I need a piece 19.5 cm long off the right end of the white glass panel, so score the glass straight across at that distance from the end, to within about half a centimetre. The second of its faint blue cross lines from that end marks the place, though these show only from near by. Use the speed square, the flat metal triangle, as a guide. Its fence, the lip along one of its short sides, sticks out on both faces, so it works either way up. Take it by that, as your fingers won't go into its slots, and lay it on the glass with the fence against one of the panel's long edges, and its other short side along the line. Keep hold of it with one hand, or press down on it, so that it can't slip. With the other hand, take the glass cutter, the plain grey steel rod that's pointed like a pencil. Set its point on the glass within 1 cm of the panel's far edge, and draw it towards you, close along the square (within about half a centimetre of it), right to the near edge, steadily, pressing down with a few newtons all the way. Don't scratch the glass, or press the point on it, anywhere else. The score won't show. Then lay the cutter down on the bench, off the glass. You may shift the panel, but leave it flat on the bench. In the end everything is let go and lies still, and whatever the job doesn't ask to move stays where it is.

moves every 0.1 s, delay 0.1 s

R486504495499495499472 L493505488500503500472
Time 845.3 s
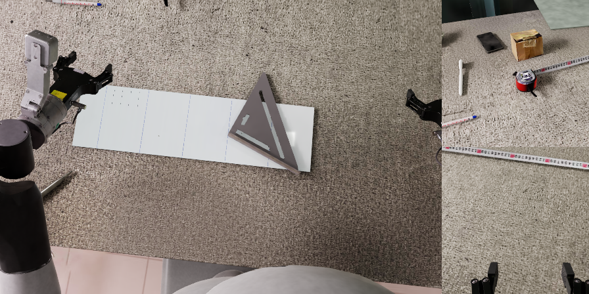C580 R605711317487559579599498517070e596698192 L436704331526557578594503466069e421695207

R472507489498491498472 L487510475500506500472
R465509486497489498482 L481515468498506501482
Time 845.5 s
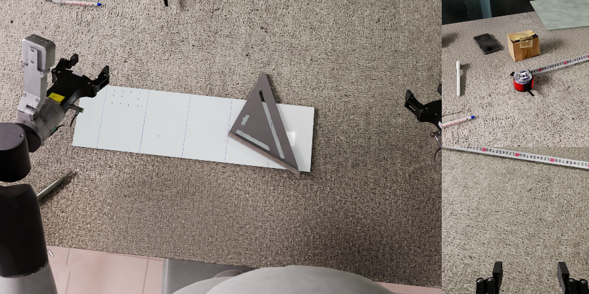C580 R599712316484561578597498522046e597697191 L434705327530556577592503462045e419693203

R477507490498492499500 L487512478498504501500
R477507491498492498500 L487512479499504501500
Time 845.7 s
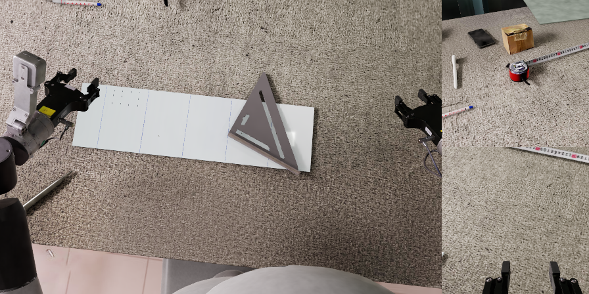C580 R595713314480562576596497527043e597696189 L431707323532557576591503459042e417692199

R470508488497490498500 L485513473499506500500
R465509486497489498500 L480516469498506500500
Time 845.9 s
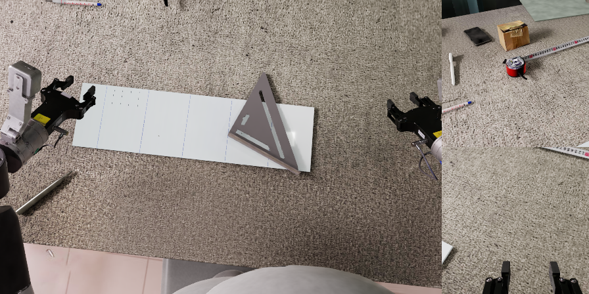C580 R588715312475564573594497535043e599695188 L428709317536557574589503454042e415689193

R477507491498493499500 L486511479498503500500
R476506491498492499500 L486511479498503500500
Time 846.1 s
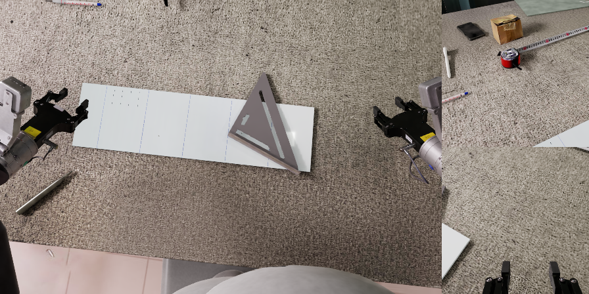C580 R584716310472565571592496539043e600695187 L425711314538557572588503452042e414688190

R470507488497490498500 L485512473499506500500
R465509486497489498500 L480516469498506501500
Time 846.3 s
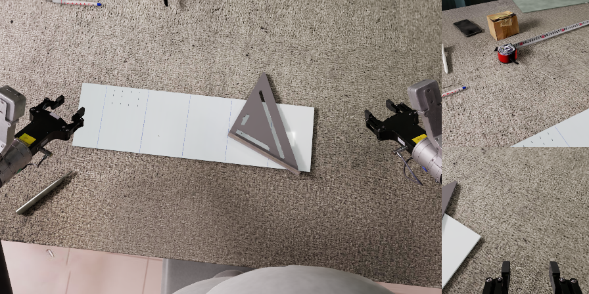C580 R579717308469566568590496544043e601694187 L423713309541557571586502448042e413686187

R476507490498492499500 L487511479499504501500
R476507490498492498500 L487511479499504500500
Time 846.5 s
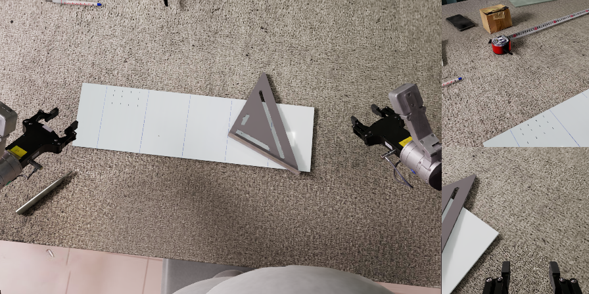C580 R573719306465568565586496550043e602694187 L419715304543558569583503445042e412683183

R470508488497490498500 L485512473499506500500
R465508486497488498500 L480515469498506500500e487479484
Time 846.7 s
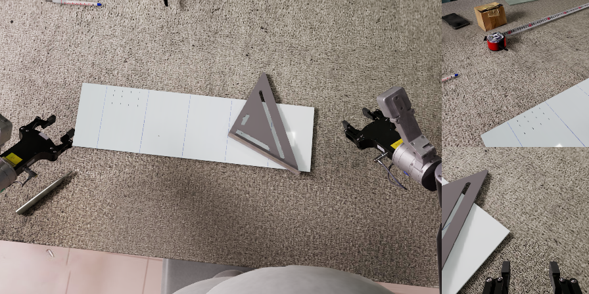C580 R566721303461570560582497557043e603693188 L416718298547558566580503440042e411681180

R478505492499492498500 L486510479498504500500e486480488
R477505491498493499500 L486512478498504501500
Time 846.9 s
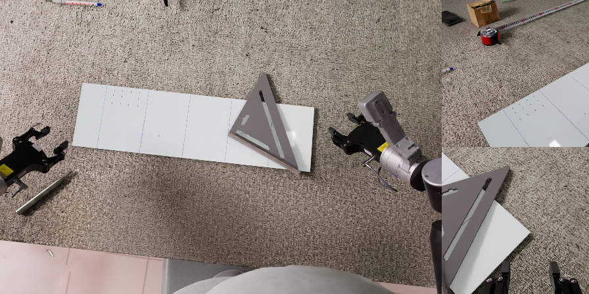C580 R562722302459571557579496561043e604693189 L414719295549558565579502438042e410678179

R470506489497491499500 L485512474499506501500
R465507487497488498500 L481515469498506500500e487478491
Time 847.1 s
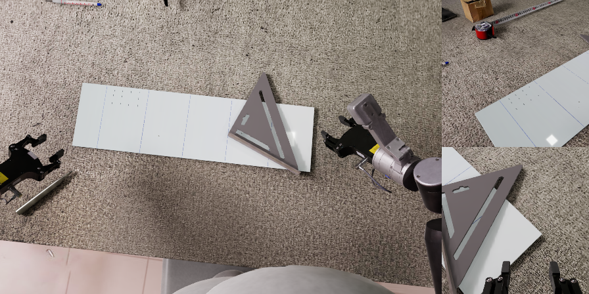C580 R555724299456573552574497567043e605692191 L410722289552559561575502434042e407674177

R477504492499492498500 L487510480499504500500e484477493
R477505491499493499500 L486513478497504501500
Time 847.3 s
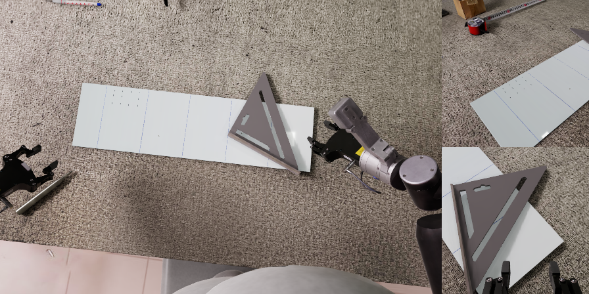C580 R549725297453574548570497572043e606692193 L407724284554559560573502432042e405671175

R471507488498490499500 L485513472498506501500
R468508487497489498500 L482513471498506500500e487480498
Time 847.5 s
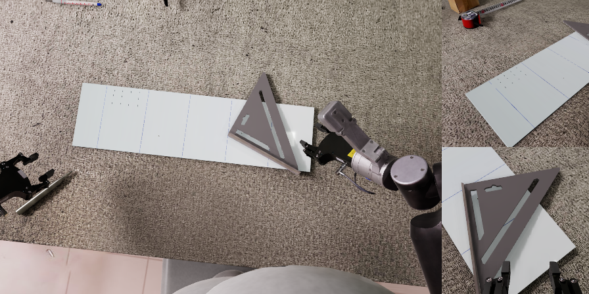C580 R543726295450575544565498576043e606692195 L404726279557560556570502428042e403667175

R478506492498493498500 L487510480499504500500e484477500
R481504494498494499500 L489511481498504501500
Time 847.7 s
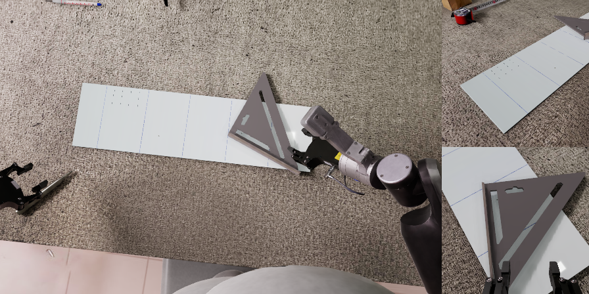C580 R538728293449576540560498580043e607692198 L401728275559560555567502426042e400664175

R482504493498494499500 L490510482498504500500
R483503494499494499500 L491508485e489483502
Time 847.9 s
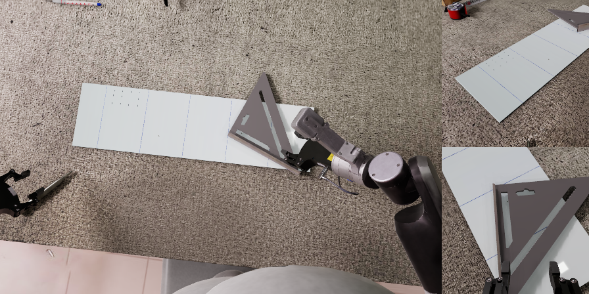C580 R535729292448577537557499582043e607693200 L399730271560561552565501424042e398661175

R486503495499495499500 L493505488499502500500e487479502
R488503496499497500500 L494507486498503501500
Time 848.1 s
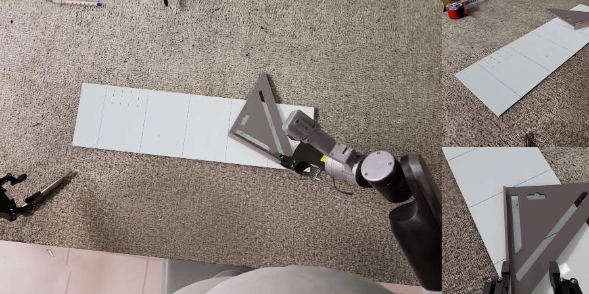C580 R532729291448578534554499584043e606693202 L398731270561561551564501423042e397659176

R490502497499498500500 L495505490
R492502497499498500500 L497504492499501500500e491485504
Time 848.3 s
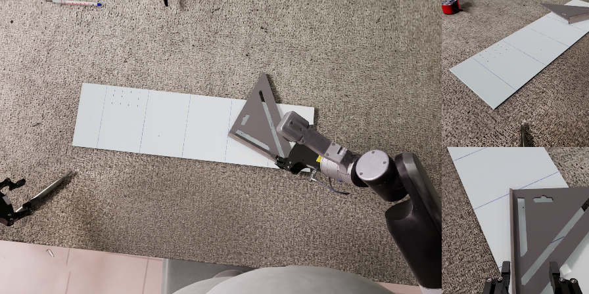C580 R530730290447578533553500585043e606693203 L396732268561561550563501422042e395656176

R493502497500497500500 L497504493e488481506
R493502497 L497505491498502501500
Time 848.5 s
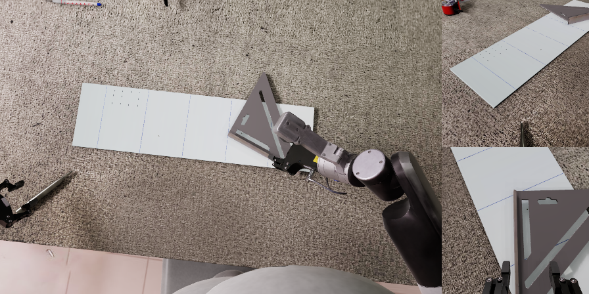C580 R529730290447578532551500586043e606693204 L396732267562561550563501422042e394654177

R493502497499498499500 L497504492
R494501498 L497503494499502500500e492489506
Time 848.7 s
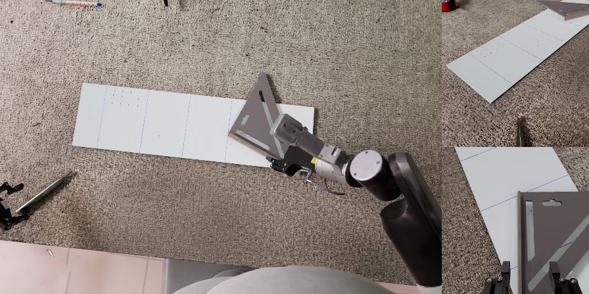C580 R528731289447579531550500587043e606693204 L395732266562561549562501421042e393652178

R496500499 L498503496e493489506
R498500499 L499503497
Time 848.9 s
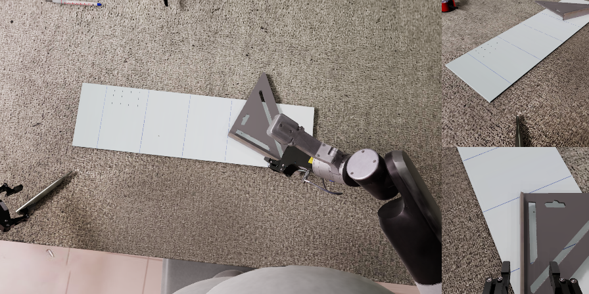C580 R527730289447579531550500587043e606693205 L395733265563562548561500420042e392650179

L500501498
hold
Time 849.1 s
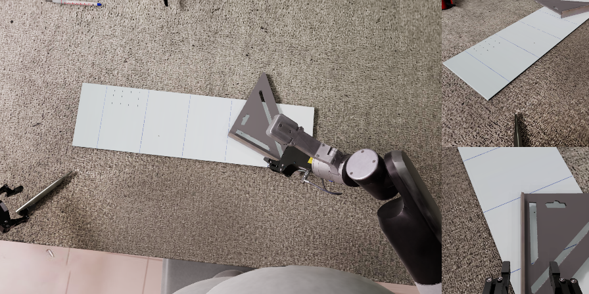C580 R527730289447579531550500587043e606693205 L395733265563562548561500420042e391650179

hold
hold
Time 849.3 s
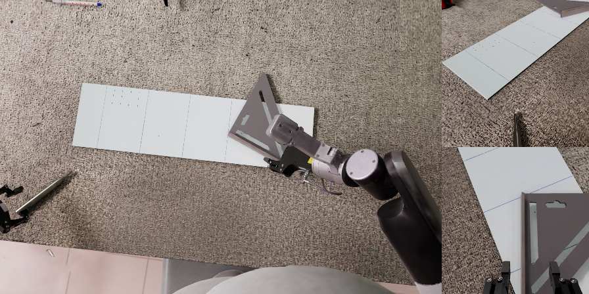C580 R527730289447579530550500587043e605694206 L395733265562562548561500420042e391650179

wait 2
R491501502497499502500 L509500509500499500500
R483501505493500504500 L518500517
R483505506493501504500 L521506517500499499500
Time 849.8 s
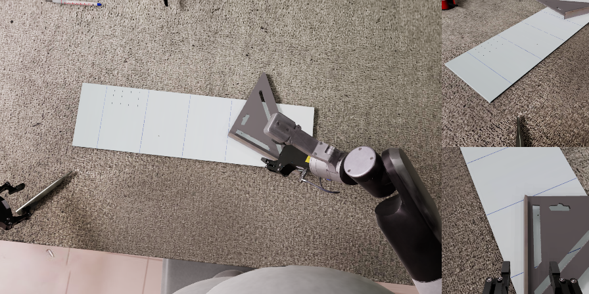C580 R524731290445579526549506587043e603694208 L398733268562562549562500421042e391650179

R487508505496500503500 L517510515
R492509502497500502500 L512509510e496500508
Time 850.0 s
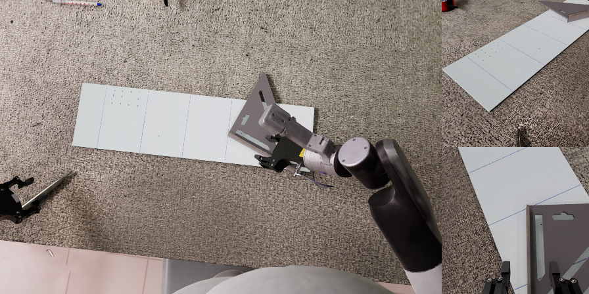C580 R521732291443579525550509586043e601695210 L401735270562561549563500422042e391650180

R496508501 L506510505e496500508
R499508500 L502512501
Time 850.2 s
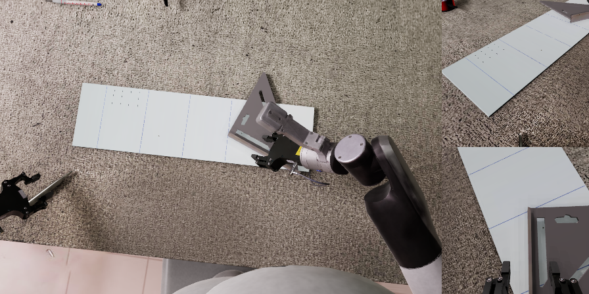C580 R520734291442578523550511586043e600696211 L403737272562561549562500422042e390651182

R500509499 L500512501
R500508499 L500509502
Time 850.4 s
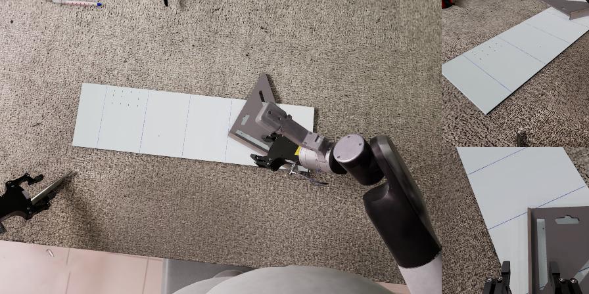C580 R520735291442578523550511586043e600696210 L403739272562561549562500422042e390651183

R500507499 L500507501
R500506500 L500507501
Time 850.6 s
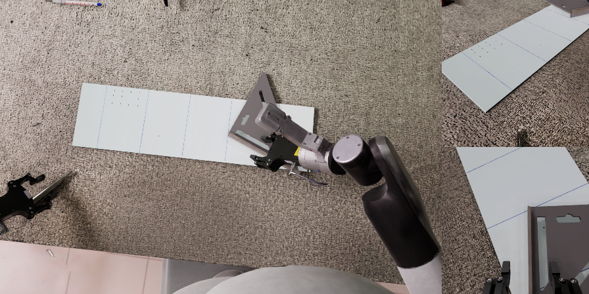C580 R520737291442578523550511586043e599696210 L403741272562561549562500422042e390653184

R500506500 L500506501
R500506500 L500506501
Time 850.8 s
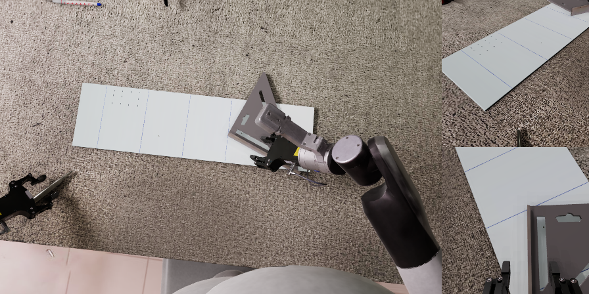C580 R520737291442578523550511586043e599697210 L403742272562561549562500422042e390653184

R500507499 L499506501
R500505499 L499504501
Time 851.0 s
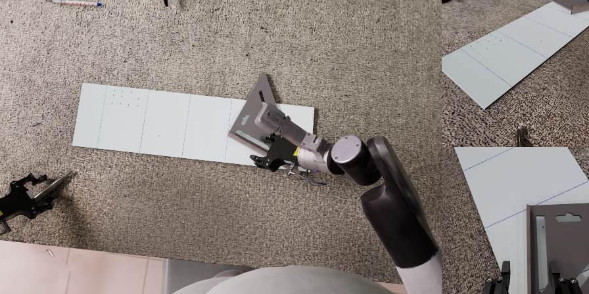C580 R520738292442578523550511586043e599697210 L404743272562561549562500422042e390654185

R500503499
hold
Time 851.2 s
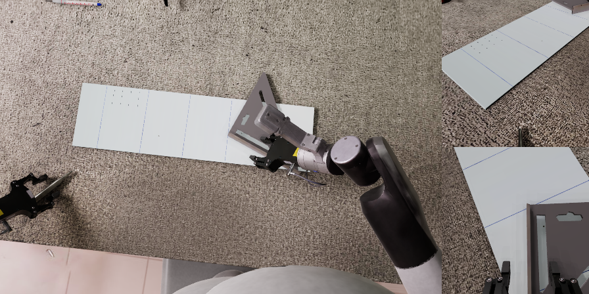C580 R520739291442578523550511586043e599697209 L403743272562561549562500422042e390654185

hold
hold
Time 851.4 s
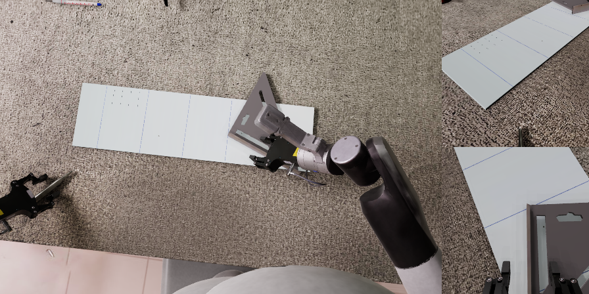C580 R520739292442578523549511586043e599697209 L403743273562561549562500422042e390654185

hold
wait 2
R501500499500500500460 L500501499499500501460
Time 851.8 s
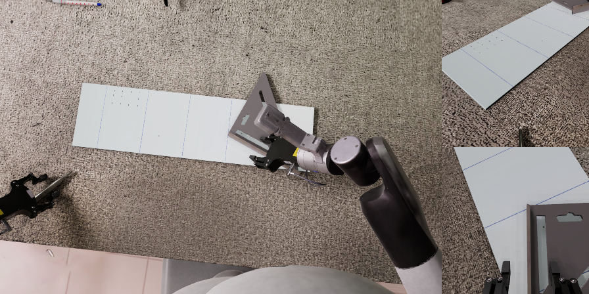C580 R520739292442578523549511586043e599697209 L403743273562561549562500422042e390654185

R501500499500500500460 L500500499499500501460
R500499499499500500470 L499500499500500500471
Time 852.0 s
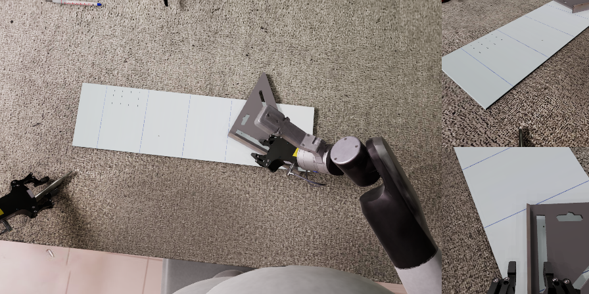C580 R520739291442578523549511586010e599697209 L403744272562562549562500422012e390654185

R500498501500500500490 L500499500500500500489
R500498501 L500499500500500500488
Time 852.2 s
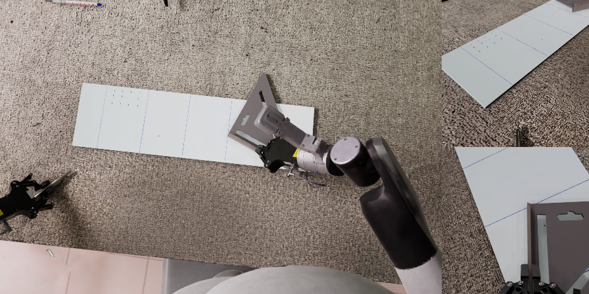C580 R520739291442578523550511586004e599697209 L403744272562562549562500422012e390654185

L500500500500500500488
hold
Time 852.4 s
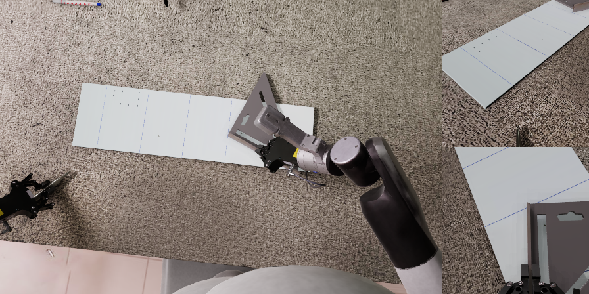C580 R520739291442578523550511586004e599697209 L403744272561562549562500422012e390654185

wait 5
R501494497501495501498 L508492503505506503490
R502489493502491501497 L515485506509513506490
R504488491503489500497 L518482508510515506490
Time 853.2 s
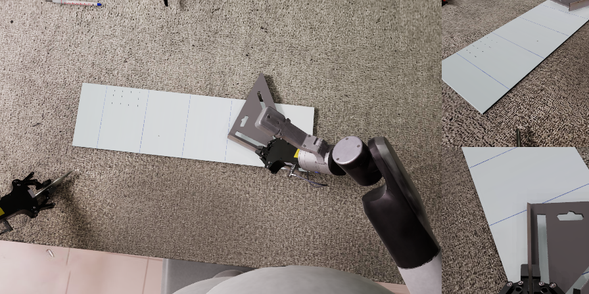C580 R520737290440578520544510589004e602695210 L406741273563561548555508417012e390653185

R503490490503489500497 L518483509510515507490
R503493490502489500498 L519484509510515507490
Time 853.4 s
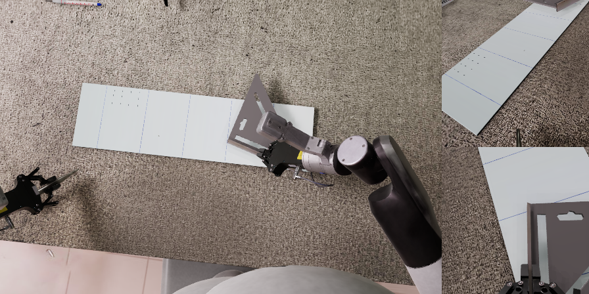C580 R521735287438577517536509593004e605693211 L410737275565561545545517412012e389652185

R502495489501489499497 L520484509510514507490
R503499490501490499497 L519486509509513506490
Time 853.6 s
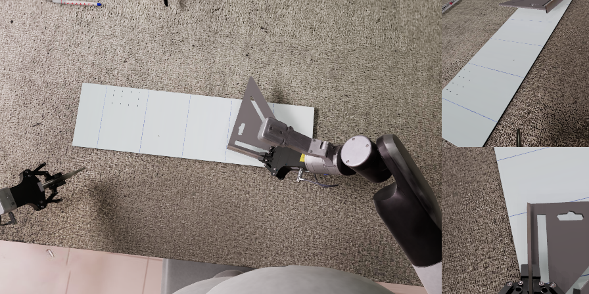C580 R521734285437577513530508595004e607692212 L413735276567561543537523410012e389652186

R503501492501491499497 L517488508507511505490
R503503494500493498497 L513490508506509504490
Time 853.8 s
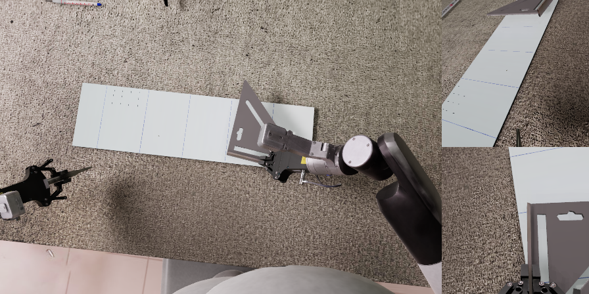C580 R521734283437577510523507597004e608691213 L417733278568561541528530409012e388651186

R502502497500496499498 L508493505504505502490
R501503498500497499498e508493506 L506495504504504502490
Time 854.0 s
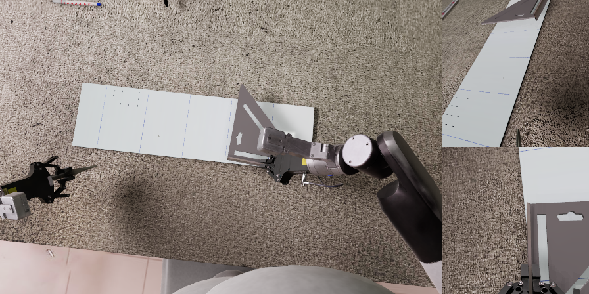C580 R521734282437578507519507598004e610689214 L419731279569561539521534409012e388651187

R501504497500497499498e508492507 L507496504504505502490
R503504499501497499498 L507495505503505502490
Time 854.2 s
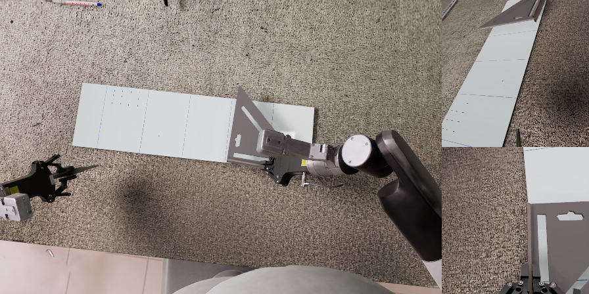C580 R521735281438578505517507598004e611688215 L421730279569561538518537409012e388651187

R502503498500497499497 L506496504503504502490
R502503498 L506496504503504502490
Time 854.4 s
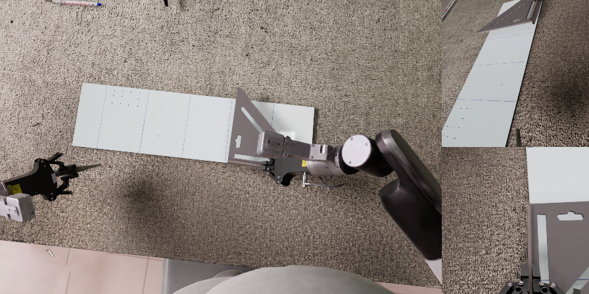C580 R522736281438578504514507599004e612687216 L422730280570561537514539409012e388651188

R502503499500498499498 L506496504503503501490
R502504498500497499497e506494506 L506495504503503501490
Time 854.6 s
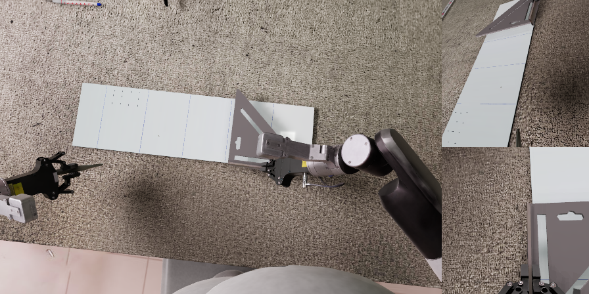C580 R522736280438579503513507599004e612687216 L423729281570561537512541410012e388651188

R501503498e506493506 L505497502502503501490
R502502501 L502498502
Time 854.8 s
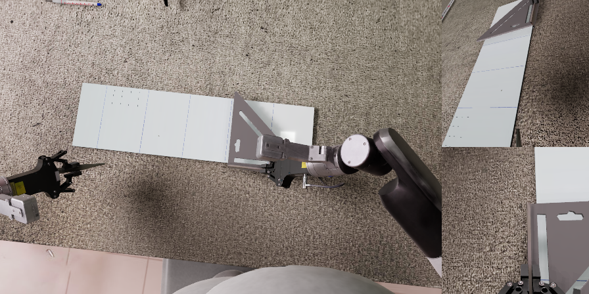C580 R522737280438579502511507599004e613686217 L424728281570561536510542410012e388651189

hold
hold
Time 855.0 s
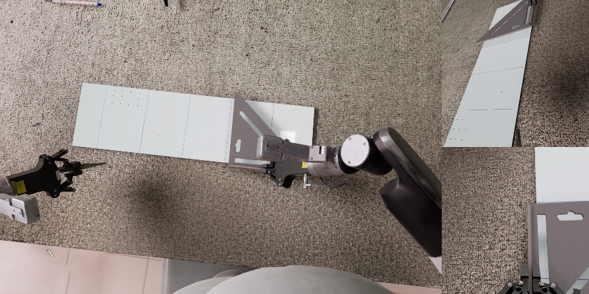C580 R522737280439579502511507599004e613685218 L424728281570561536509543410012e387651189

hold
R500501501 L511499505504506504490
R499502501 L521498510508512507490
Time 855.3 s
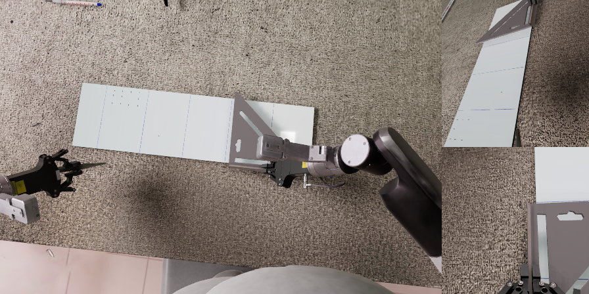C580 R522737280439579502511507599004e613685218 L425728281570562536507544410012e387651189

R499503501 L527495513510515507490
R498503502 L526495513510515507490
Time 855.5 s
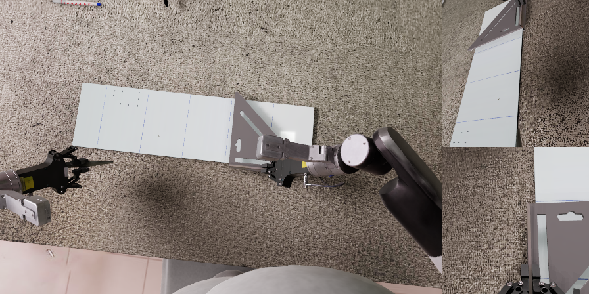C580 R522738280439579502511507599004e613686218 L430728284570564532493551414012e387652192

R498503502 L527494513510515507490
R498503501 L527494513511515507490
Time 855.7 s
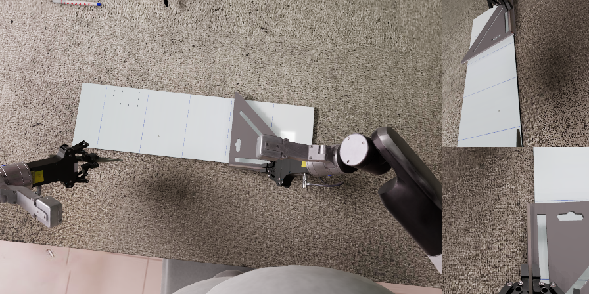C580 R522738280439579502511507599004e613686218 L434728286570565530484555418012e386652195

R498503501e502497504 L527493513511515507490
R499503501e502497505 L527493513510515507490
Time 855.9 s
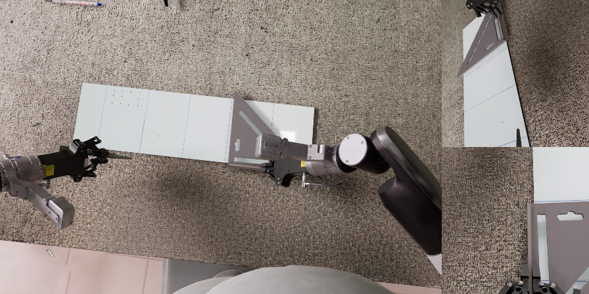C580 R521739280438579502512507599004e613686218 L441727288569567527470561427012e385652199

R501503502 L527493514510515508490
R500503503 L527493514510515508490
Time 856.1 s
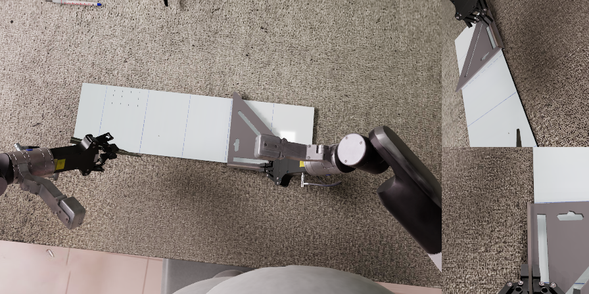C580 R522740281439579502511507599004e613685219 L446726291568569524458564435012e385653204

R499502503 L527492514511515507490
R499501503 L526492515511515507490
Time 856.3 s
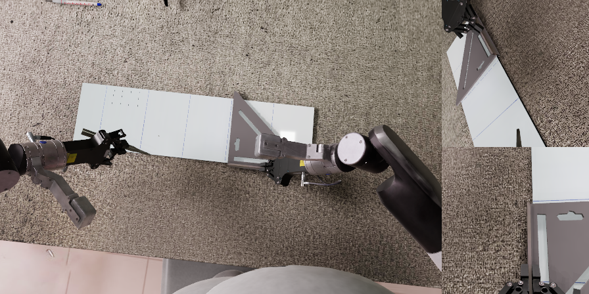C580 R522740281439579502512507599004e613685219 L451725293567571522448566445012e385654208

R500500503 L527492515510515507490
R500500503 L528492515511515507490
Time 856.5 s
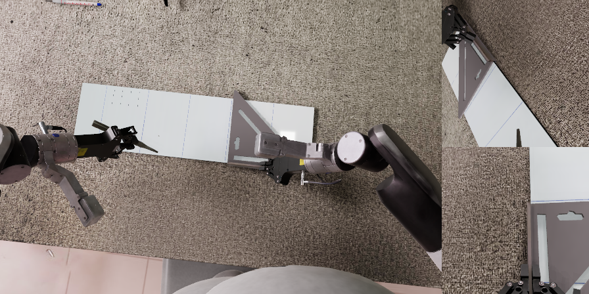C580 R522740282439579502512507599004e613685220 L456724295565574520439566456012e386657212

R500501502 L528492516511515506490
R500502502 L528493515511514506490
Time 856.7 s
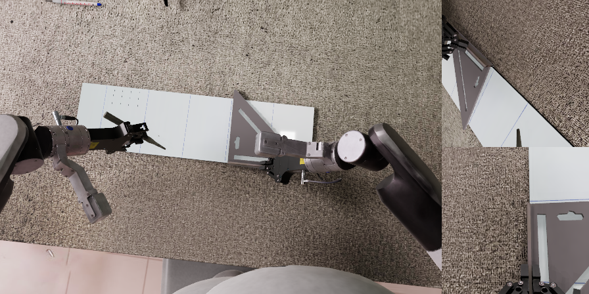C580 R522740282439579502511507599004e613685220 L460724297563575519433565466012e387660215

R501503501 L527494515511514506490
R502504500 L528494513510515506490
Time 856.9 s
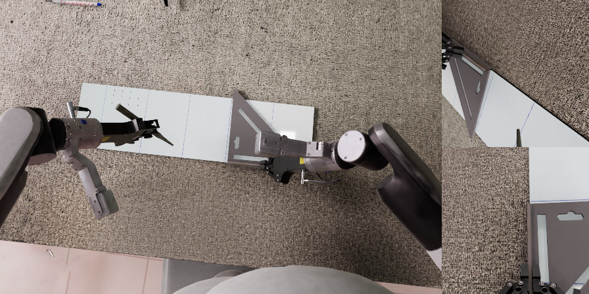C580 R522740282438579502511506599004e613685220 L467723300561577518425564481012e391666220

R502503500 L527495514511515506490
R502503500 L526496514511514506490
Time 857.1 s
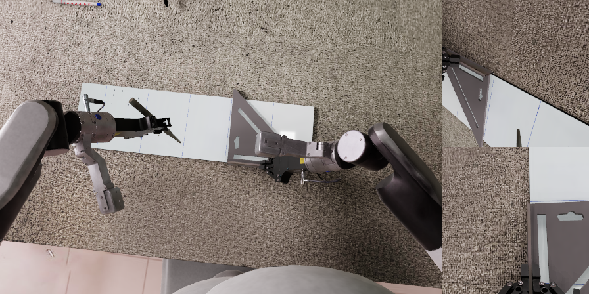C580 R522740282438579502511506599004e613685220 L472722303559579517421561495012e394670224

R502503500 L525498513510514507490
R502503500 L525499513510515507490e511505526
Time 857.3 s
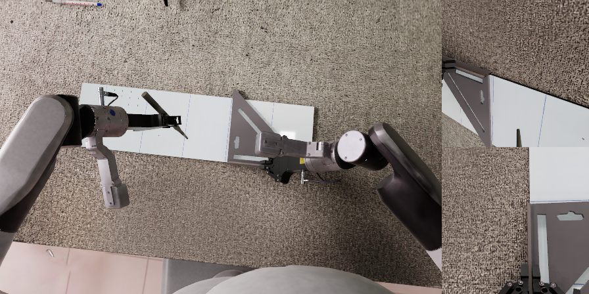C580 R522740282438579502511506599004e613685220 L476722305556581517417556508012e397673229

R502503500e503497502 L525499512510515506490e509501526
R502503500e503497502 L523501511511514507490
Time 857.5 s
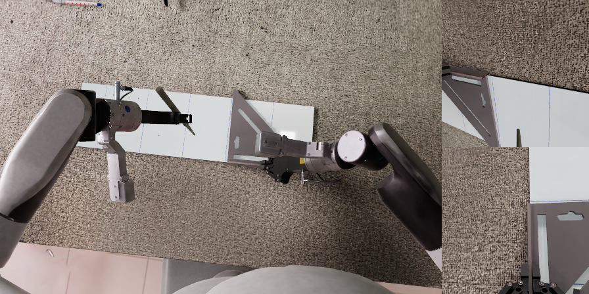C580 R522740282438578502511506599004e613685220 L481723307554582517416551521012e400674233

R502503500 L524502511511514507490
R502503500 L525503510510515506490e511500523
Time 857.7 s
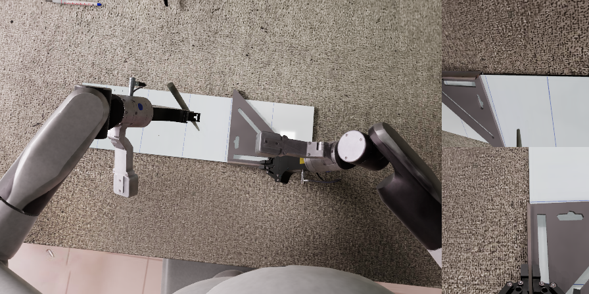C580 R522740282438578502511506599004e613685220 L485724309551584518416543534012e403675238

R502503500 L516501506505508503490e501490518
R502503500 L510503506505507504490
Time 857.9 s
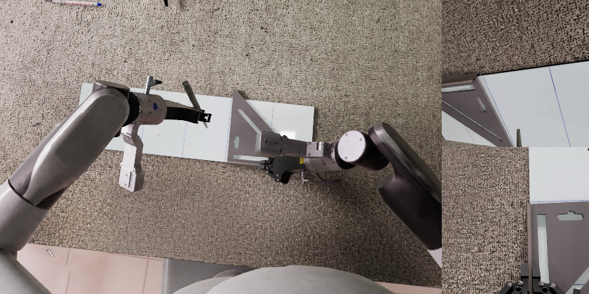C580 R522740282438578502511506599004e613685220 L490724311551584518418540541012e404675241

R502503500 L510505507507509505490
R502503500 L514504504506509504490e503492516
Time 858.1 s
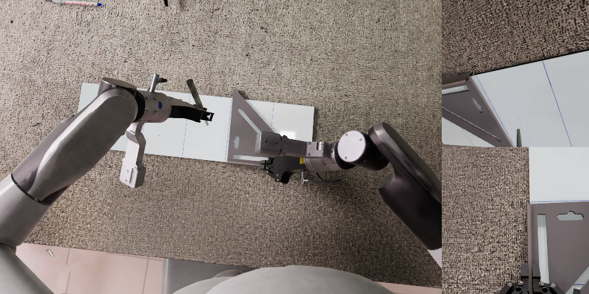C580 R522740282438578502511506599004e613685220 L491725312548585520420534549012e405674244

R502503500 L509502503503505502490e496486514
R502503500 L504502504503504503490
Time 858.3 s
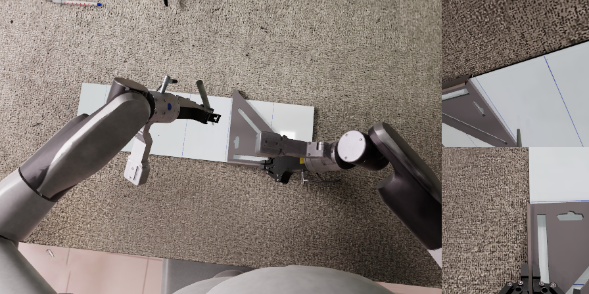C580 R522740282438578502511506599004e613685220 L493726312548586519422532553012e406672246

R502503500 L504503504504504503490
R502503500 L507503502503504502490
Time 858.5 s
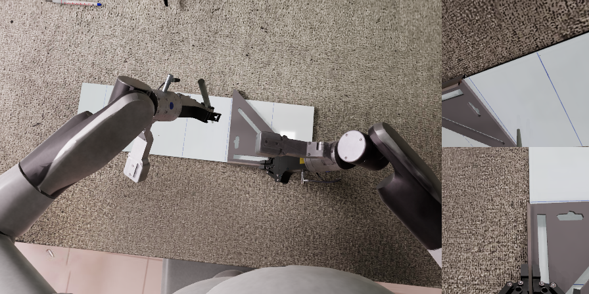C580 R522740282438578502511506599004e613685220 L494727313546586521422528556012e406671247

R502503500 L507503502503504502490e498486512
R502503500 L507502503503504502490e496483514
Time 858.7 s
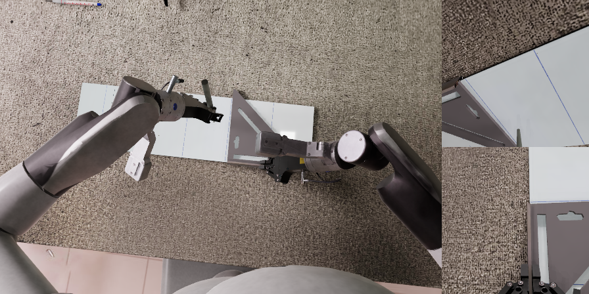C580 R522740282438578502511506599004e613685220 L496728313547586521424527559012e406670249

R502503500 L502502504503504502490
R502503500 L504502504503504501490
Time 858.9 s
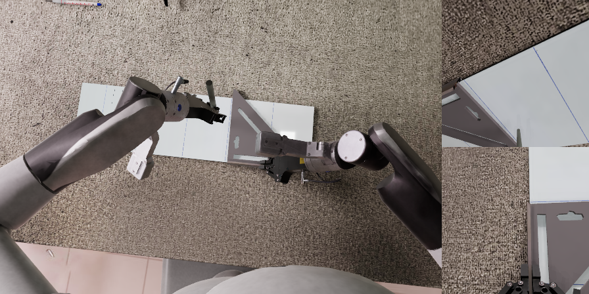C580 R522740282438578502511506599004e613685220 L496728314546586521425524562012e406667251

R502503500 L503501502
R502503500 L502499501e500495504
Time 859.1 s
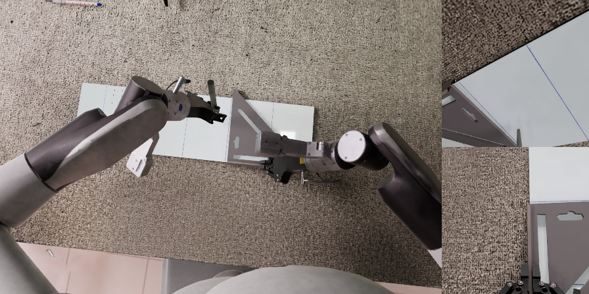C580 R522740282438578502511506599004e613685220 L497729314545586522426523563012e406667252

R502503500 Le499495503
R502503500
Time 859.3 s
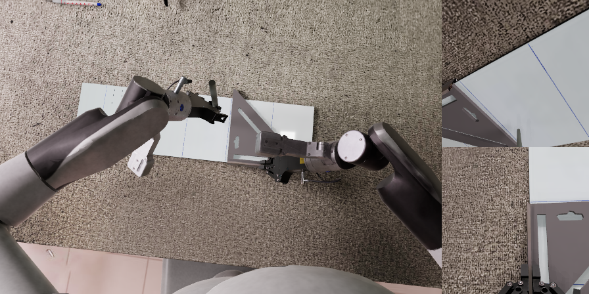C580 R522740282438578502511506599004e613685220 L497728314545586522426523564012e406666252

R502503500
R502503500
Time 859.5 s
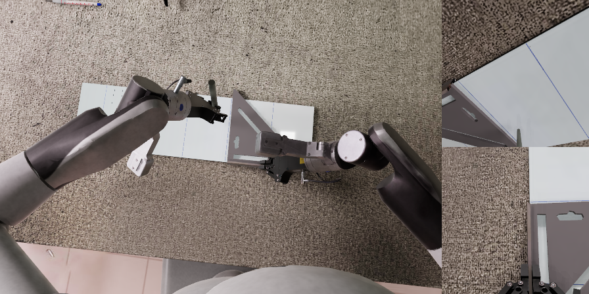C580 R522740282438578502511506599004e613685220 L497728314546586522426523564012e406666253

R502503500
R502503500
R502503500 L506500511500499501490
R502503500 L510501520
R502503500 L511500517
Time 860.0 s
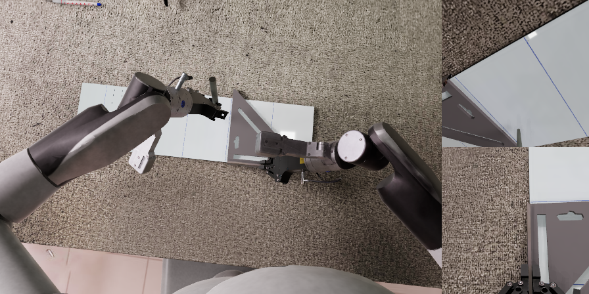C580 R522740282438578502511506599004e613685220 L499729318545587522425523563012e408666255

R502503500 L508500514e508491516
R502503500 L508501513e507488516
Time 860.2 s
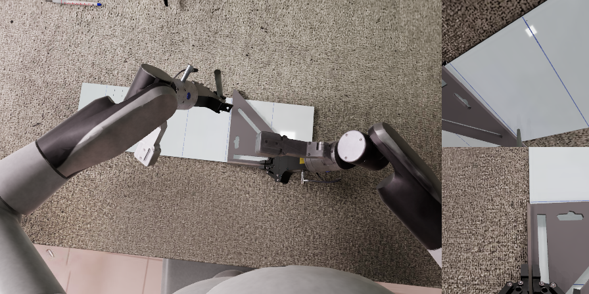C580 R521740282438578502511506599004e613685220 L500729320545587522425523563012e410666257

R502503500 L506500513
R502503500 L506500509
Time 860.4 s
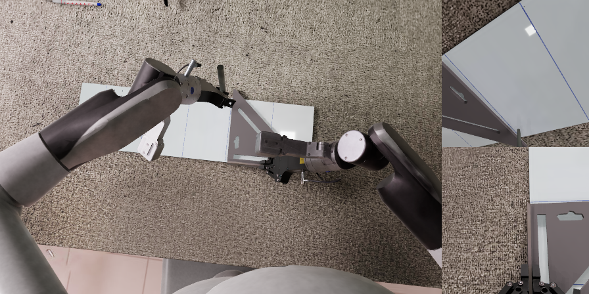C580 R521740282438578502511506599004e613685220 L502729323545587522425523563012e412664260

R502503500 L504500506
R502503500 L503501504e502492508
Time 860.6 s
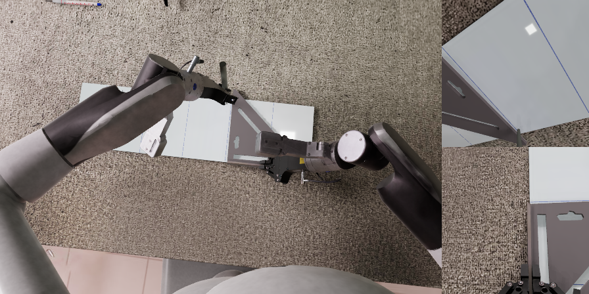C580 R521740282438578502511506599004e613685220 L503729325545587522425523563012e413663262

R502503500 L504502504e502490508
R502503500 L503501506
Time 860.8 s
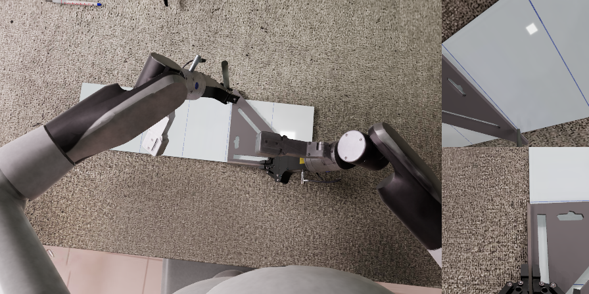C580 R521740282438578502511506599004e613685220 L503729325545587522425522563012e413662263

R502503500 L504501505
R502503500 L505502503
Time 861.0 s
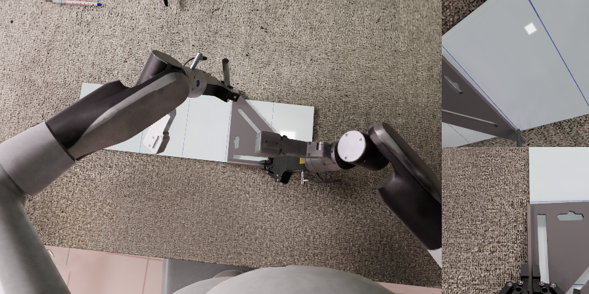C580 R521740282438578502511506599004e613685220 L504730326545587522426523563012e414661264

R502503500 L505503502
R502503500 L503502500e502495504
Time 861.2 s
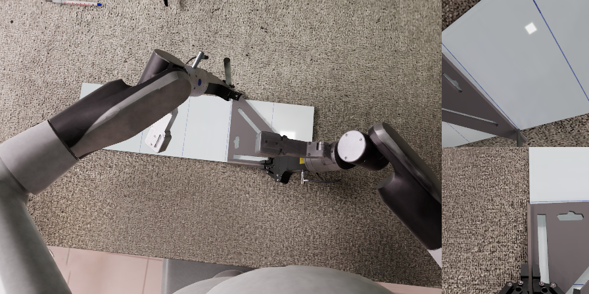C580 R521740282438578502511506599004e613685220 L505730327545587522425522563012e415661264

R502503500 Le500494503
R502503500
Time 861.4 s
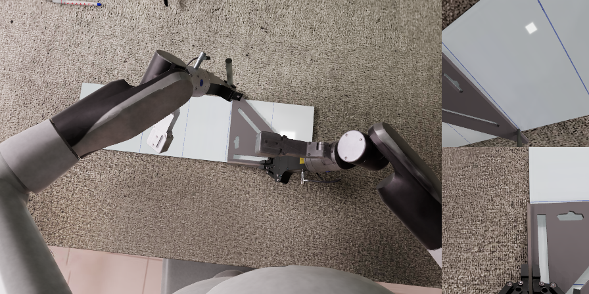C580 R521740282438578502511506599004e613685220 L505731327545587522425522563012e415661265

R502503500
R502503500
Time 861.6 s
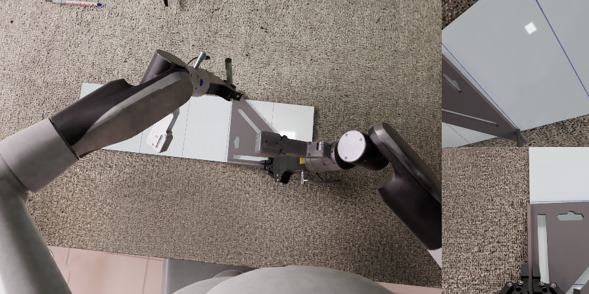C580 R521740282438578502511506599004e613685220 L505730327545587522426522563012e415660265

R502503500
R502503500
R502503500
R502503500 L500500501
R502503500 L500501500
R502503500 L500503500
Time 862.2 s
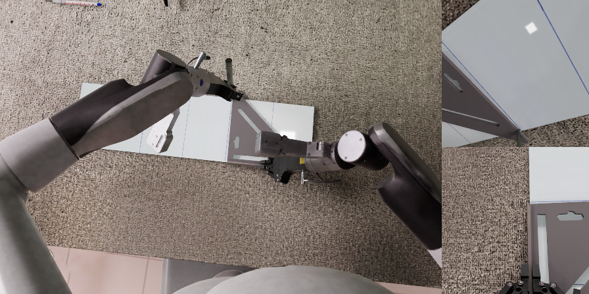C580 R521740282438578502511506599004e613685220 L505730327545587522426523563012e415660265

R502503500 L500504499
R502503500 L500505498
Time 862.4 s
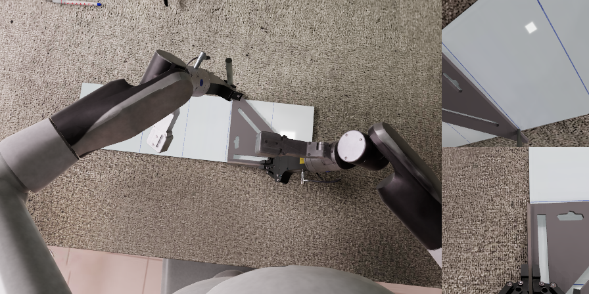C580 R521740282438578502511506599004e613685220 L505730327545587522426522563012e415660265

R502503500 L500506497
R502503500 L499506496
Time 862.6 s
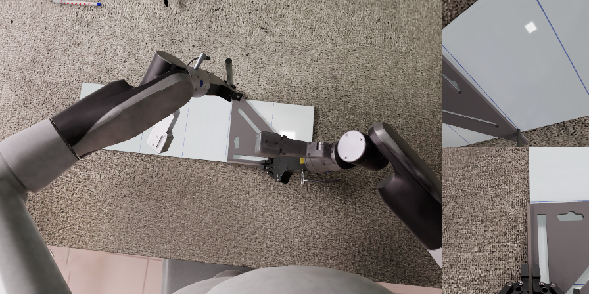C580 R521740282438578502511506599004e613685220 L505731327545586523426522563012e415660265

R502503500 L499506495e499496502
R502503500 L498505494e499495502
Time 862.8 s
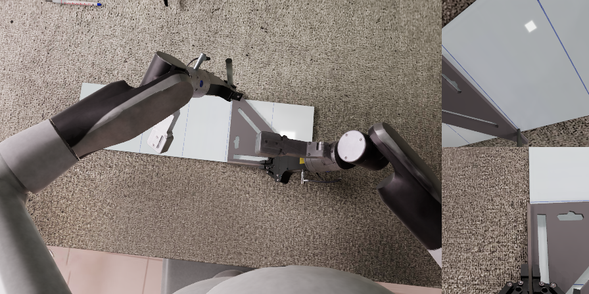C580 R521740282438578502511506599004e613685220 L505731327545586523425522563012e415660265

R502503500 L498505494
R502503500 L498505493
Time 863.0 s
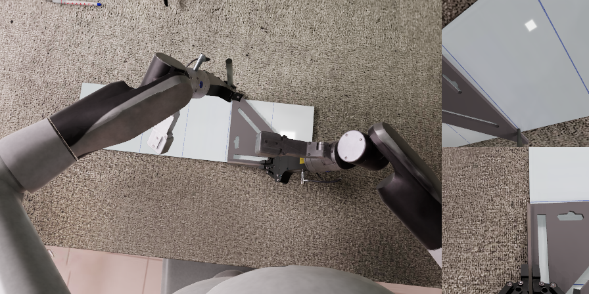C580 R521740282438578502511506599004e613685220 L505731326545586523426522563012e414659265

R502503500 L498504493
R502503500 L498504491
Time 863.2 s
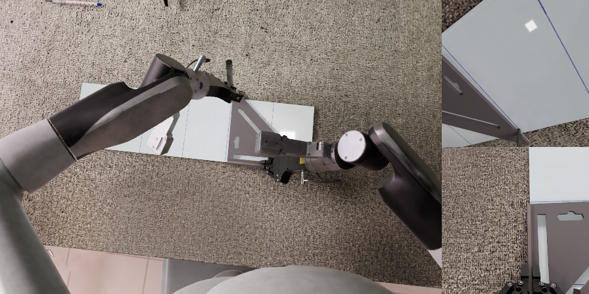C580 R521740282438578502511506599004e613685220 L505731326545586523426522563012e414659265

R502503500 L498506490
R502503500 L498507487
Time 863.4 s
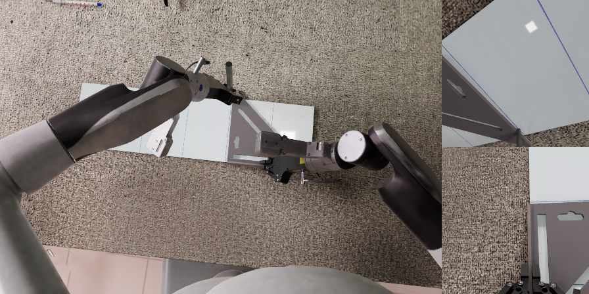C580 R521740282438578502511506599004e613685220 L505731324545586523426522563012e413659264

R502503500 L498509485
R502503500 L498508482
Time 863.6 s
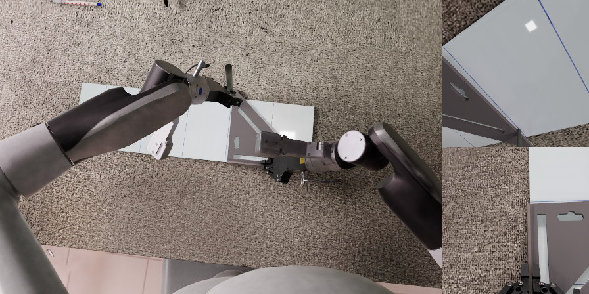C580 R521740282438578502511506599004e613685220 L505731323545586524425522563012e412659263

R502503500 L498508480498500502490
R502503500 L497508480497500502490
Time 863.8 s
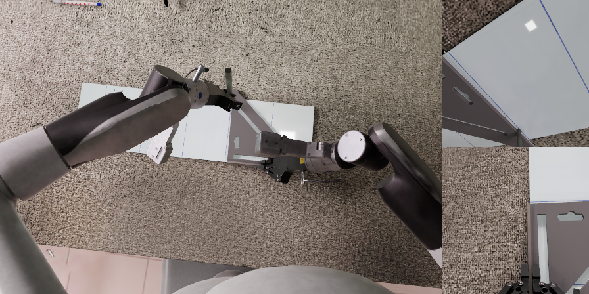C580 R521740282438578502511506599004e613685220 L505731320545586524425521563012e411659262

R502503500 L497507480
R502503500 L497507480
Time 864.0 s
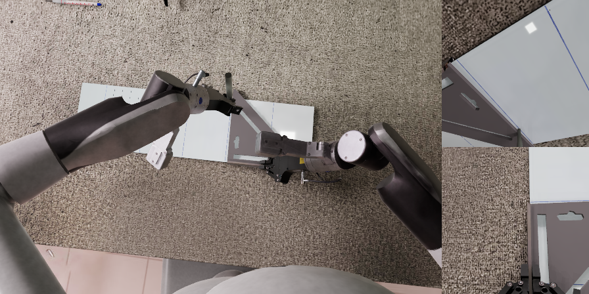C580 R521740282438578502511506599004e613685220 L505731318545586524425522562012e410660261

R502503500 L497506482
R502503500 L497507482
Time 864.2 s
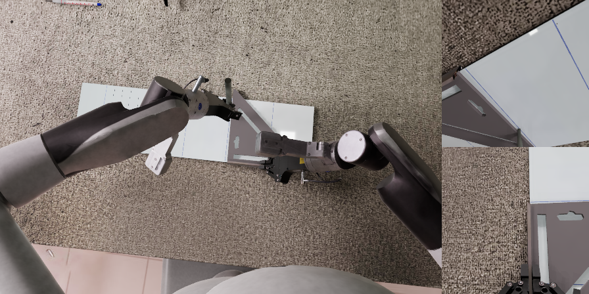C580 R521740282438578502511506599004e613685220 L504731315545586523425522562012e409660260

R502503500 L497506482
R502503500 L497506482
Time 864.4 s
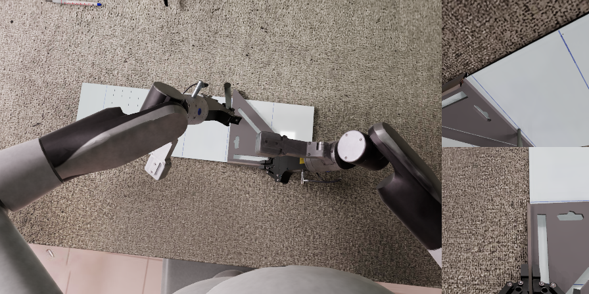C580 R521740282438578502511506599004e613685220 L504731312544586523425522562012e408660259

R502503500 L498506482
R502503500 L498506482
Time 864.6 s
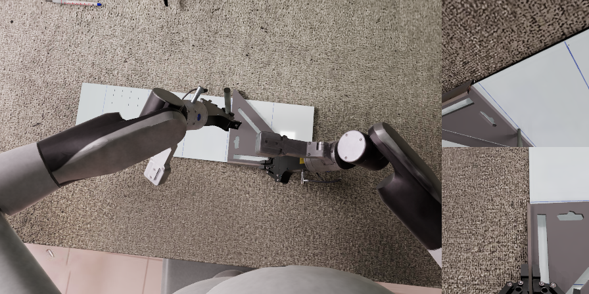C580 R521740282438578502511506599004e613685220 L504731310544587523425522562012e407660258

R502503500 L497508481
R502503500 L497509480
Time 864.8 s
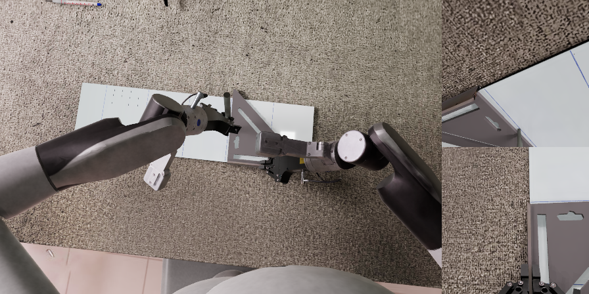C580 R521740282438578502511506599004e613685220 L504731308544586524425522562012e406660257

R502503500 L497509479
R502503500 L497508479
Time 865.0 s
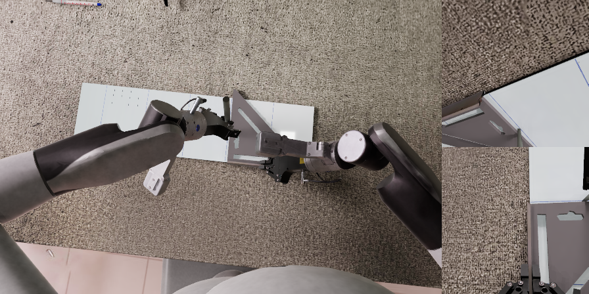C580 R521740282438578502511506599004e613685220 L504731306545586524425521562012e405660256

R502503500 L497507479
R502503500 L497506480
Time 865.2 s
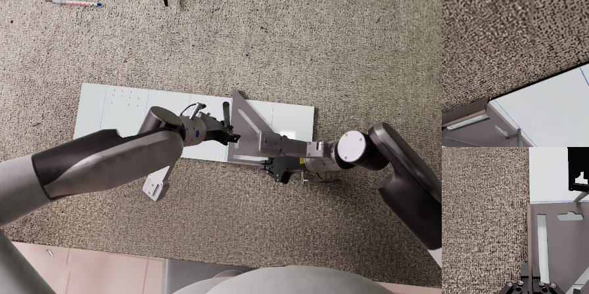C580 R521740282438578502511506599004e613685220 L503731302545586524425521562012e404660255

R502503500 L498506481
R502503500 L498507481
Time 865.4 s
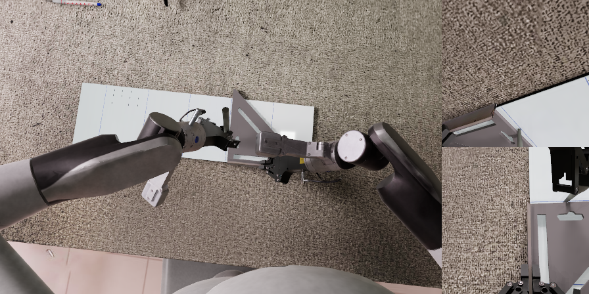C580 R521740282438578502511506599004e613685220 L503731300544586524425522562012e403660254

R502503500 L497508480
R502503500 L497508479
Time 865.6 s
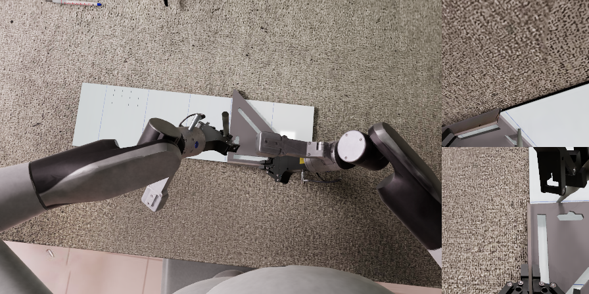C580 R521740282438578502511506599004e613685220 L503731298544586524425521562012e402660253

R502503500 L497507479
R502503500 L497506480
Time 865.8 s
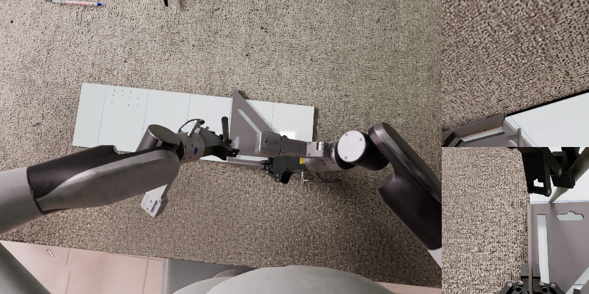C580 R521740282438578502511506599004e613685220 L503731295545586524425521562012e401660252

R502503500 L498506483
R502503500 L498506486
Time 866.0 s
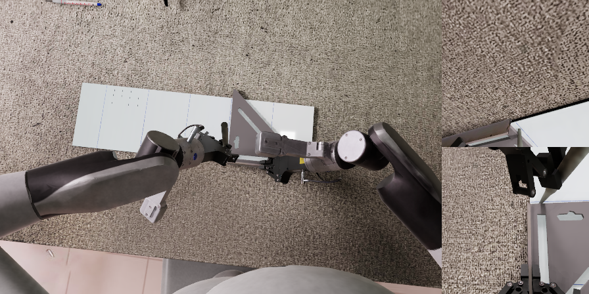C580 R521740282438578502511506599004e613685220 L502731292544586524425521562012e400660251

R502503500 L498505490
R502503500 L498506489
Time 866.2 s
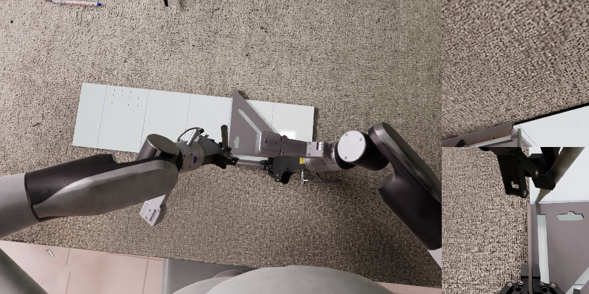C580 R521740282438578502511506599004e613685220 L502731291544586524425522562012e400660251

R502503500 L498505489
R502503500 L498506488
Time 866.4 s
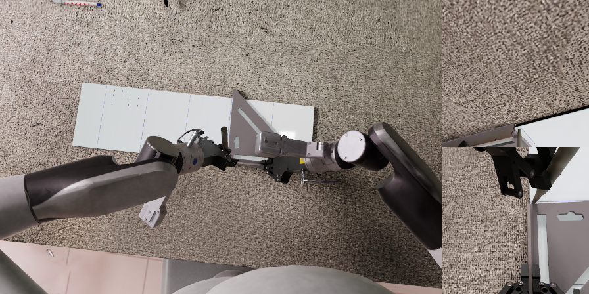C580 R521740282438578502511506599004e613685220 L502731290544586523425522562012e400660250

R502503500 L498506488
R502503500 L498506490
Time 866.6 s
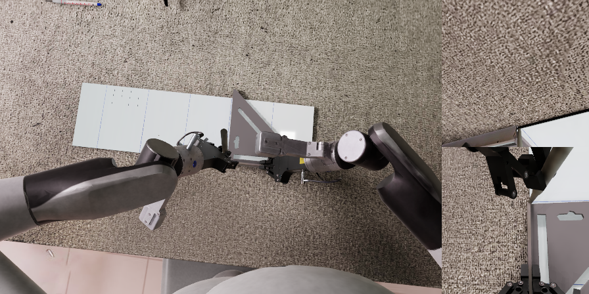C580 R521740282438578502511506599004e613685220 L502731289544587523425522562012e400660250

R502503500 L499503495
R502503500 L499503498
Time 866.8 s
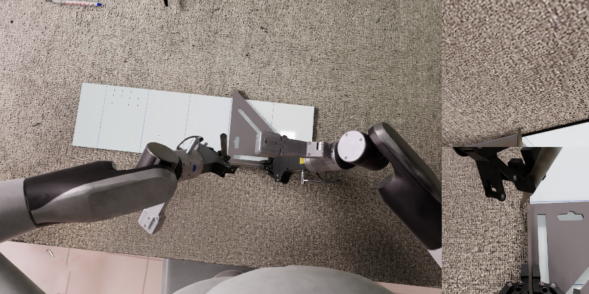C580 R521740282438578502511506599004e613685220 L502732287544587522425522562012e399660250

R502503500 L499504498
R502503500 L499505497
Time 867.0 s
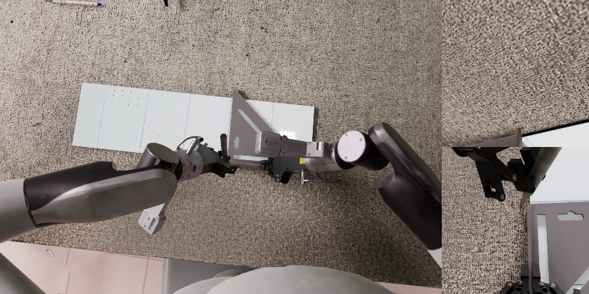C580 R521740282438578502511506599004e613685220 L502732287544587522425522563012e399660249

R502503500 L500500500
R502503500 L500500500500500500490
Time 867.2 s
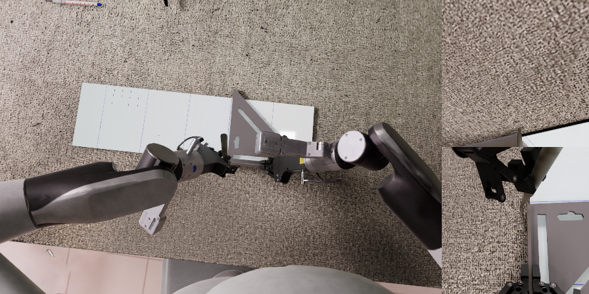C580 R521740282438578502511506599004e613685220 L502732287544587522425522562012e399660249

R502503500
R502503500
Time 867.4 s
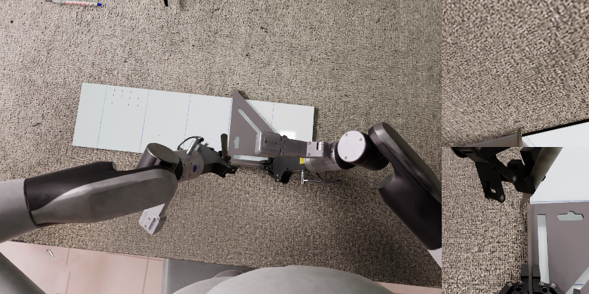C580 R521740282438578502511506599004e613685220 L502732287544587523425522562012e399660250

R503503500
R502503500
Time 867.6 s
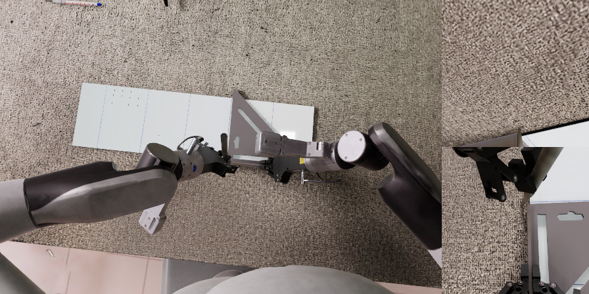C580 R521740282438578502511506599004e613685220 L502732287544587523425522562012e399660249

R502503500
R502503500
R502503500
R502503500
R502503500
R502503500
R501501500500500500528 L498493498
R500498500500500500528 L497486497
R500497500500500500521 L495487500495494498490
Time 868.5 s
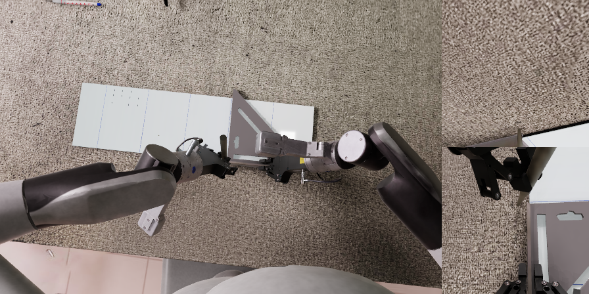C580 R521740282438578502511506599017e613685220 L502731286544587522425523562012e399659249

R501498500500500500505 L493490502490488497490
R501493501 L490493503489486497490
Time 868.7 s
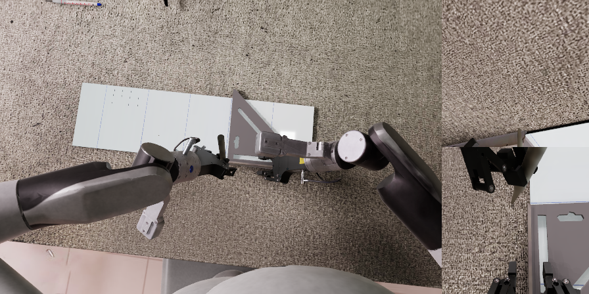C580 R521740282438578502511506599029e614684220 L500728285544588518421529554012e397658248

R501487501 L490494503489487497490
R507477502 L489496503488487497490
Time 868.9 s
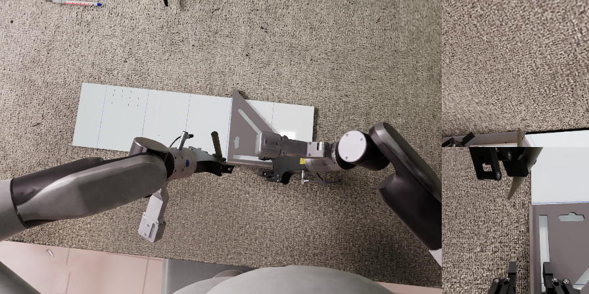C580 R521738282438578501510507599029e614684221 L498727285545588514417535543012e396657247

R513471501 L490496503488486497490
R520470502 L490496502490487497490
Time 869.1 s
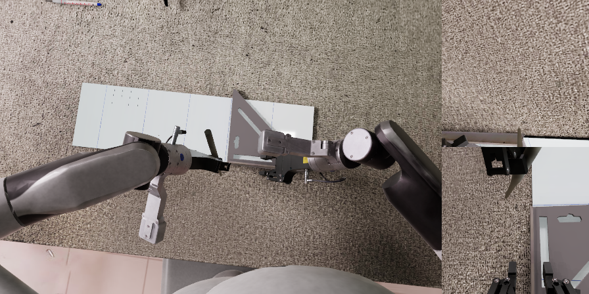C580 R524732282438578501510507599029e616682220 L496727284546588510414541530012e395656246

R524471501 L491497502492489497490
R524475501 L492499501493491498490
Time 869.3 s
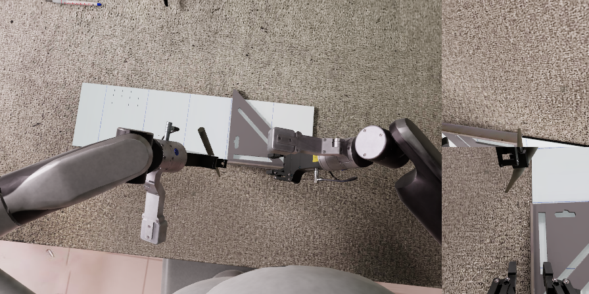C580 R528727281437578501510507599029e620679219 L495726285547588508413545521012e394655245

R527480500e521476494 L491500499491490498490
R532482499e523472491 L490500498489488498490
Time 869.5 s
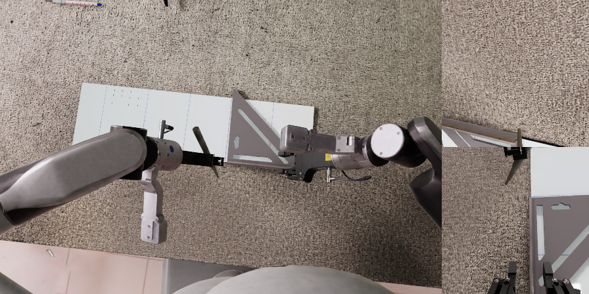C580 R532722280437577501510507599029e624674218 L494726284548588505413547512012e393654244

R526489501 L491500501493492499490
R511495501 L492500500492491498490
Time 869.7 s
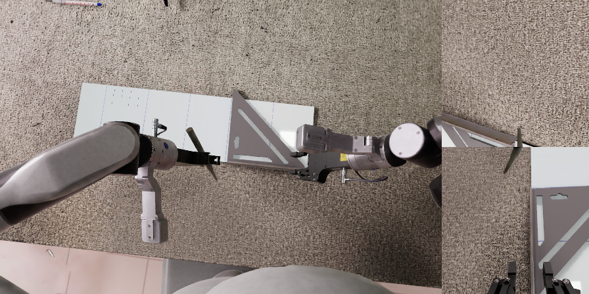C580 R537720281437578502511506599029e626671217 L492726284548588503412548504012e393654244

R502499499 L490500497489488497490
L487502498488486497490
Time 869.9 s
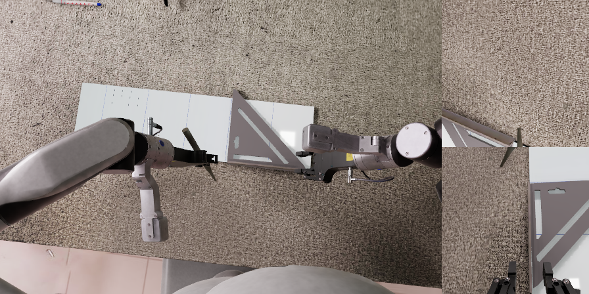C580 R539720281438578502511506599029e627669216 L490726283550586500414550491012e392653242

Re504493503 L486503497488486497490
Re504492503 L486504497488486497490
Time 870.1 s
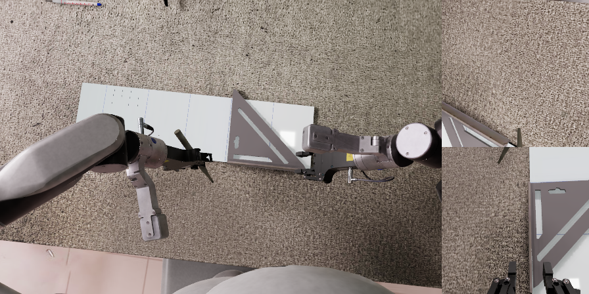C580 R539719281437578502511506599029e628669216 L487727282552585497417550478012e390652240

L487504497487486497490
L487504497487486497490
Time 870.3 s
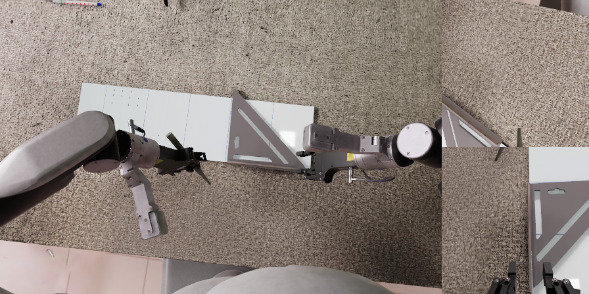C580 R539720281438578502511506599029e628668216 L486727281554584495420550468012e389651239

L486505497488487497490
L486506496488487497490
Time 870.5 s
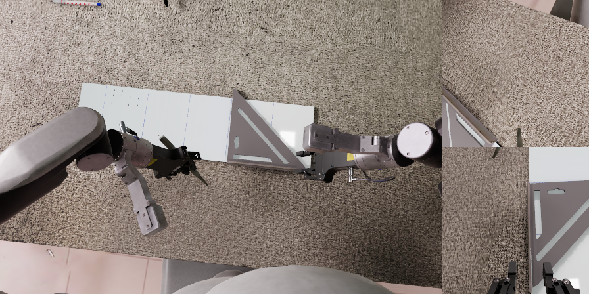C580 R539720281438578502511506599029e628667216 L483728280557582492424548455012e388650237

L487506496487486497490
L487507496487486497490e497500489
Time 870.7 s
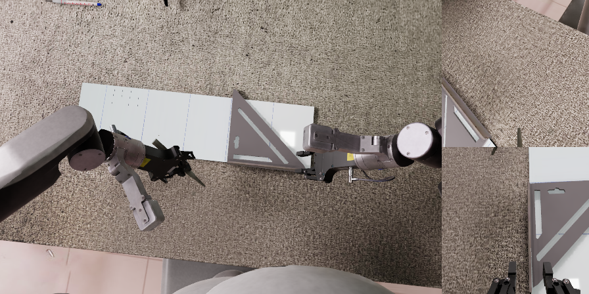C580 R539720281438578502511506599029e628667216 L481729279559580490430545444012e388649235

Re503494503 L486508496487486497490e497501489
Re503493503 L487509495487486497490
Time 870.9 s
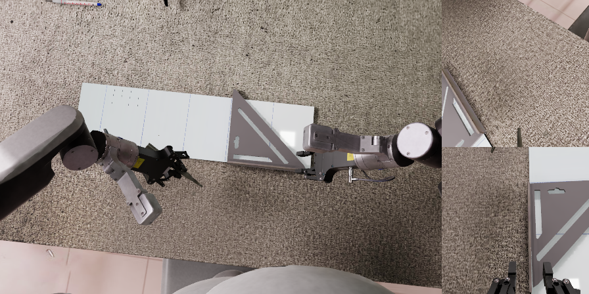C580 R539720280437578502511507599029e629667217 L478731278563577489440539430012e387649233

L487509495487486497490
L487509496487486497490
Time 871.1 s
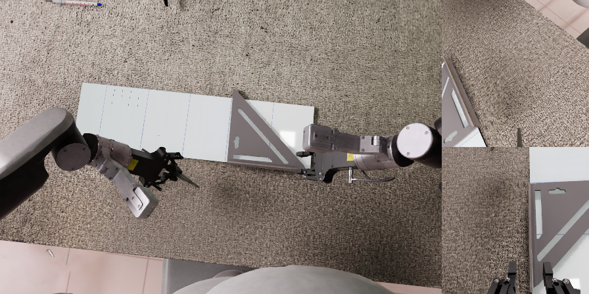C580 R539720281438578502511506599029e629666217 L475732277566574488448533421012e386649231

L486510496487486497490
L487511496488486497490
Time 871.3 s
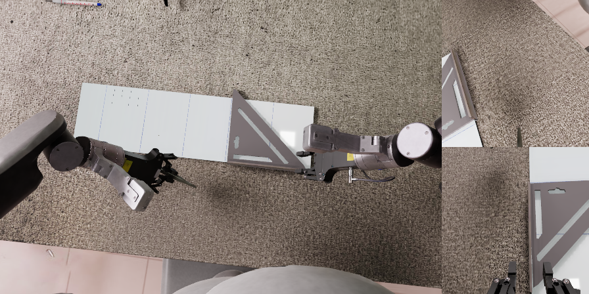C580 R539720281438578502511506599029e629666217 L473734277569571488457526413012e386648230

L487512496488487497490
L488512496487487497490
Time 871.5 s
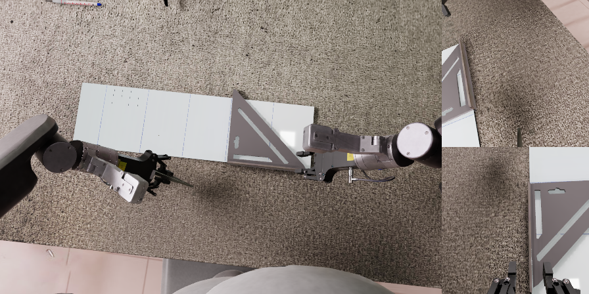C580 R539719281438578502511506599029e629666217 L470736276572569489467519408012e385648229

L489511496488487497490
L493507497492492499490
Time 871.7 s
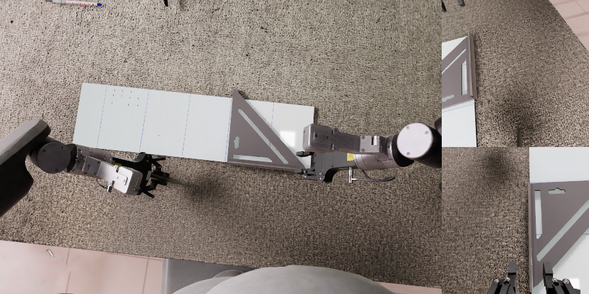C580 R539719281438578502511506599029e629666217 L469738275574567489474513404012e385648229

L494506498494494499490
L495506499493493498490
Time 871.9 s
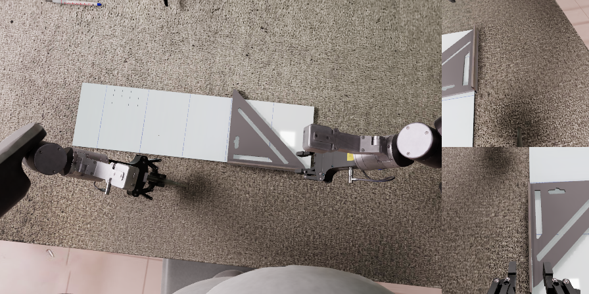C580 R539719281438578502511506599029e629666217 L467739275575565490480507402012e385648228

L495507498493493498490
L496505499495494499490
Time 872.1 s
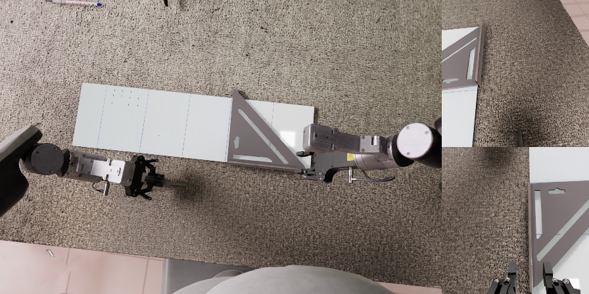C580 R539719281438578502511506599029e629666217 L466740275576564490485503401012e385649228

Re502495502 L498503499497497499490
Re502495503 L499504500
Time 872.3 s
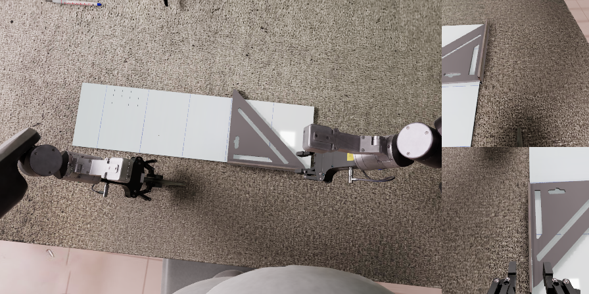C580 R539719280437578502511506599029e629665217 L465742274577564491489500401012e385649228

L501505500
L501504500
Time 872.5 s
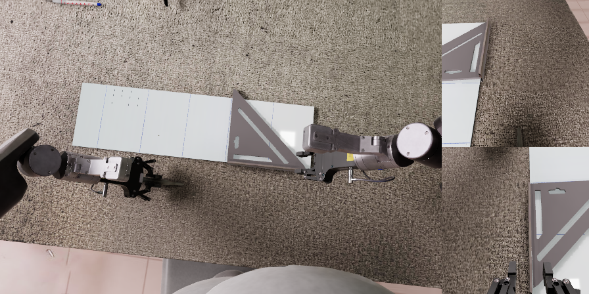C580 R539719281438578502511506599029e630664218 L465743274577563491489500401012e385649228

L501502500
L501502500
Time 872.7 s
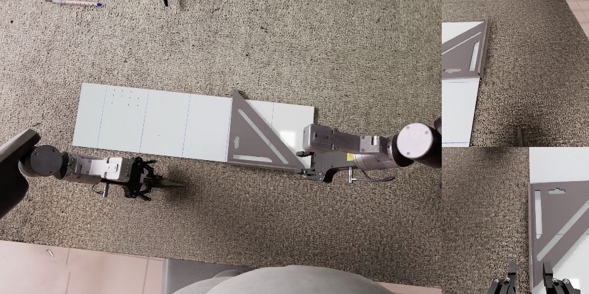C580 R539719281438578502511506599029e630664218 L465743274577563491489500401012e386650228

hold
hold
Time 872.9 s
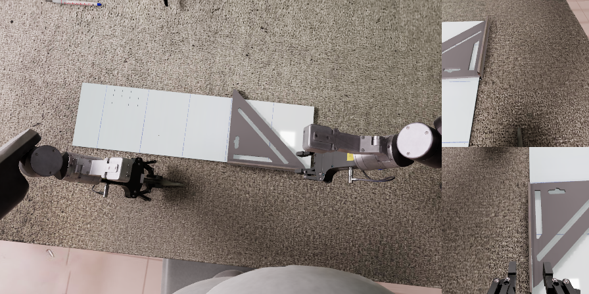C580 R539719281438578502511506599029e630664218 L465743274577563491489500401012e386650228

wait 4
L500500501500500500524
L499499501500500500524
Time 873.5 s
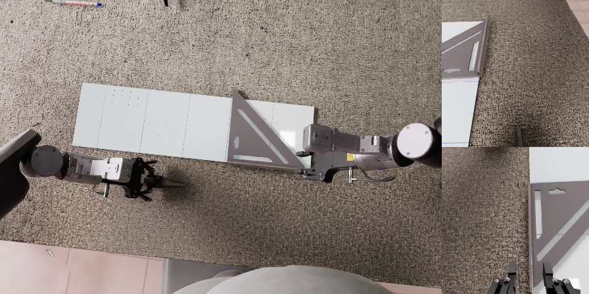C580 R539719281438578502511506599029e630664218 L465744274577563491489500401015e386650228

L499499501500500500520
L500499501500500500505
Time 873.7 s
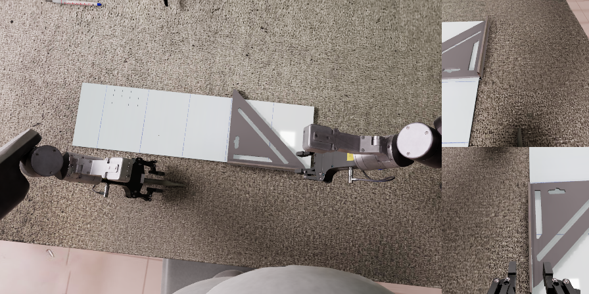C580 R539719281438578502511506599029e630664218 L465744274577563491489500401033e386650228

L500493501
L500487501
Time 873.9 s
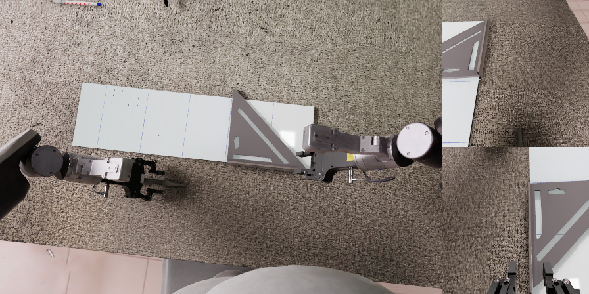C580 R539719281438578502511506599029e630664218 L466743274577563491488499401035e385650228

L493476502
L487468502
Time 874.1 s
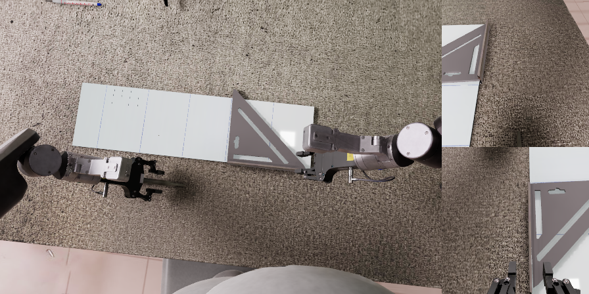C580 R539719281438578502511506599029e630664218 L465740274577563490488499401035e385648227

L478464504
L473463504
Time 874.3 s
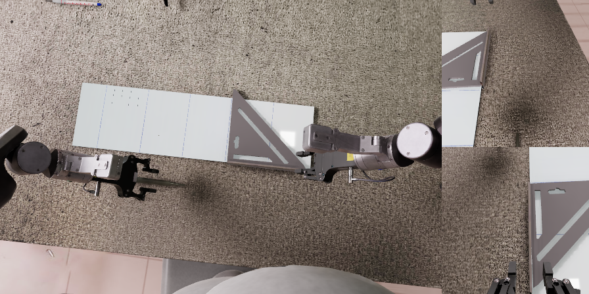C580 R539719281438578502511506599029e630664218 L462733274577563490488499401035e383643225

L482478504
L494493503
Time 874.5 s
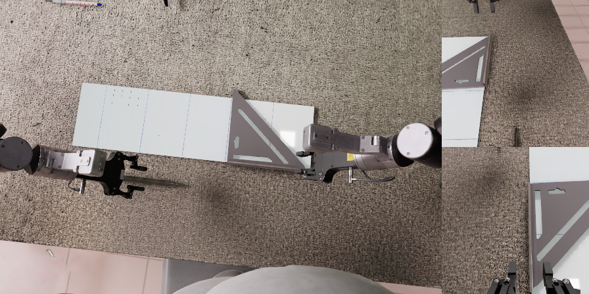C580 R539719281438578502511506599029e630664218 L456726275577563491489499401035e382639223

L501498501
L501498501
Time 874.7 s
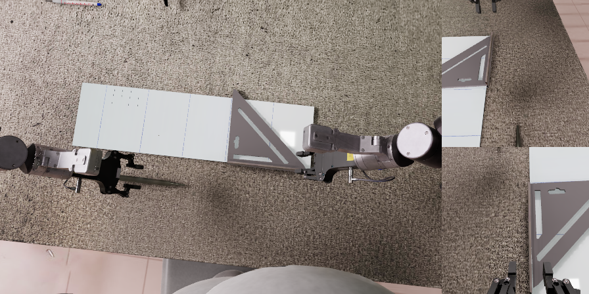C580 R539719281438578502511506599029e630664218 L456726275577563491489499401035e382638223

L501498501
hold
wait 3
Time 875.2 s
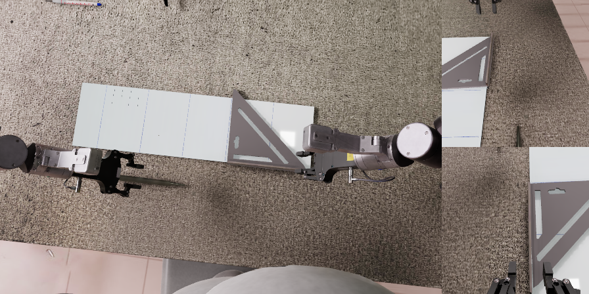C580 R539719281438578502511506599029e630664218 L457726276577563491489500401035e382638223

hold
hold
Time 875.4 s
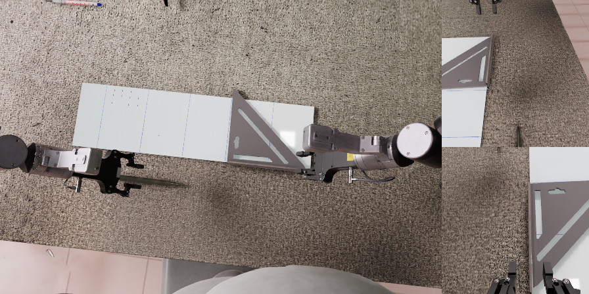C580 R539719281438578502511506599029e630664218 L457726276577563491489500401035e382638223

hold
hold
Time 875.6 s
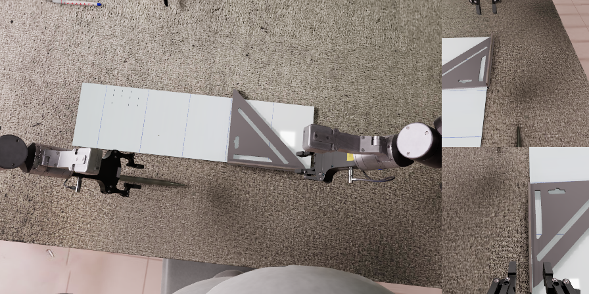C580 R539719281438578502511506599029e630664218 L457726276577563491489500401035e382638223

hold
hold
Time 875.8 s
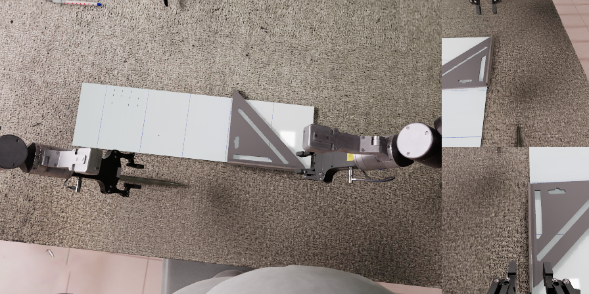C580 R539719281438578502511506599029e630664218 L457726276577563491489500401035e382638223

hold
hold
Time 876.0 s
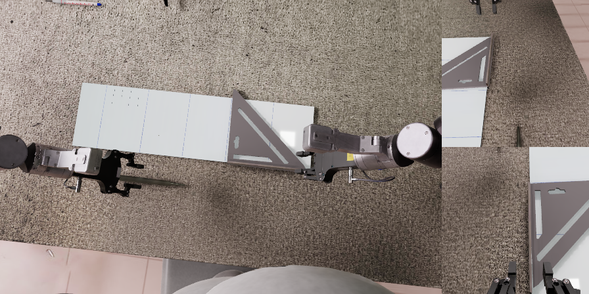C580 R539719281438578502511506599029e630664218 L457726276577563491489500401035e382638223

hold
hold
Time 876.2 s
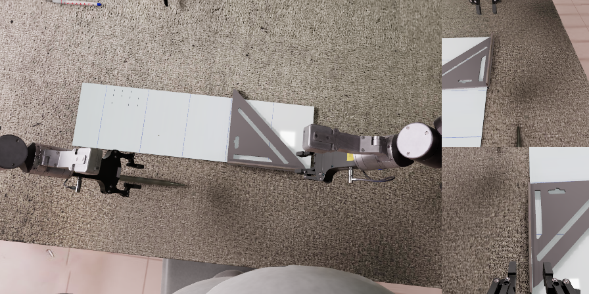C580 R539719281438578502511506599029e630664218 L457726276577563491489500401035e382638223

done
